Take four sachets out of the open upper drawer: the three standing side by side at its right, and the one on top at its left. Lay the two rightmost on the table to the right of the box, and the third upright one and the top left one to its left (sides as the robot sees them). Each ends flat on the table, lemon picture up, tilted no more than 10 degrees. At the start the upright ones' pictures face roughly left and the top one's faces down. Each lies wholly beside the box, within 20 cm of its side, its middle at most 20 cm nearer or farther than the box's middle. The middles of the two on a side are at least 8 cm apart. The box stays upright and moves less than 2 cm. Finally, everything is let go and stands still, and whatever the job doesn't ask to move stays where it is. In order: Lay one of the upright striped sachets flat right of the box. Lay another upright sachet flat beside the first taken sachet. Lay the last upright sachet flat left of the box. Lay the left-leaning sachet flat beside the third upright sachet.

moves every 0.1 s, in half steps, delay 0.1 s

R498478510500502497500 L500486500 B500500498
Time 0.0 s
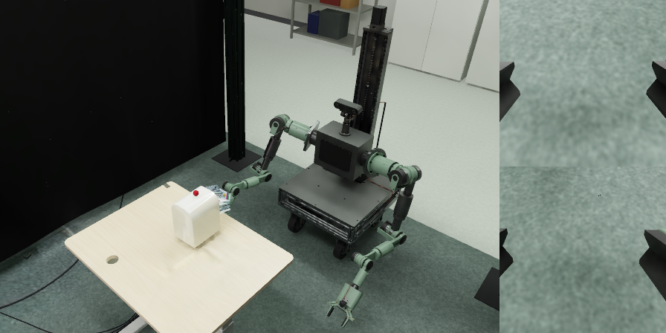C535 R436968724449568447426497567077e527924829 L605978587447565446429500570077e706926687 E500510

R505466520503502492500 L502466493
R502440531505504487500 L502450493
R500422538505504485500 L502440493e515494472
R498414540503504486500 L502436490e516494467
R500414541505506485500 L503436489
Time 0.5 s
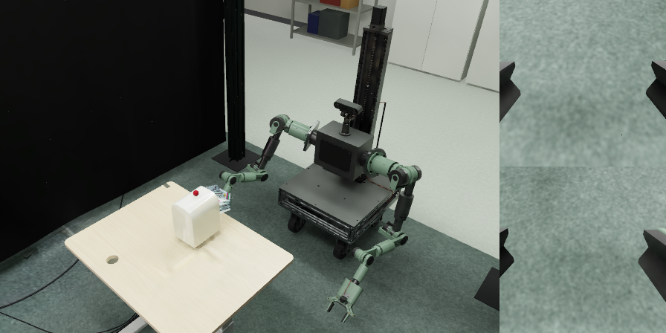C535 R434952732453573450429502570076e520921827 L605969588447566446428499570077e707926684 E500510

R498412542505506485500 L502436493
R497408541505506485500 L502432493
R497410541505506485500 L502434493
R497410541503506486500 L500434492
R497408541505506485500 L500434492
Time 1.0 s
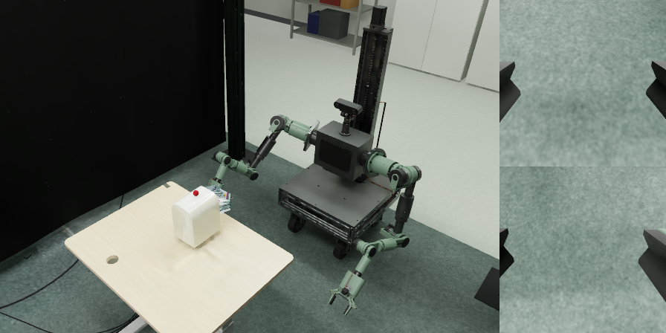C535 R433927743461581456435509575076e503913820 L606954587447566447428499570077e707925679 E500510

R497408541504504483500 L500432492
R494408541504504483500 L502432493
R495410542505506485500 L502434493
R497406541505506485500 L502434493
R497406541505506485500 L502432493
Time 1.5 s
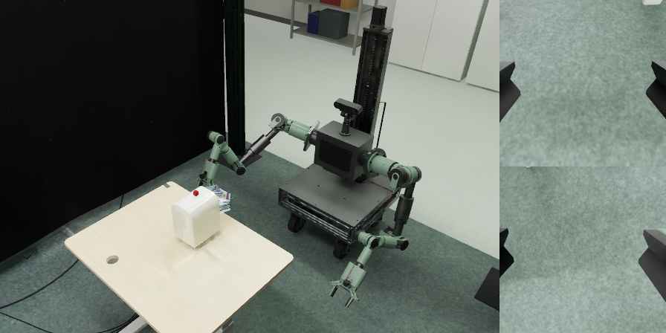C535 R431901755470586460441516579076e483896812 L606939587447566447428499570077e703923672 E500510

R494406541503506486500 L499432493
R494406538503504486500 L499434493
R496404534503504489500 L502432493
R497400530503504492500 L502432493
R499400523503500494496e452404504 L500432494
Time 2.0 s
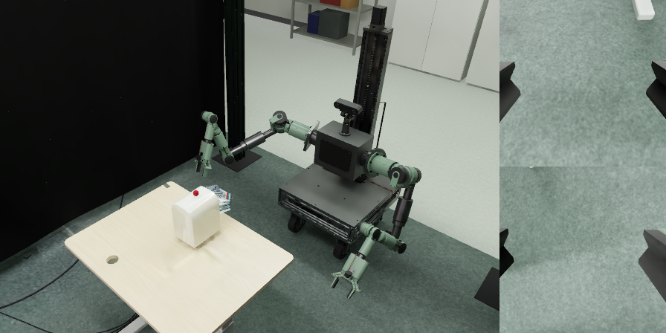C535 R429875765478590463448521583076e467872807 L606923587447566447428499570077e697920663 E500510

R499400517e456404508 L500432494
R498398515501498499494 L500432494
R501396513 L502432493
R501416510 L500442494
R501434507 L502454496
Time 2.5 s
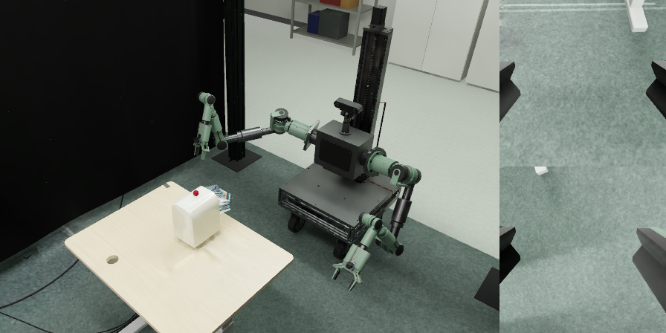C535 R428849769479591463449522583071e458848809 L605909587447566447429500570077e690914655 E500510

R501444507 L503456494
R501444510500498500500 L503458494
R501466504504498499500e490452534 L502470496
R503466503506500497500e493454525 L502470496
R501452507 L503464494
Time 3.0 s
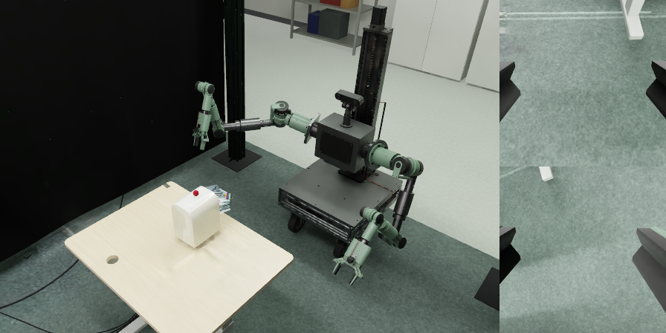C535 R428835770479590463449523583071e454833818 L605900587447566446429499570077e692904657 E500510

R500444508499498501495 L503456494
R501464504504498499495 L504470496
R503464503506500497500 L503470494
R503454506 L504466496
R503446506e497446511 L502458496
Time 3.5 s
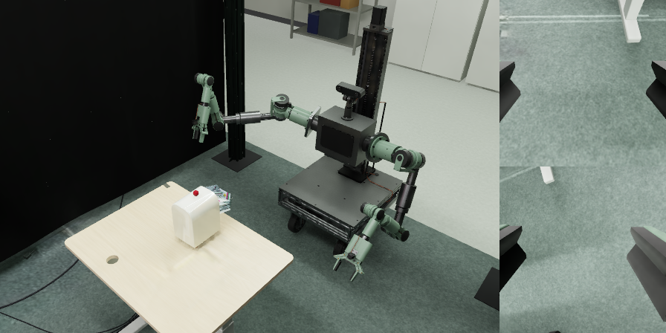C535 R428823772479590463449522583065e454821820 L605894587447566447429499570077e695894660 E500510

R501446507500498500500 L502458496
R501466504506498497500 L503470494
R501464504507498496500 L503470494
R501450504 L504464496
R501444507497500500500 L503456494
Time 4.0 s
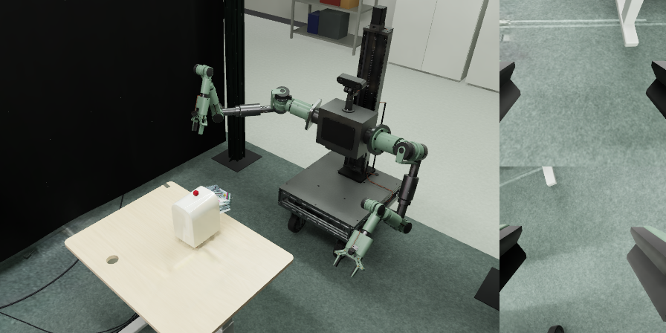C535 R428811774479590463448522583065e454809821 L605887587447566447429499570077e697883664 E500510

R501466504504500499500 L503470494
R503466503506498497495 L502472496
R503454503e497448511 L502466496
R501444507503500497495e498444513 L503456494
R501444510500500500500 L503456494
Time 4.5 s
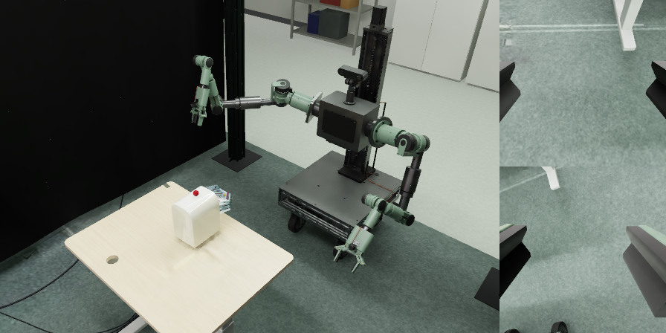C535 R427798775479590462449523583060e453796823 L604880587447566447429499570077e699873666 E500510

R503464503506498497500 L503470494
R501464501507498496500 L503470494
R501450504 L503462494
R501446507500500500500 L503456494
R501466504504500499500 L503470494
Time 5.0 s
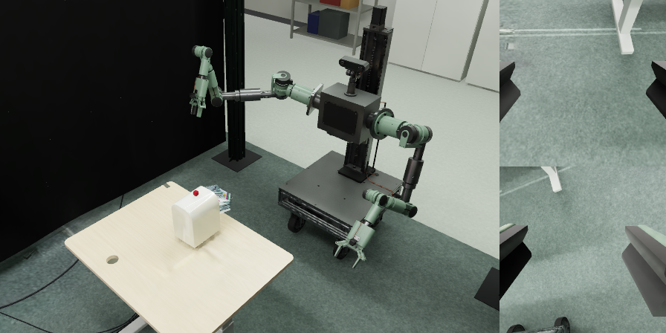C535 R427786777479590462449523583060e453784824 L604873587447566447429499570077e701861669 E500510

R503464503506498497500 L503470494
R503452506e498450510 L503464494
R503444506e498444513 L502458493
R501446507500498500495 L503458494
R500466503506500497495 L503470494
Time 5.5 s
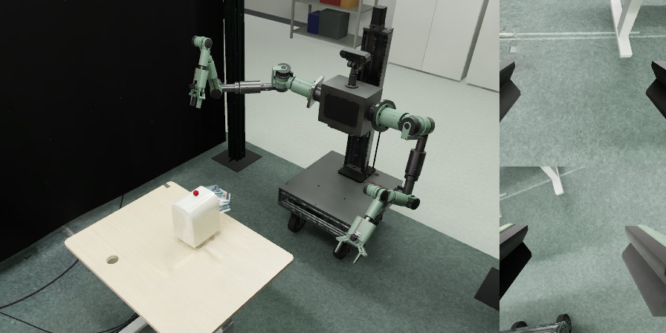C535 R427773779479590462449523583059e453772826 L604866587447566447429499570077e703850672 E500510

R500464503507500496500 L503470494
R503450506 L503462494
R503444509499498499500 L502456493
R501466504503498497500 L502470493
R500464503506500497500 L503468494
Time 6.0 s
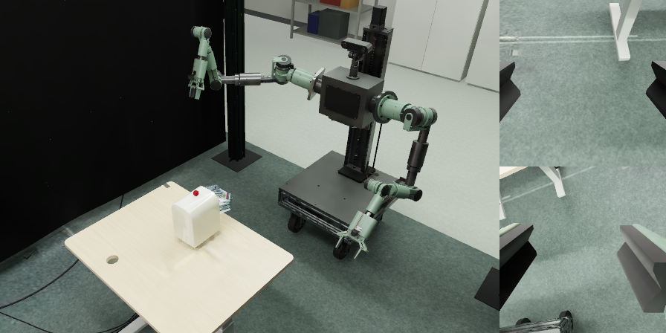C535 R426761780479590462449523583054e453759827 L604859587447566447429499570077e704839674 E500510

R501450504e498448510 L503462494
R501444507500498500500e498442513 L503456494
R501466504506498497500 L503472494
R503466503507500496500 L502472493
R501452504504498499496 L502464493
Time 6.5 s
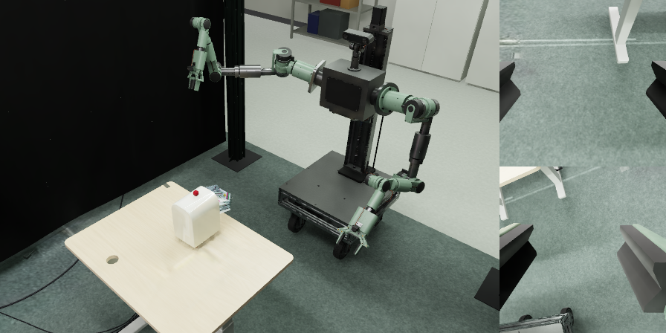C535 R426750782479590463449522583054e452748829 L604853587447566447429499570077e705828676 E500510

R501446507500498500500 L502454493
R501466504504500496500 L503470494
R503464503506500497500 L503470494
R503450506e500452511 L503462494
R501446507500498500500e498446515 L502456493
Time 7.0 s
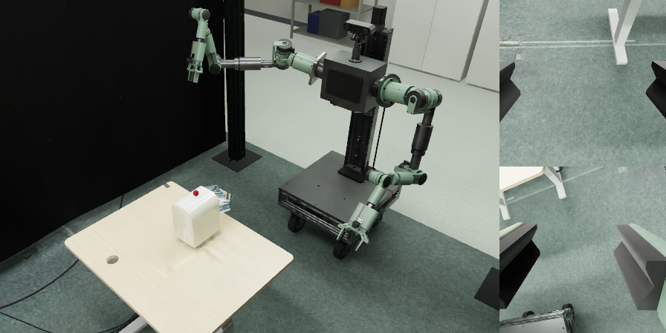C535 R426738783479591463449522583050e452736829 L604847588447566447429499570077e706817678 E500510

R500468503503498497500 L502470493
R500468503 L503472494
R503480503 L505478493e512470492
R503494500 L502484493e510484490
R503504500 L503492492
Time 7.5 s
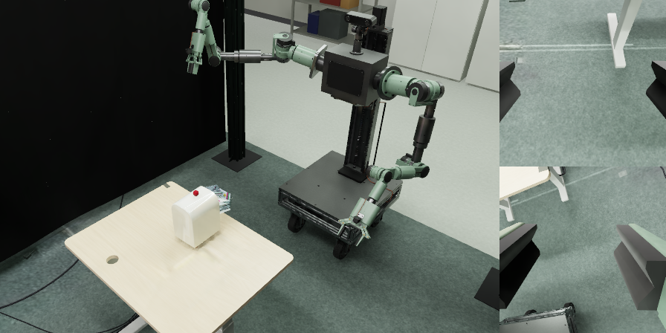C535 R426728784479590462449522583050e452726831 L604841587447566447429499570077e707809679 E500510

R503504500 L502492493
R503504500 L502492493
R501504499 L502492493
L502494496
L500496497
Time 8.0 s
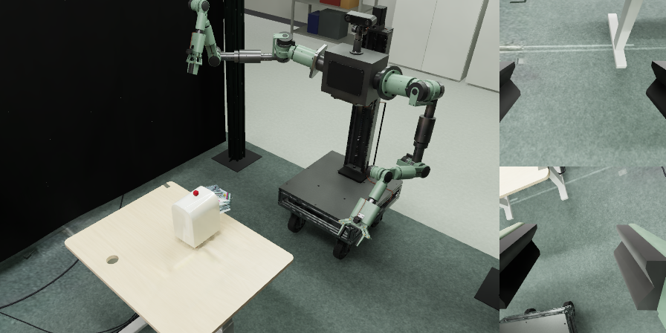C535 R426729784479591463449522583050e452726830 L604841587447565446429499570077e708808679 E498512

hold
hold
E303611
E303611
E345569
E416518
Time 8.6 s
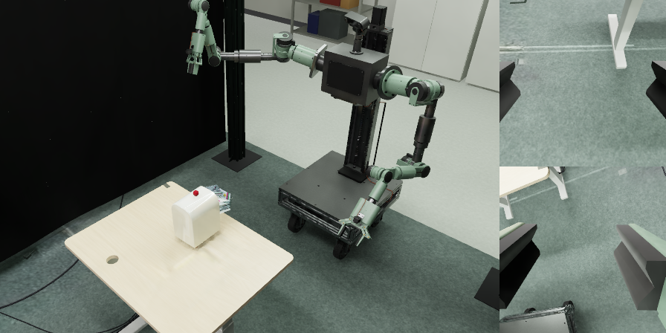C535 R426729784479591463449522583050e452726830 L604841587446565446429499570077e708808679 E476529

E477502
hold
hold
B504502505
B507504511
B511506515
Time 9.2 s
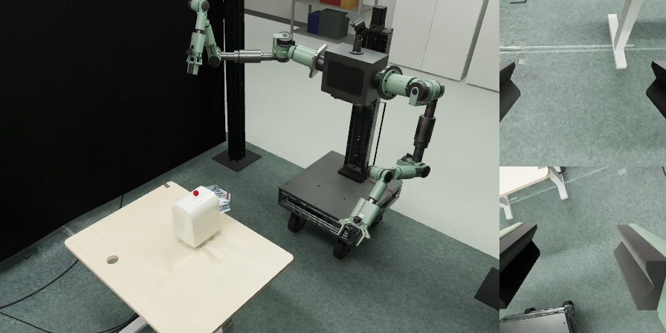C535 R426729783480591463448522583050e452726829 L604841587447565446429499570077e708808678 E461532

B513507519
B514508521
B514508521
B514508521
B515508522
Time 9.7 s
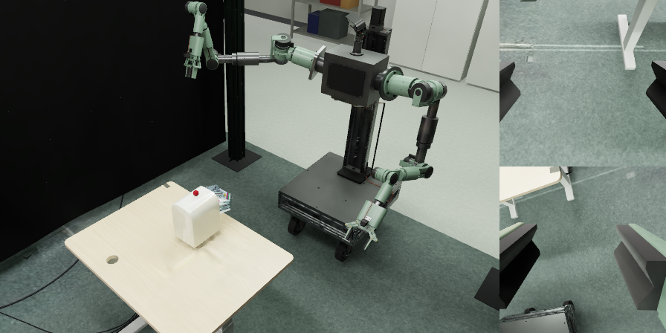C535 R425729770481591462445522581050e450726817 L612841581449565444426499567077e711808677 E461532

B515508522
B515508522
B514508522
B514508522
B514508521
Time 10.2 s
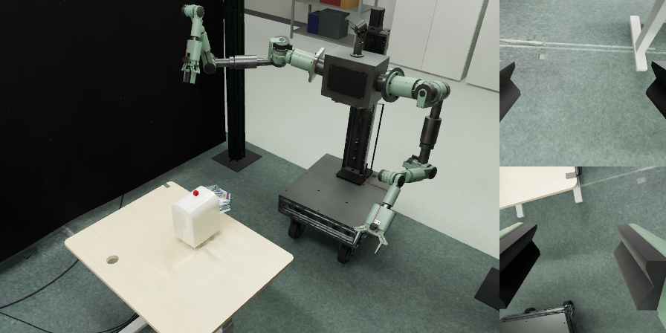C535 R425729754483591462441522578050e447726803 L621841575452565442423499563077e715808676 E461532

B514508521
B515508521
B515508522
B515508522
B515508522
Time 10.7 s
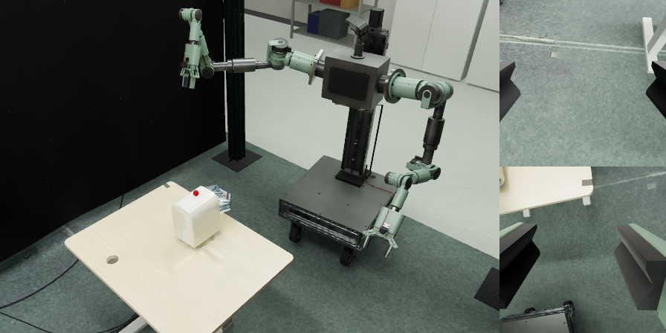C535 R426729738485591461437522575050e445726788 L630841569455565439420499560077e720808674 E461532

B514508522
B514508521
B514508521
B514508521
B515508522
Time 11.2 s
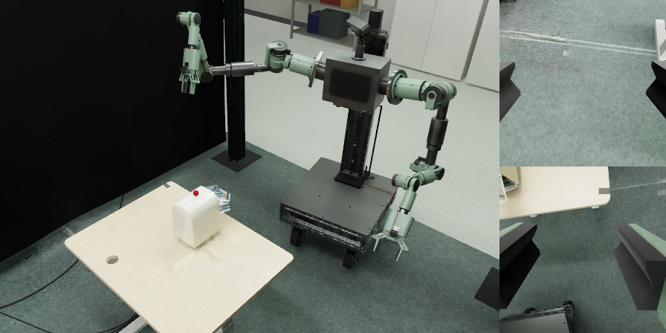C535 R427729723487591460434522572050e445726773 L640841564458565437417499555077e724808673 E461532

B515508522
B515508522
B515508522
B514508522
B514508522
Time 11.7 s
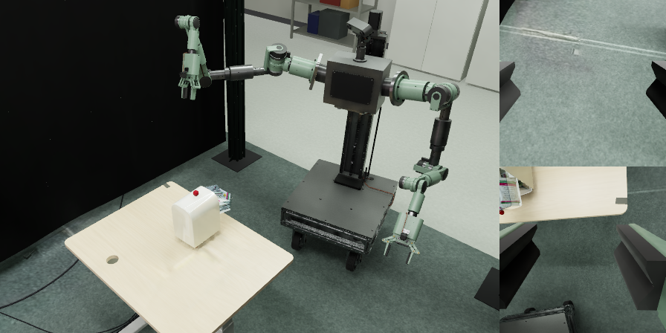C535 R430729707489591459430522568050e444726758 L650841559461565435414499551077e728808672 E461532

B514508521
B515508521
B515508521
B515508522
B515508522
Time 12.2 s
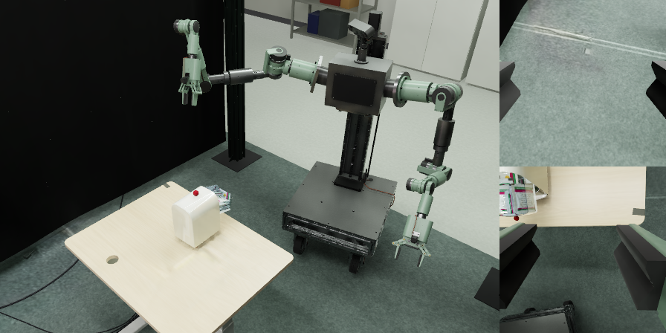C535 R433729692491591459427522565050e445726744 L660841554464565433412499547077e733808672 E461532

B514508522
B514508522
B514508522
B515508521
B515508521
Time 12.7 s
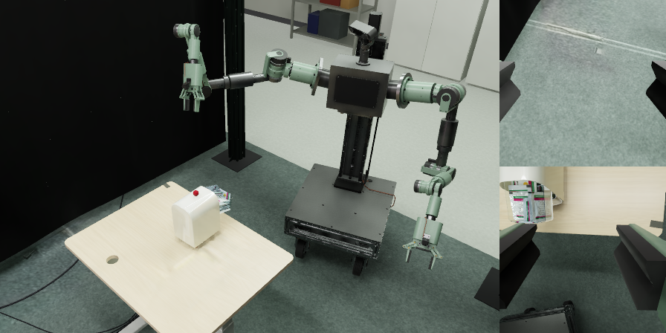C535 R437729677493591459424522561050e446726729 L671841551467565432410499543077e737808671 E461532

B515508522
B515508522
B515507522
B514507522
B514507521
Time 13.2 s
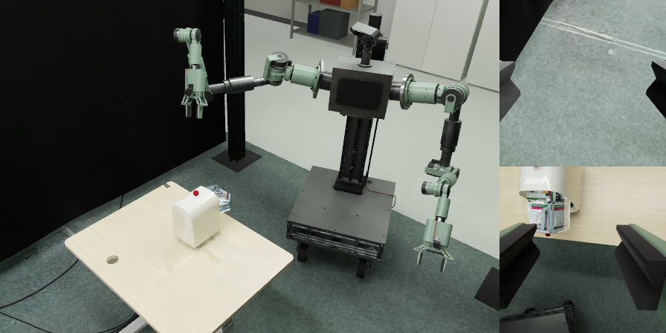C535 R441729661495591458421522557050e448726714 L681841547471565430408499538077e742808671 E461532

B514508521
B515508521
B515508522
B515508522
B515508522
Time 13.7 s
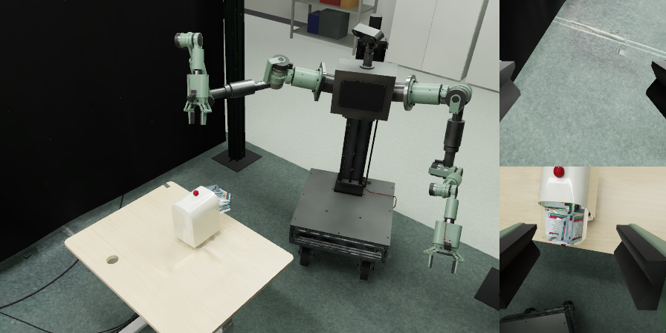C535 R446729647497591458418522553050e451726700 L692841544474565429406499533077e746808671 E461532

B511506516
B507504510
B504502506
hold
hold
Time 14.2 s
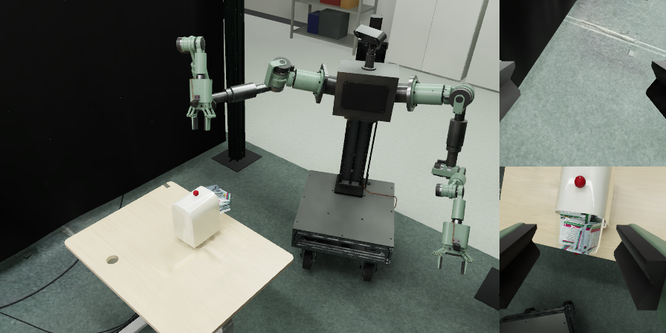C535 R451729636499591458416522550050e453727690 L700841543477565428405499530077e750808672 E461532

hold
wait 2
R501524491505506503500e504514498
R506586475512518511500e514554498
R515658462519528518500e525602503
R527710468521530522500e533634519
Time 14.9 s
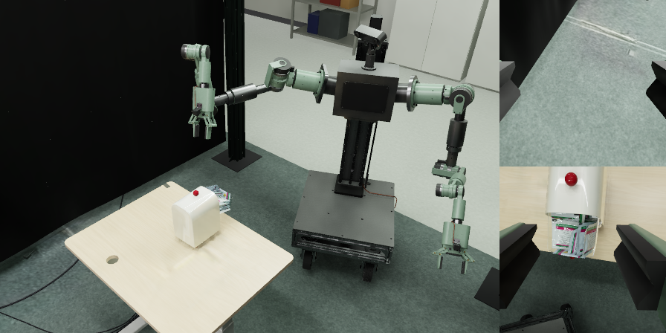C535 R452741632490593464421515559050e455734690 L700841543477565428405499530077e750808672 E461532

R542724488519524521500e538640536
R550696508513516516500e536622547
R538628515508508510500e524580539
R516550509e510532517
R503510502
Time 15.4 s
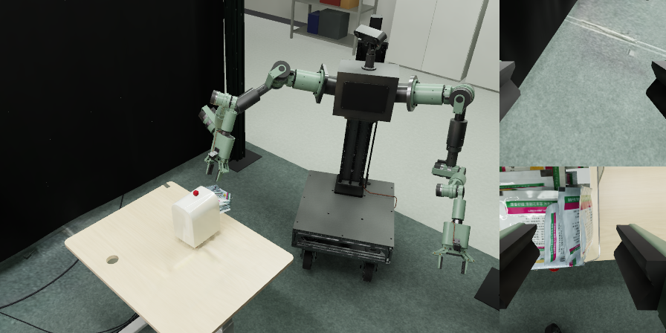C535 R461785630472594478431496573050e463762696 L700841543477565428405499530077e750808672 E461532

hold
hold
hold
R495508497507502505467
R492520494513506509467
R491522491515508510477
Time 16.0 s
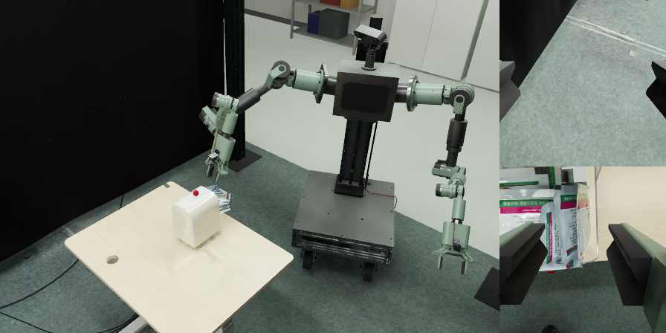C535 R460787630469593481433492574030e464762696 L700841543477565428405499530077e750808672 E461532

R491522491514508512500
R495512494509504509506
R495512497
R492518497
R491522499
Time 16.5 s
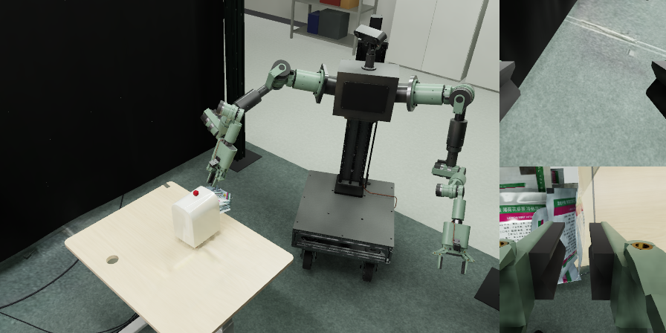C535 R459792628463592490436482575016e466762691 L700841543477565428405499530077e750808672 E461532

R493522500
R496512499502500501484
R498502499502500501484e494492501
R500498500500500500492
hold
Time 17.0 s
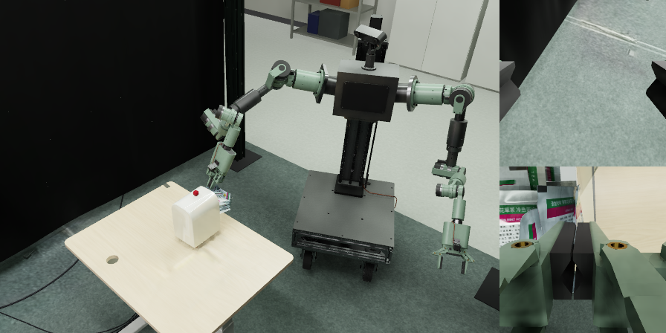C535 R457796628462592491437481575001e466763693 L700841543477565428405499530077e750808672 E461532

hold
hold
R509478501
R518458503
R524442504
R525432506
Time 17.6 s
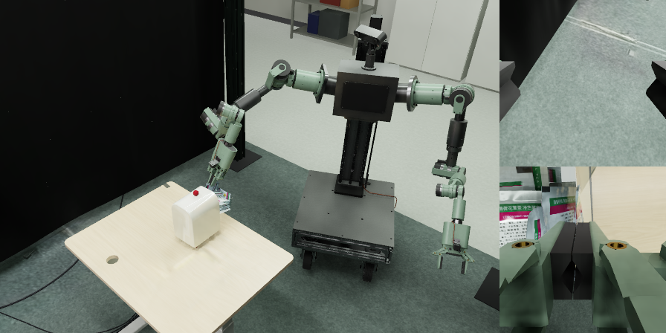C535 R459790629462592491437481575001e465760691 L700841543477565428405499530077e750808672 E461532

R503426520492504494500
R479422534485508490500
R449430547479514488500
R433440556474516484500
R424444562473516483500e432472606
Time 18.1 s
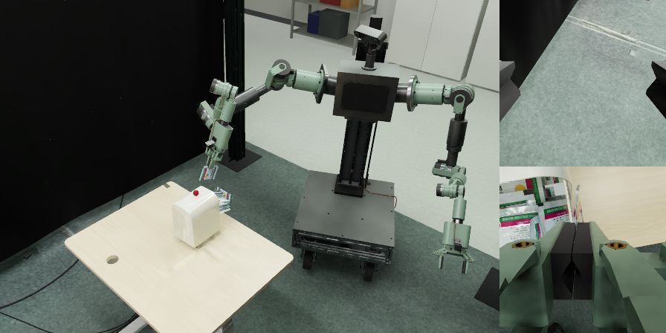C535 R455772636469593482441496581001e460753693 L701841543477565428404499529077e750808672 E461532

R424442562473516483500e436468614
R424442562473514486500
R426442563473516486500
R437452554479514488500
R451462541484510488500
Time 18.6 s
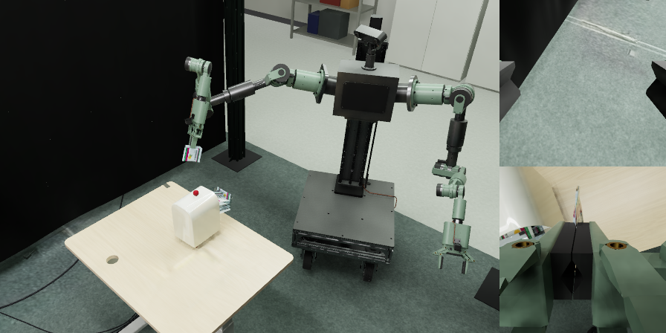C535 R436756652478590462454525585001e448748719 L700841543477565428404499530077e750808672 E461532

R475482522492506494500e491490537
R493496507e494492523
hold
hold
hold
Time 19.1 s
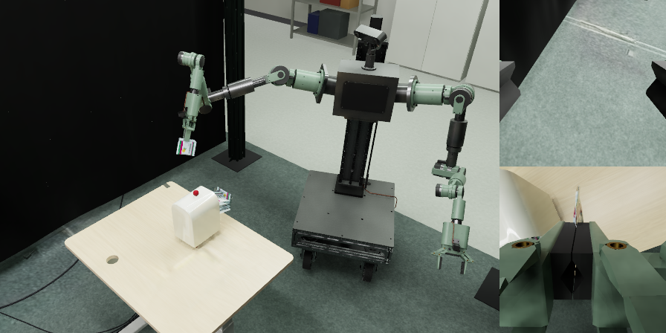C535 R431753657480589458459531586001e446747726 L699841543477565428405499530077e749808671 E461532

R499500487495498497500e503508495
R493500454482496490500e516530484
R484504418465496483500e532560468
R467514394452498478500e553586456
R446536389445504474500e572602450
R425570401447514471500e590608448
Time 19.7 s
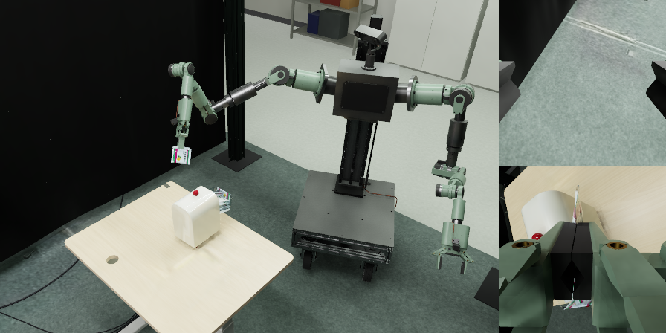C535 R425754639491575434462559571000e455760720 L699841543477565428405499530077e749808671 E461532

R413616422453522470500e604606448
R417668447463528469500e615600454
R439714472476532471500e618590463
R470738494488530472500e614574472
R501730508497524476500e600556479
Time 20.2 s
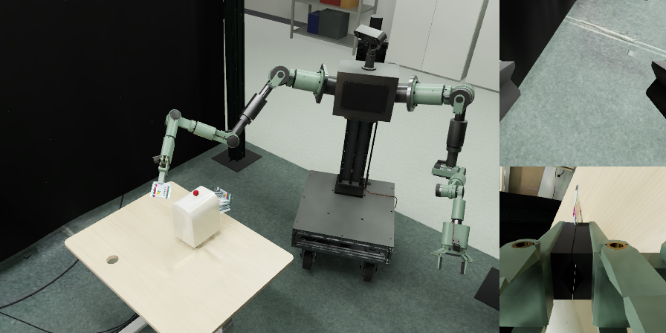C535 R404794624488550414493586551000e481785708 L699841543477565428405499530077e750808671 E461532

R521686512501518481500e578538486
R521614508504510488500e549522493
R509544504501504496500e518508498
R502506501
hold
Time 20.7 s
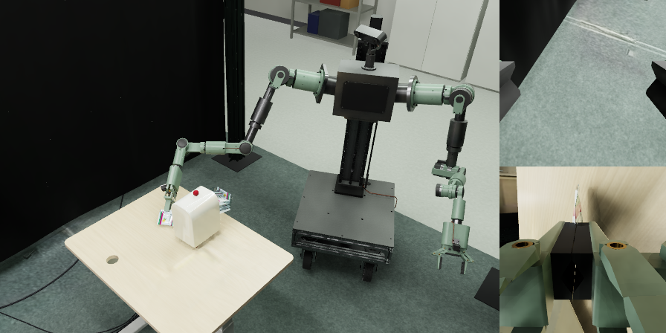C535 R407828626485553416509585552000e495793706 L699841543477565428405499530077e750808672 E461532

hold
hold
R500498500500500500522
R500498500500500500522
R500500500500500500518
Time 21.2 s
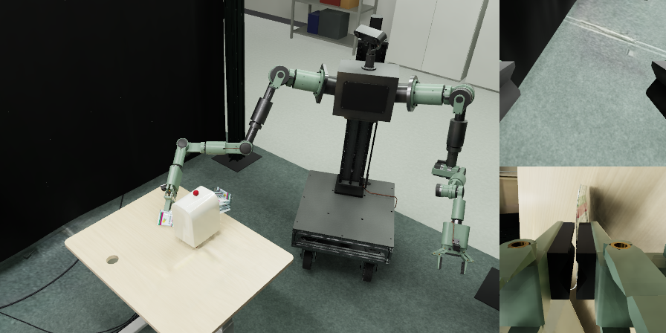C535 R407827626485552416509585552011e496793706 L699841543477565428405499530077e750808672 E461532

hold
hold
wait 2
R503484519
R507470542
R514462546503500502500
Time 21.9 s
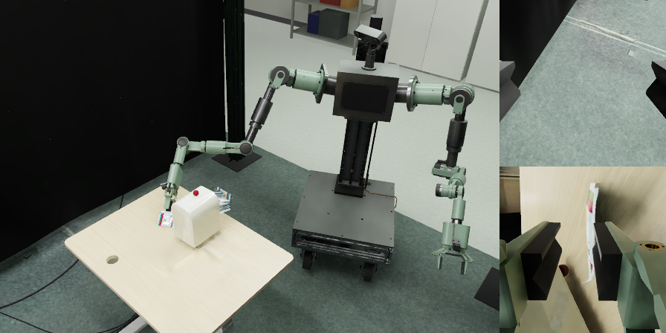C535 R407825629485552416509585551021e496794706 L699841543477565428405499530077e750808672 E461532

R519456543507498505500
R536444525515492510500
R549434510521488515500
R559424502525486520500
R562420502527484521500
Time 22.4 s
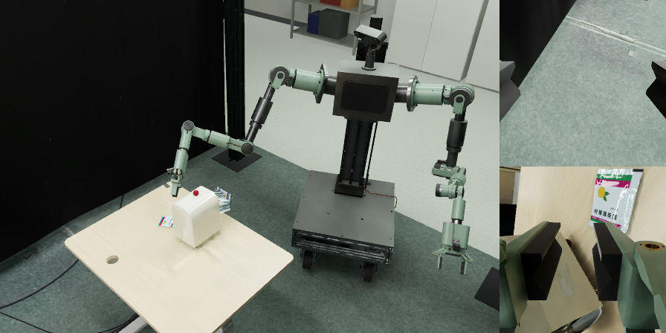C535 R416811636485561422499579562021e497795708 L699841543477565428405499530077e750808671 E461532

R563418500527484521505
R560416501527484521505
R560416501526484523505
R559416502526486523500
R560416501527486521500
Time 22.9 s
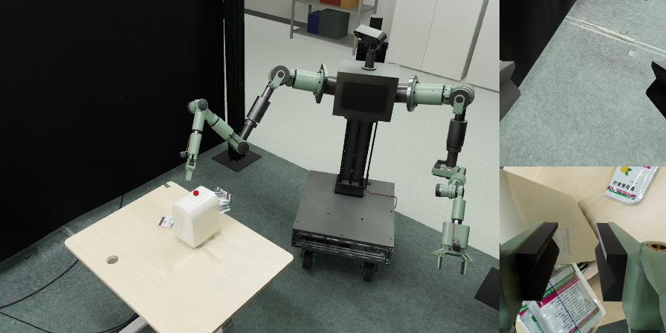C535 R434790636482575437475559577025e490789704 L699841543477565428405499530077e750808671 E461532

R559414500527484521500
R549426500523488519500
R539440500519490515500
R520468502509494509500
R504488501
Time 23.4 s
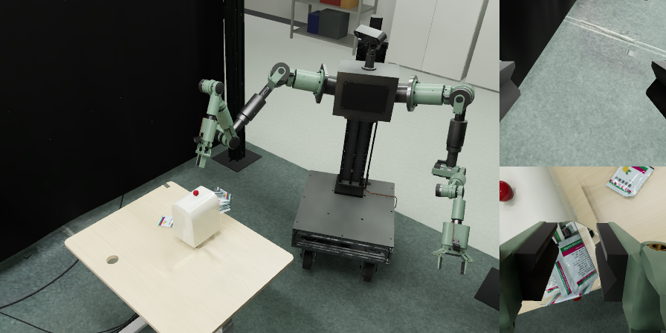C535 R447772636476584450458537583025e479776694 L699841543477565428405499530077e750808672 E461532

hold
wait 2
R505510493505498503500e508502496
R519534477518492510500e523508484
R533558460531484519500e542514471
R542568454539478527500e554518464
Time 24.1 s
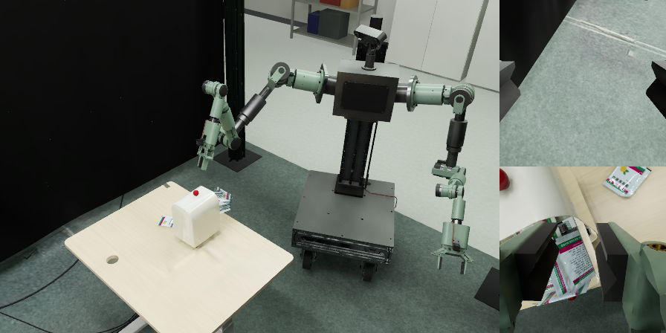C535 R450776634473586457453526584025e482776691 L699841543477565428405499530077e750808671 E461532

R544560455540476533500e557516464
R538542463534478531500e549512471
R524522476521486522500e533508481
R510506490508494510500e513502492
hold
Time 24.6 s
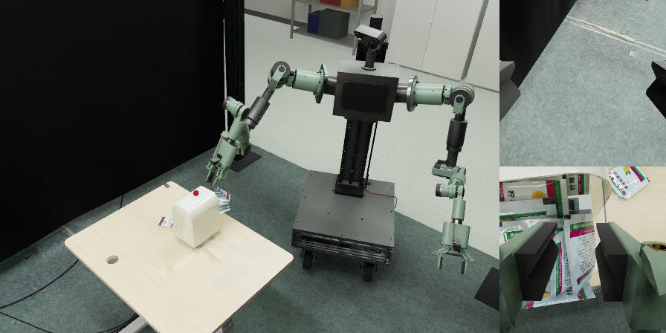C535 R459788624458587476437490577025e493780684 L700841543477565428405499530077e750808672 E461532

hold
hold
hold
R491510491505506503500e505496493
R476530478518514513500e511492481
R475530477520514517500e513490478
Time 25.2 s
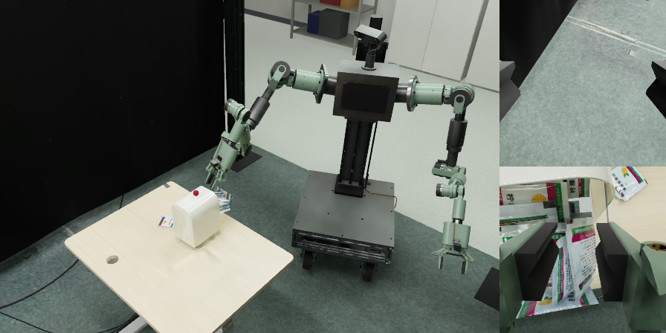C535 R457790622454587481439485578025e494780683 L700841543477565428405499530077e750808672 E461532

R488512489510506510500e508494489
hold
hold
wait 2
R497500498500502503500
R496504495504502505500
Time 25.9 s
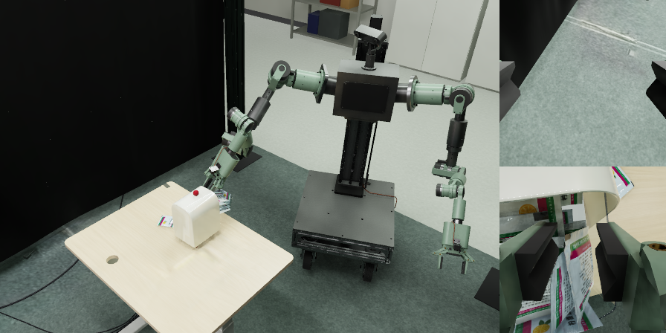C535 R455793620448585489444476580025e495779680 L700841543477565428405499530077e750808672 E461532

R493510495504502505500
R490514498504502505500
R493510500
hold
R498500503503502502474
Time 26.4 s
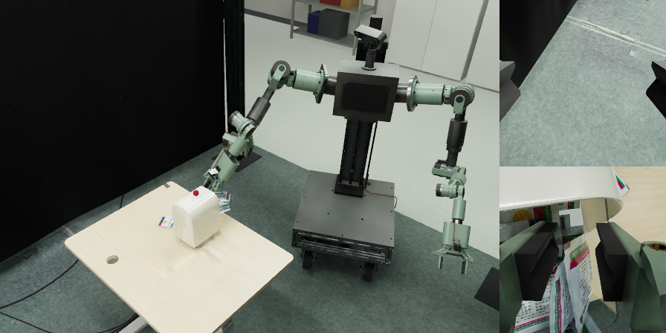C535 R453795619445583492446472580025e496779680 L700841543477565428405499530077e750808672 E461532

R494500505507504505474
R495500504503502502484
hold
R511480498
R523458494
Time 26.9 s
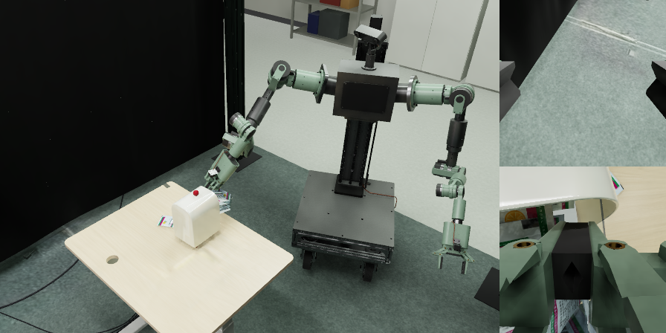C535 R453795620444583495448469580000e496778679 L700841543477565428405499530077e750808672 E461532

R530444492
R533438491
R514426505493502495500
R495418518488502489500
R461426538481504482500
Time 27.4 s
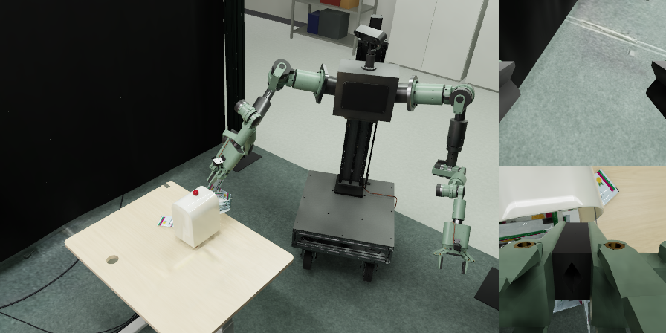C535 R458779620446584493447473580000e495770672 L700841543477565428404499530077e750808672 E461532

R436438555475506477500
R426442563473506476500
R424440562474504474500e438464525
R424440562474504474500e439458523
R427440561471506475500
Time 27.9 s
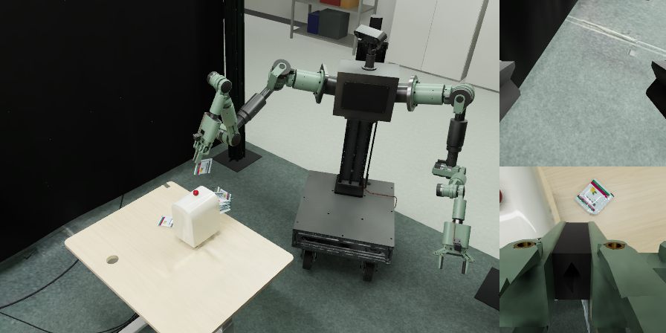C535 R442763634465590475447503585000e479760676 L701841543477565428404499529077e750808672 E461532

R439450552476506478500
R451458541483504483500
R475478522491502491500
R493492507
hold
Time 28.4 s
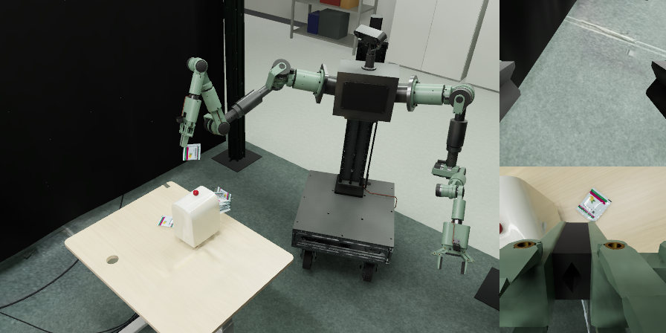C535 R429753646476589462453523585000e468752682 L699841543477565428405499530077e750808672 E461532

hold
hold
R498510496500496497500e502506504
R493540483497490493500e506524512
R490582466496482485500e513548524
R492620455490478476500e518566537
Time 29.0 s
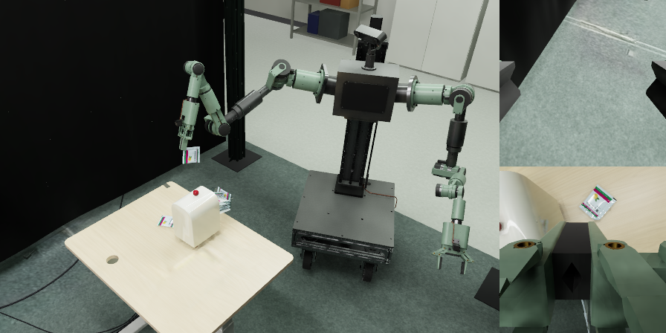C535 R428759643481590460449527582000e469756685 L699841543477565428405499530077e750808671 E461532

R495650455481478467500e522582552
R500670461473484462500e526590567
R500676476468496455500e529590581
R494668498463510455500e529586591
R481652523462522456500e530578597
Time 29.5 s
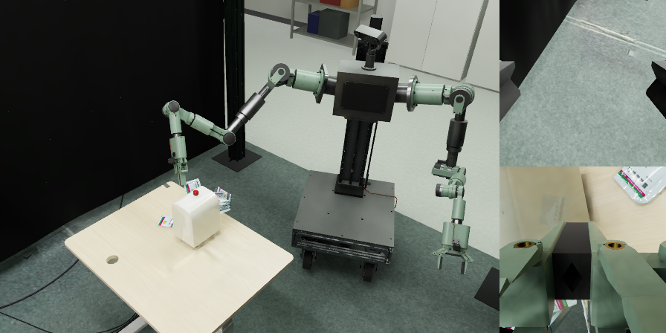C535 R427799633515578439454560565000e475776700 L700841543477565428405499530077e750808672 E461532

R469634544466532461500e528564596
R460610557471536468500e525550586
R460580557480532476500e519534567
R473546542490520486500e510518541
R491516516496508495500e503506517
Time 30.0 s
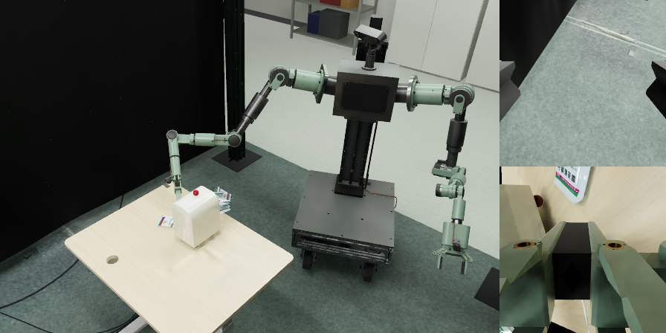C535 R418828644515554417491584553000e482790720 L699841543477565428405499530077e750808672 E461532

R498502503
hold
hold
hold
R500500500500500500526
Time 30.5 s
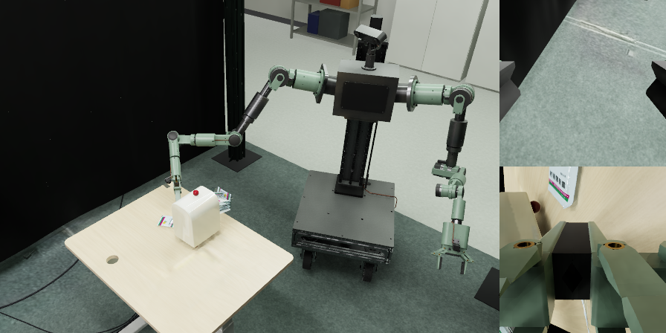C535 R417829646514553416493585552000e482791722 L699841543477565428405499530077e750808671 E461532

R500500500500500500526
R500498500500500500522
R500498500500500500505
hold
hold
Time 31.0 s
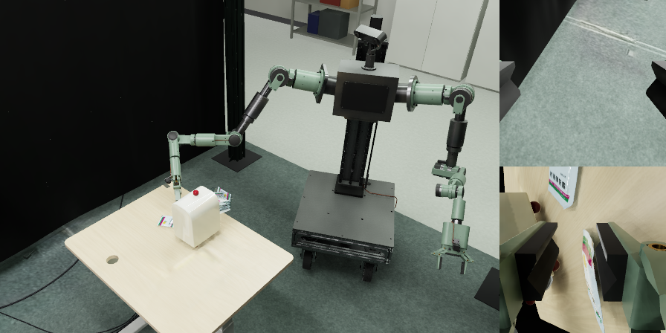C535 R417829645514553416493585552025e482791723 L699841543477565428405499530077e750808671 E461532

hold
R496486519
R493474539
R496462541503498502500
R501452537504498505500
R515440506511496512505
R530432475519496518505
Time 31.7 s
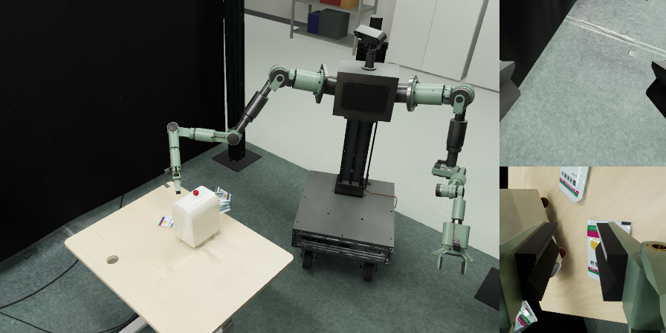C535 R417819653513556418490583555026e481790724 L699841543477565428405499530077e750808672 E461532

R539422459523494523508
R542418454524492524506
R542414454524492524509
R542414454523492523506
R539414454524492524508
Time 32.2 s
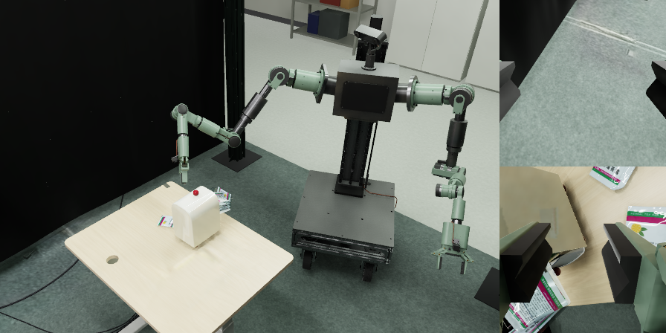C535 R428799643504574432472566570036e480787714 L699841543477565428405499530077e750808671 E461532

R539412454523492526506
R539412454523492526509
R539412454524494524506
R531424463520496521507
R523438470513496516500
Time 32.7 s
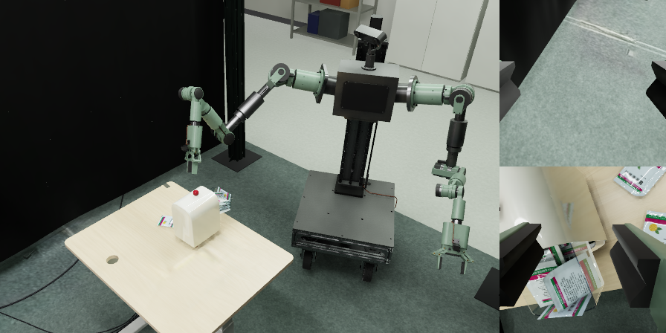C535 R439777631491586450455541579046e473773698 L699841543477565428405499530077e750808672 E461532

R513468485507498507500
R503490495
hold
hold
R506508499503498502500e505502496
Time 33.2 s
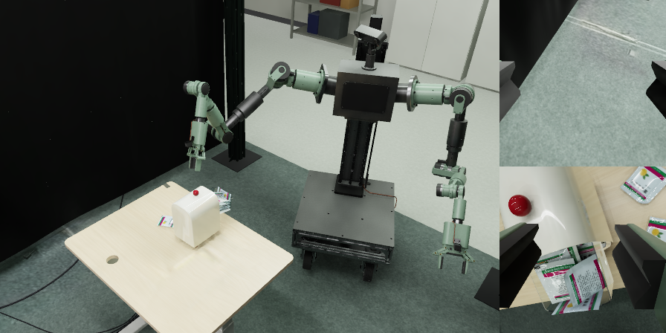C535 R442771627487588454452535580048e472768691 L701841543477565428404499530077e750808672 E461532

R527534492514498508500e523514485
R555562488525496513500e547526472
R576574485532494520500e565534463
R589570484532492527500e576538461
R594554485528490529500e581536464
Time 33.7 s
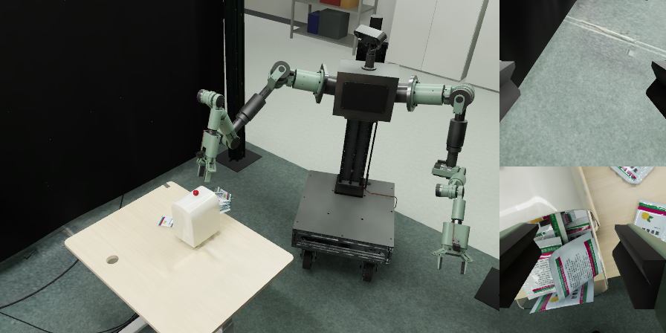C535 R453785626477593471447513584048e481773687 L699841543477565428405499530077e750808672 E461532

R587536487522490528500e576528468
R570522490516490523500e562520475
R543510494509494516500e539512486
R519502497503498507500e516504494
R504500498
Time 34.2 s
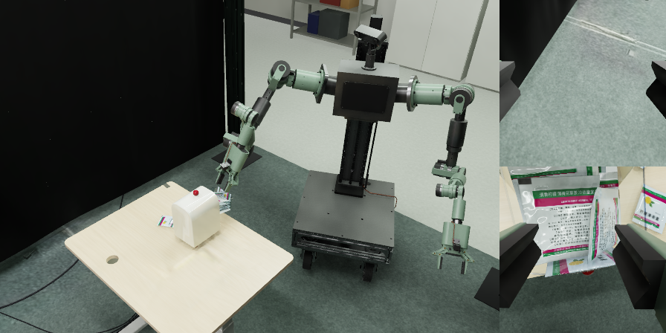C535 R471793623460590483441489580048e497779680 L700841543477565428405499530077e750808672 E461532

R500500500
hold
hold
R496502502507506505471
R492506504513512509471
R489508505518518515479
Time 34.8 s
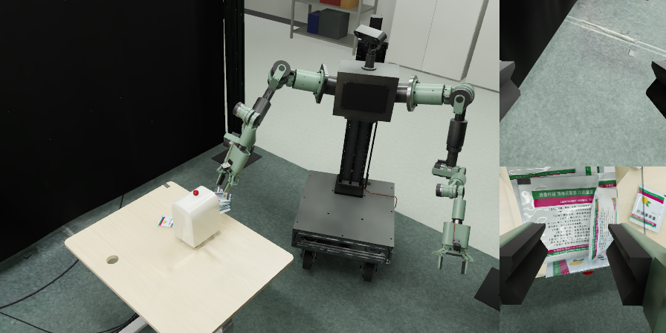C535 R470793623457590487444485581030e497778679 L700841543477565428405499530077e750808672 E461532

R489510505522520518500
R489510505522520518505
R489508505520518517500
R489512502513512509500
R488516504507506505500e517506497
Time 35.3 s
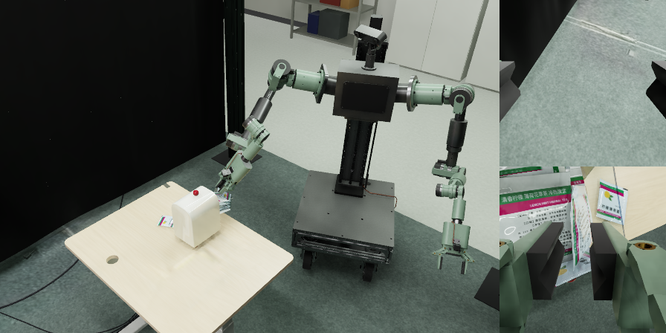C535 R467796624445583511462463585017e501775673 L700841543477565428405499530077e750808672 E461532

R487518505e514514508
R488520504
R492512501500500500482
R497502500500500500482
R500500500500500500491
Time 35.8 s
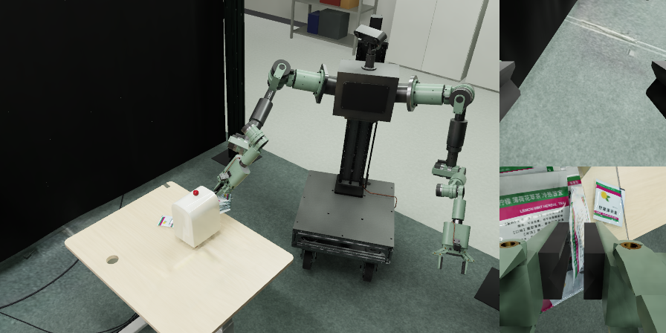C535 R465800625444582514464461584005e503777673 L700841543477565428405499530077e750808672 E461532

hold
hold
hold
R511482498
R523464494
R530456492
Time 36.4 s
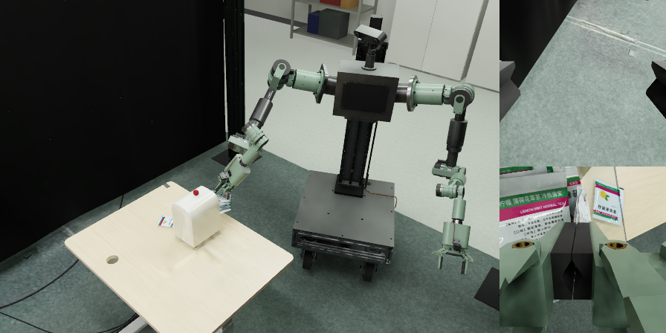C535 R466798625444582514464461585000e504775672 L700841543477565428405499530077e750808672 E461532

R531454490
R541442487
R549430483497500500500e540464457
R556434466486500502500e558472460
R563442452476500503500
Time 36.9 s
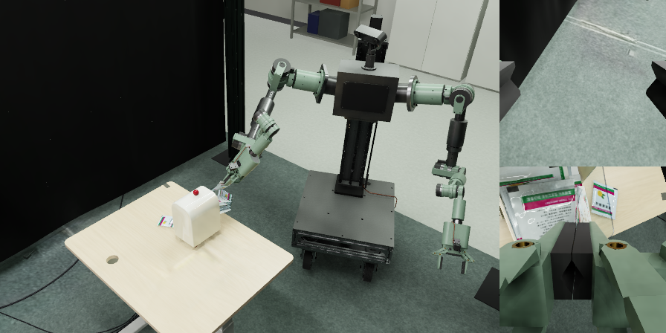C535 R476783621444582512464462585000e510768663 L700841543477565428405499530077e750808672 E461532

R566444444472498505500
R566444441471498507500
R567446439471496507500e581484479
R567446439471496504500e586486482
R558456453476498503500
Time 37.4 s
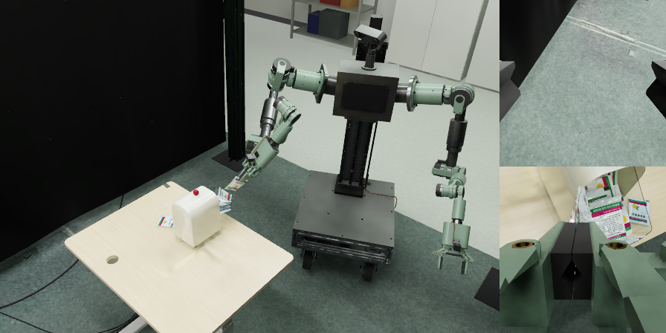C535 R493769606440579491464484592000e526763657 L700841543477565428405499530077e750808672 E461532

R544464462480498503500
R524480480490500503500
R509494494e517498500
Re512502501
hold
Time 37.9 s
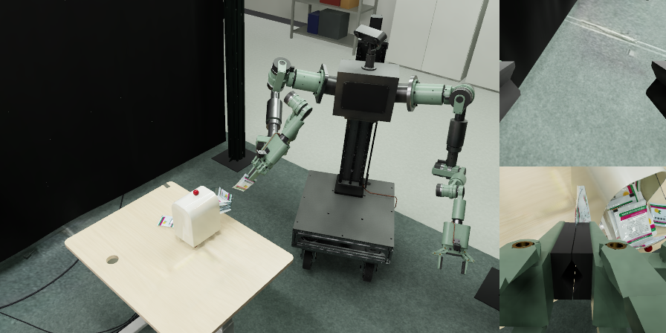C535 R501763600438577482464493593000e535761655 L700841543477565428405499530077e750808672 E461532

hold
hold
R496502499e499504502
R484508491495504504500e497510508
R468514483489510509500e495522514
R452522474485512514500e493530520
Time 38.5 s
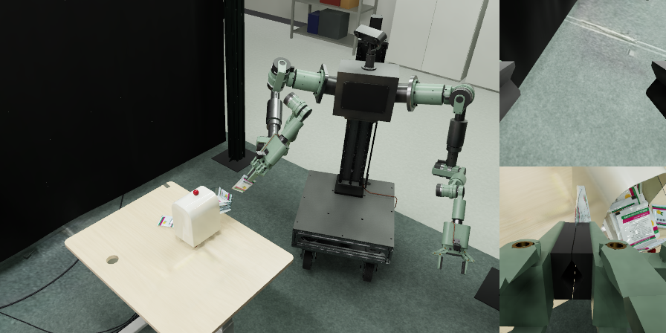C535 R499764598436575481467496594000e535763656 L700841543477565428405499530077e750808672 E461532

R441528469483514517500e492538526
R435536464479516519500e491544530
R431540459475514522500e489550536
R429544455471510524500e486554544
R433550453468508524500e487556550
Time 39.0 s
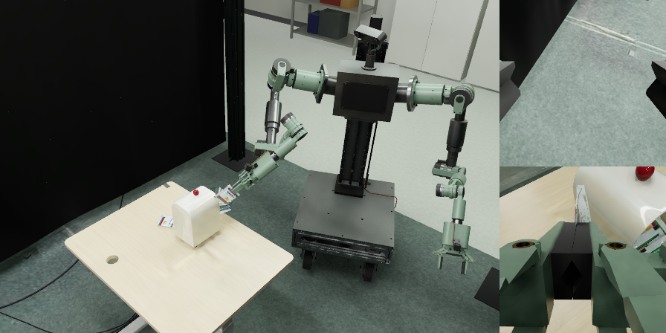C535 R482772588422558476479512597000e533774664 L700841543477565428405499530077e750808672 E461532

R440558453469504523500e488556552
R448564452469498520500e487554557
R460570452469492517500e488554562
R473578454468486514500e488552565
R485584458471482509500e488548565
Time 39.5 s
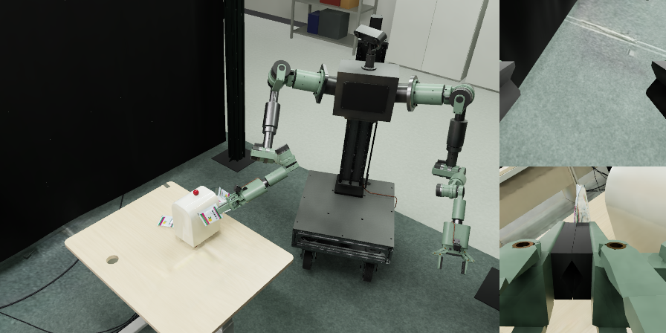C535 R469787575414533461475539589000e529788678 L700841543477565428405499530077e750808672 E461532

R498592464475480504500e491542562
R509594470477478501500e490536559
R516594477482478497500e491532557
R520590485485480494500e493526551
R523582492489482492500e495522545
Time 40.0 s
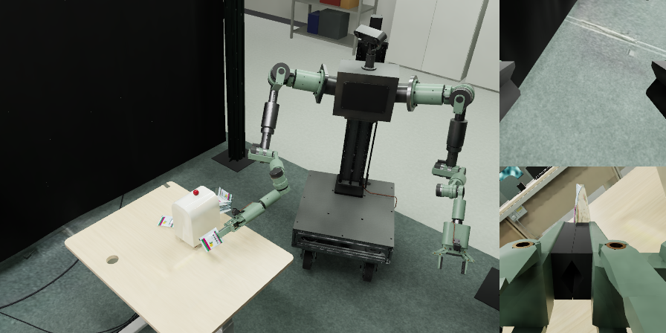C535 R470810566423521440460558571000e527798693 L700841543477565428405499530077e750808672 E461532

R521570498493484493500e495518538
R517550500495488494500e497512529
R512530501497492498500e498506516
R504510501e500502507
hold
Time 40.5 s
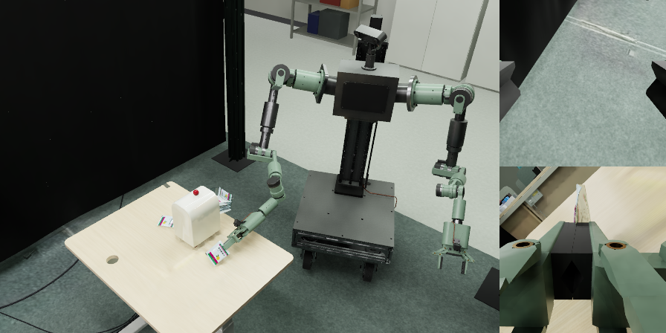C535 R474824565431521430456564563000e526802701 L700841543477565428405499530077e750808672 E461532

hold
hold
hold
R500500500500500500523
R500500500500500500523
R500500500500500500520
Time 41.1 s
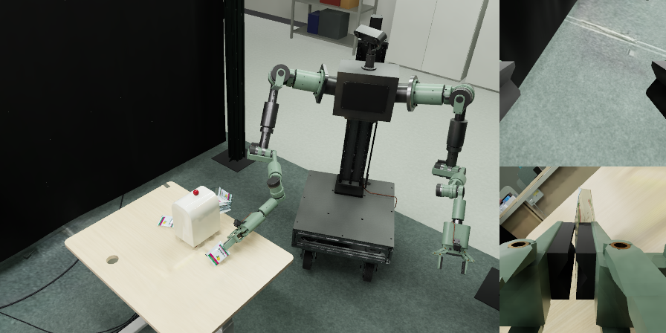C535 R475824565431521430455564563011e526802701 L700841543477565428405499530077e750808672 E461532

hold
hold
hold
hold
R512480511
R523464523
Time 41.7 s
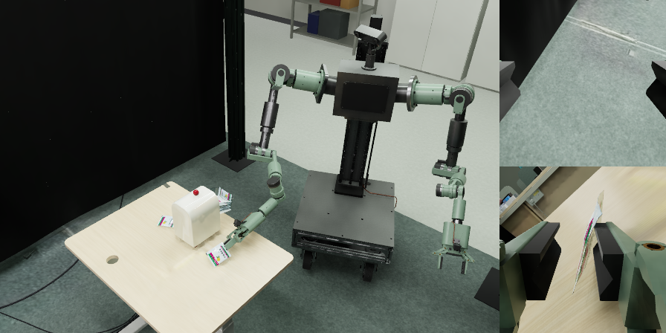C535 R475823565431520430455563563022e526802702 L700841543477565428405499530077e750808672 E461532

R523458533504498498500
R517458539508494496500
R510446551511486491500
R506440565517482490500
R501434572518480488506
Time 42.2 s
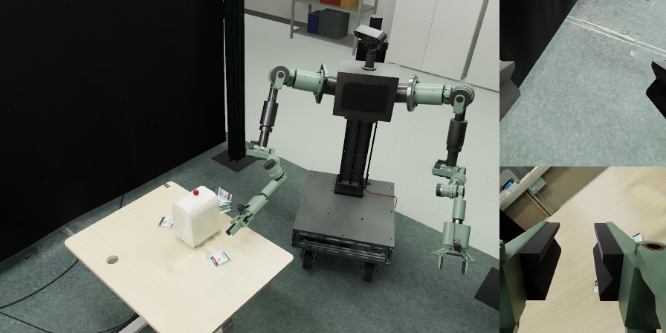C535 R480811576438528427451559564022e522805711 L700841543477565428404499530077e750808672 E461532

R501432574520478489506
R501428574520478489507
R503426576521478488500
R503426576522476489506
R503426573521476491500
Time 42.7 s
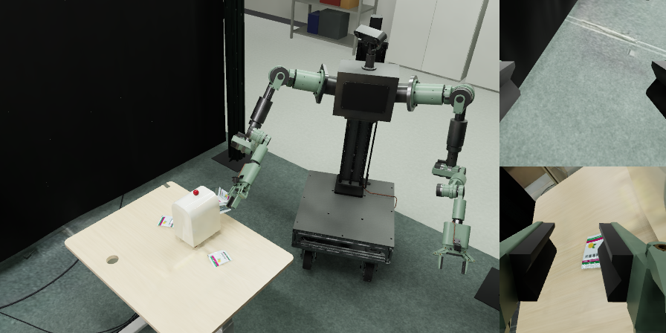C535 R481793596457548424443551565029e503802717 L700841543477565428404499530077e750808672 E461532

R502436560516482492505
R501448547512486494500
R503474524507492497500
R498490506
hold
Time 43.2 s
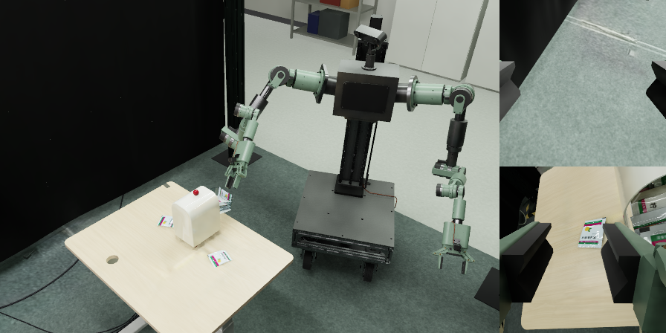C535 R481780607469558425438548562033e488793712 L700841543477565428405499530077e750808672 E461532

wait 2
R487510508506498499500e493496500
R456530528520492497500e478488507
R428544554533484491500e462480515
R421538574534474487500e453472521
R435518579524468483500e453472525
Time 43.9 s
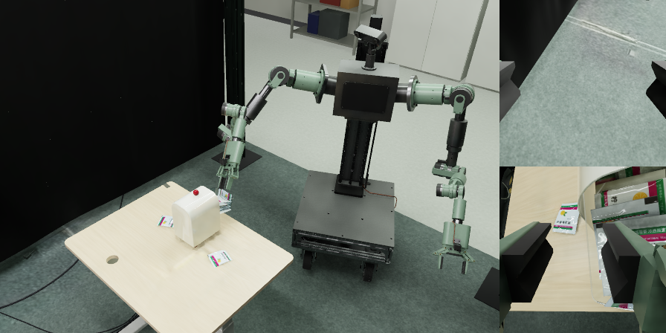C535 R471787615479572433433539563033e484791714 L700841543477565428404499530077e750808672 E461532

R453500570514470483500e459474523
R472490546505480489500e472480515
R489494519502494494500e488490506
hold
hold
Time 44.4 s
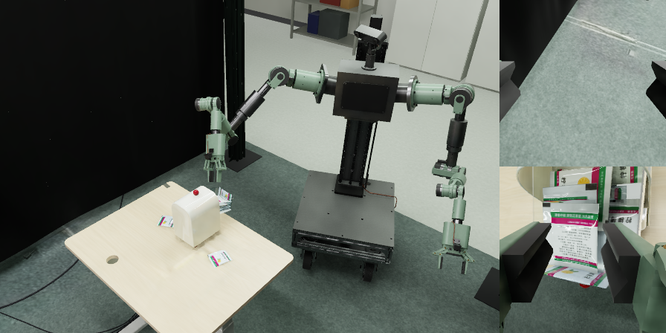C535 R462788628497579439426540554033e477787719 L700841543477565428405499530077e750808672 E461532

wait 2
R500522486498498499500e513510506
R499566463495494497500e535530520
R499580463495494494500e542534524
R502544484e522518513
R501510498
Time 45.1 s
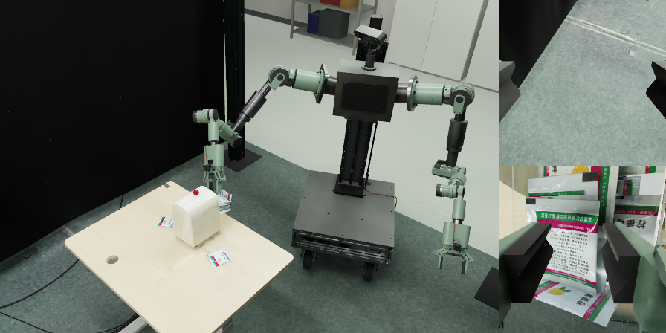C535 R462799622502577437425543551033e482791721 L700841543477565428405499530077e750808672 E461532

hold
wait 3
R499502494500502503500
R496506488501502506500
R499510487
R500512490
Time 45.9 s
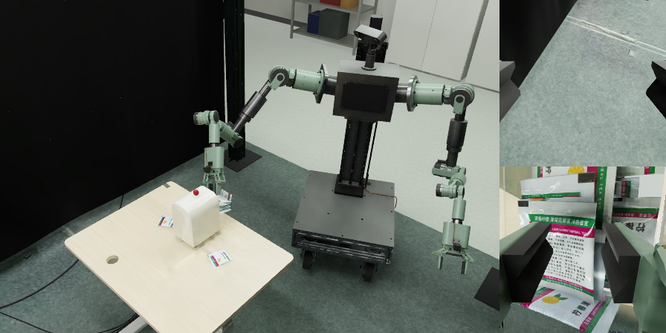C535 R462800621499577437425542551033e483792722 L700841543477565428405499530077e750808672 E461532

R505506489
R510498490500498497500
R511498488490500490500
R512500486483500486500
R512494496486498488500
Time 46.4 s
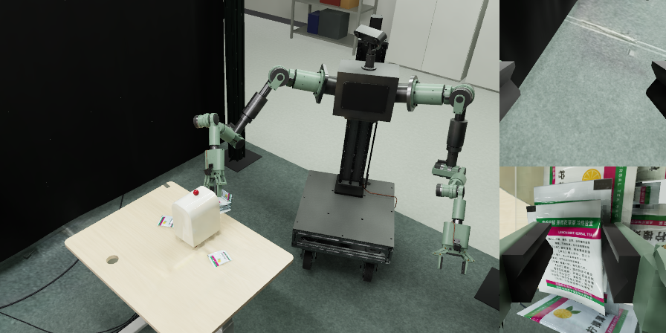C535 R463801617503574433426547549033e485793721 L700841543477565428405499530077e750808672 E461532

R510484502490496490500
R509482504490492490490
R509482504488492489490
R510482502488492489485
R512484501488492489494
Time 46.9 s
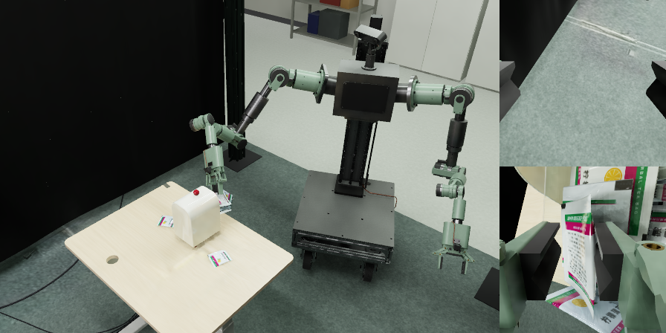C535 R466797617514566426429559539021e488795724 L700841543477565428405499530077e750808672 E461532

R510486500490494490491
R507490500492494494495
R503494500495496497485
R500498500498500499488
R500500500500502500495
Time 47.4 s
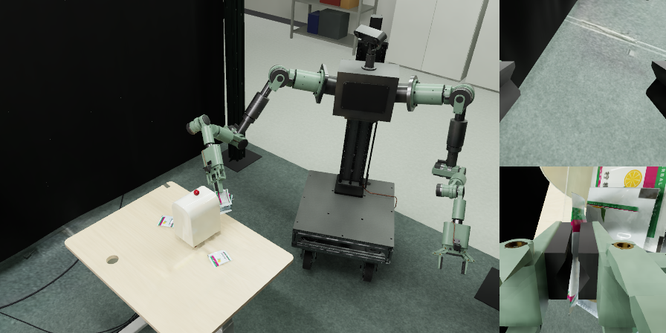C535 R468794617521559422430565531004e489796725 L700841543477565428405499530077e750808672 E461532

hold
hold
hold
R503478507
R504456512
R504436515
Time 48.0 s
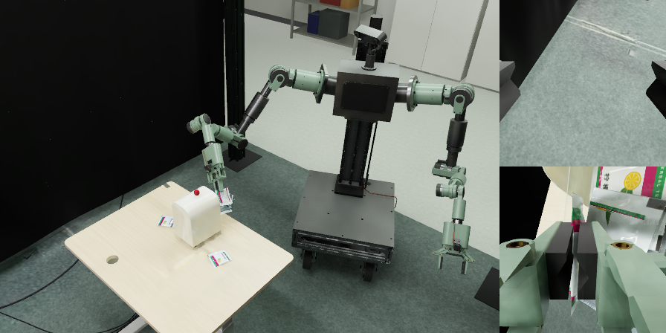C535 R468792618521560422431565532004e488795724 L700841543477565428405499530077e750808672 E461532

R506424516500498503496
R519428487501492516496
R534436455500486527496
R542442439500484532496
R543446435502484533496
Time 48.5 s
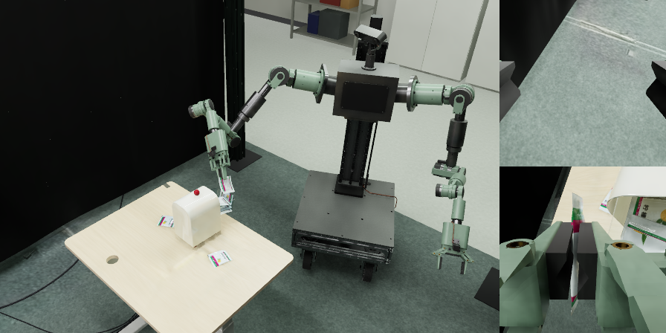C535 R474775615518563424421556527004e479787715 L699841543477565428405499530077e750808671 E461532

R543448435500484534496
R542448436500484534496
R543450435502484533496
R541448434502484533497
R536454445501488527497
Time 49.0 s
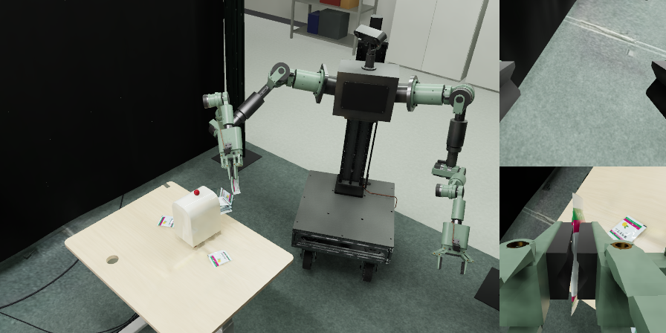C535 R486762599509568427405528515004e475774696 L699841543477565428405499530077e750808671 E461532

R529462455500490522497
R517480475499494512497
R505492493
hold
hold
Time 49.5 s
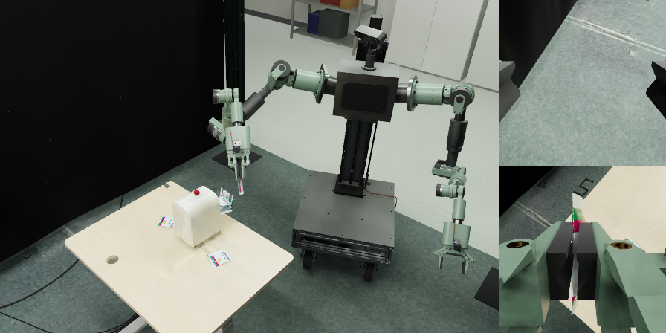C535 R491756590505569428402516508004e476767685 L700841543477565428405499530077e750808672 E461532

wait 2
R498510496501500506497e500502503
R489540485502498518497e502514511
R478582472505496535497e504528525
R470618466509494550497e505540538
R467640470508488565497e504548549
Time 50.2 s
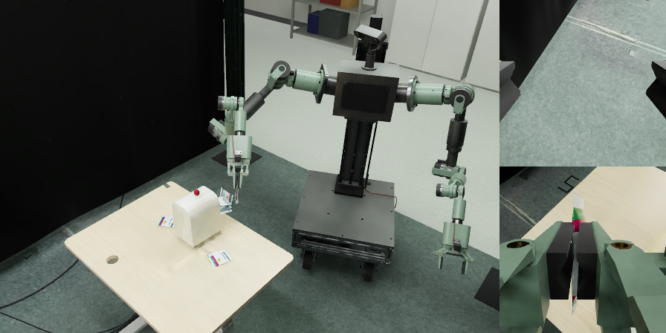C535 R488768586493570429400496507004e477771689 L700841543477565428405499530077e750808672 E461532

R473652479509478575497e505554562
R487658491512468580497e506552568
R506652502513458582497e505548569
R530640514512452580497e505542569
R549624520512450570497e506534565
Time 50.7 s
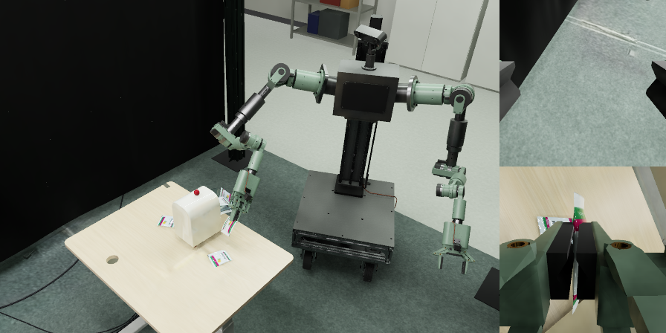C535 R485807582464560428430432478003e478784704 L700841543477565428404499530077e750808672 E461532

R559604524511454557497e505526555
R555580526509464543497e504518542
R539546518504476525497e502510526
R514516508501490508497e499502512
hold
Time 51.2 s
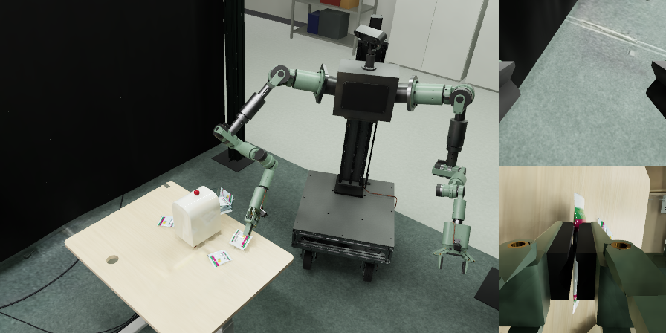C535 R497828587466551421472414456003e479790716 L700841543477565428404499530077e750808672 E461532

hold
hold
hold
R500500500499500502520
R500500500500500500520
R500500500500500500518
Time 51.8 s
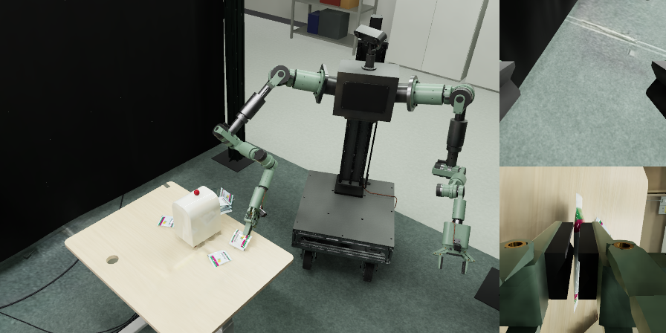C535 R497828587466551421473414457012e479790716 L700841543477565428404499530077e750808672 E461532

hold
hold
hold
hold
R507486517
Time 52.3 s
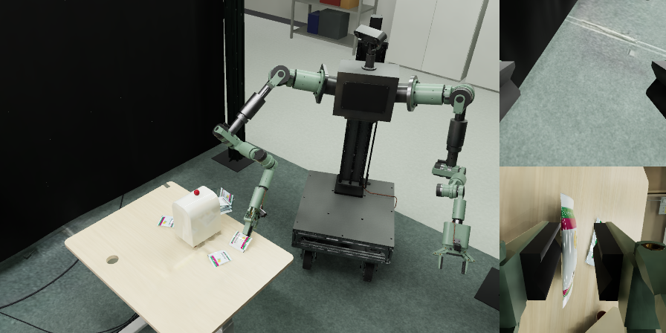C535 R497828587466551421473414457022e478790716 L700841543477565428404499530077e750808672 E461532

R516474533
R519466543
R518462544
R516448540500500500508
R515434538500500500508
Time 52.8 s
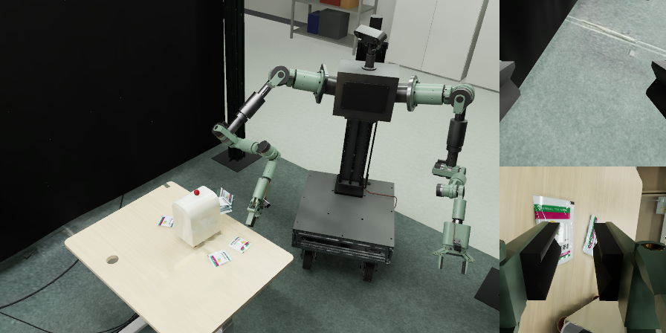C535 R501820596466551421473414457023e477789719 L700841543477565428404499530077e750808672 E461532

R515420538500500500515
R517412539500500500511
R514424532500500500513
R512440525500500500508
R505468513500502500505
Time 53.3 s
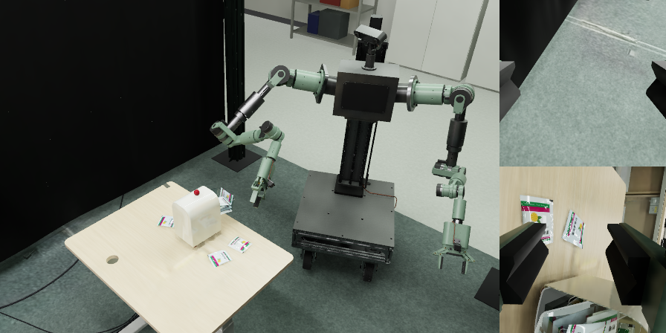C535 R505801606466551421473414456041e476787715 L700841543477565428404499530077e750808672 E461532

R500490503
R500500500
hold
hold
hold
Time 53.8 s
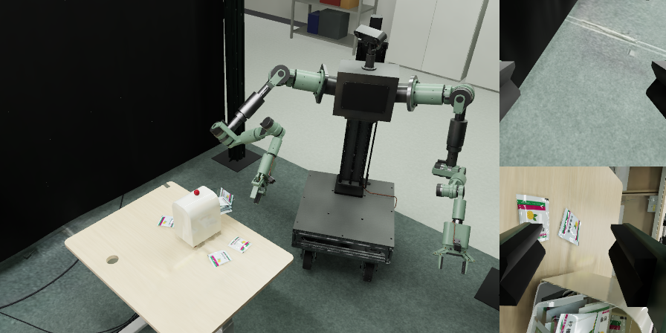C535 R505798607466551421473414457043e476787713 L700841543477565428404499530077e750808672 E461532

hold
hold
hold
hold
hold
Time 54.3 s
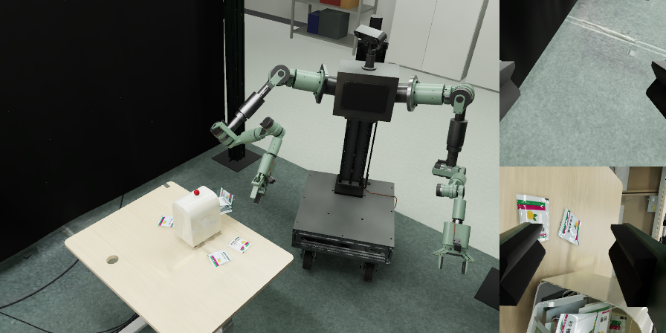C535 R505798607466550421473414457043e476787713 L700841543477565428404499530077e750808672 E461532

hold
hold
hold
hold
hold
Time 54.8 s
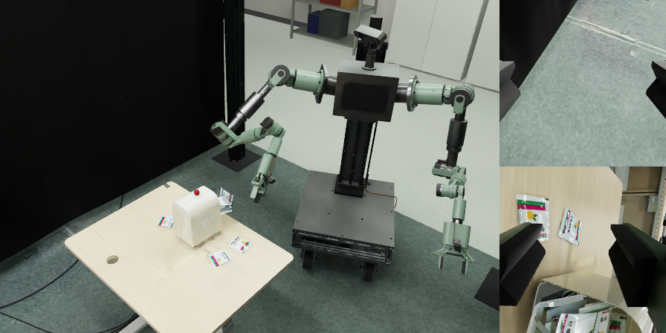C535 R505798607466551421473414457043e476787713 L700841543477565428404499530077e750808672 E461532

done
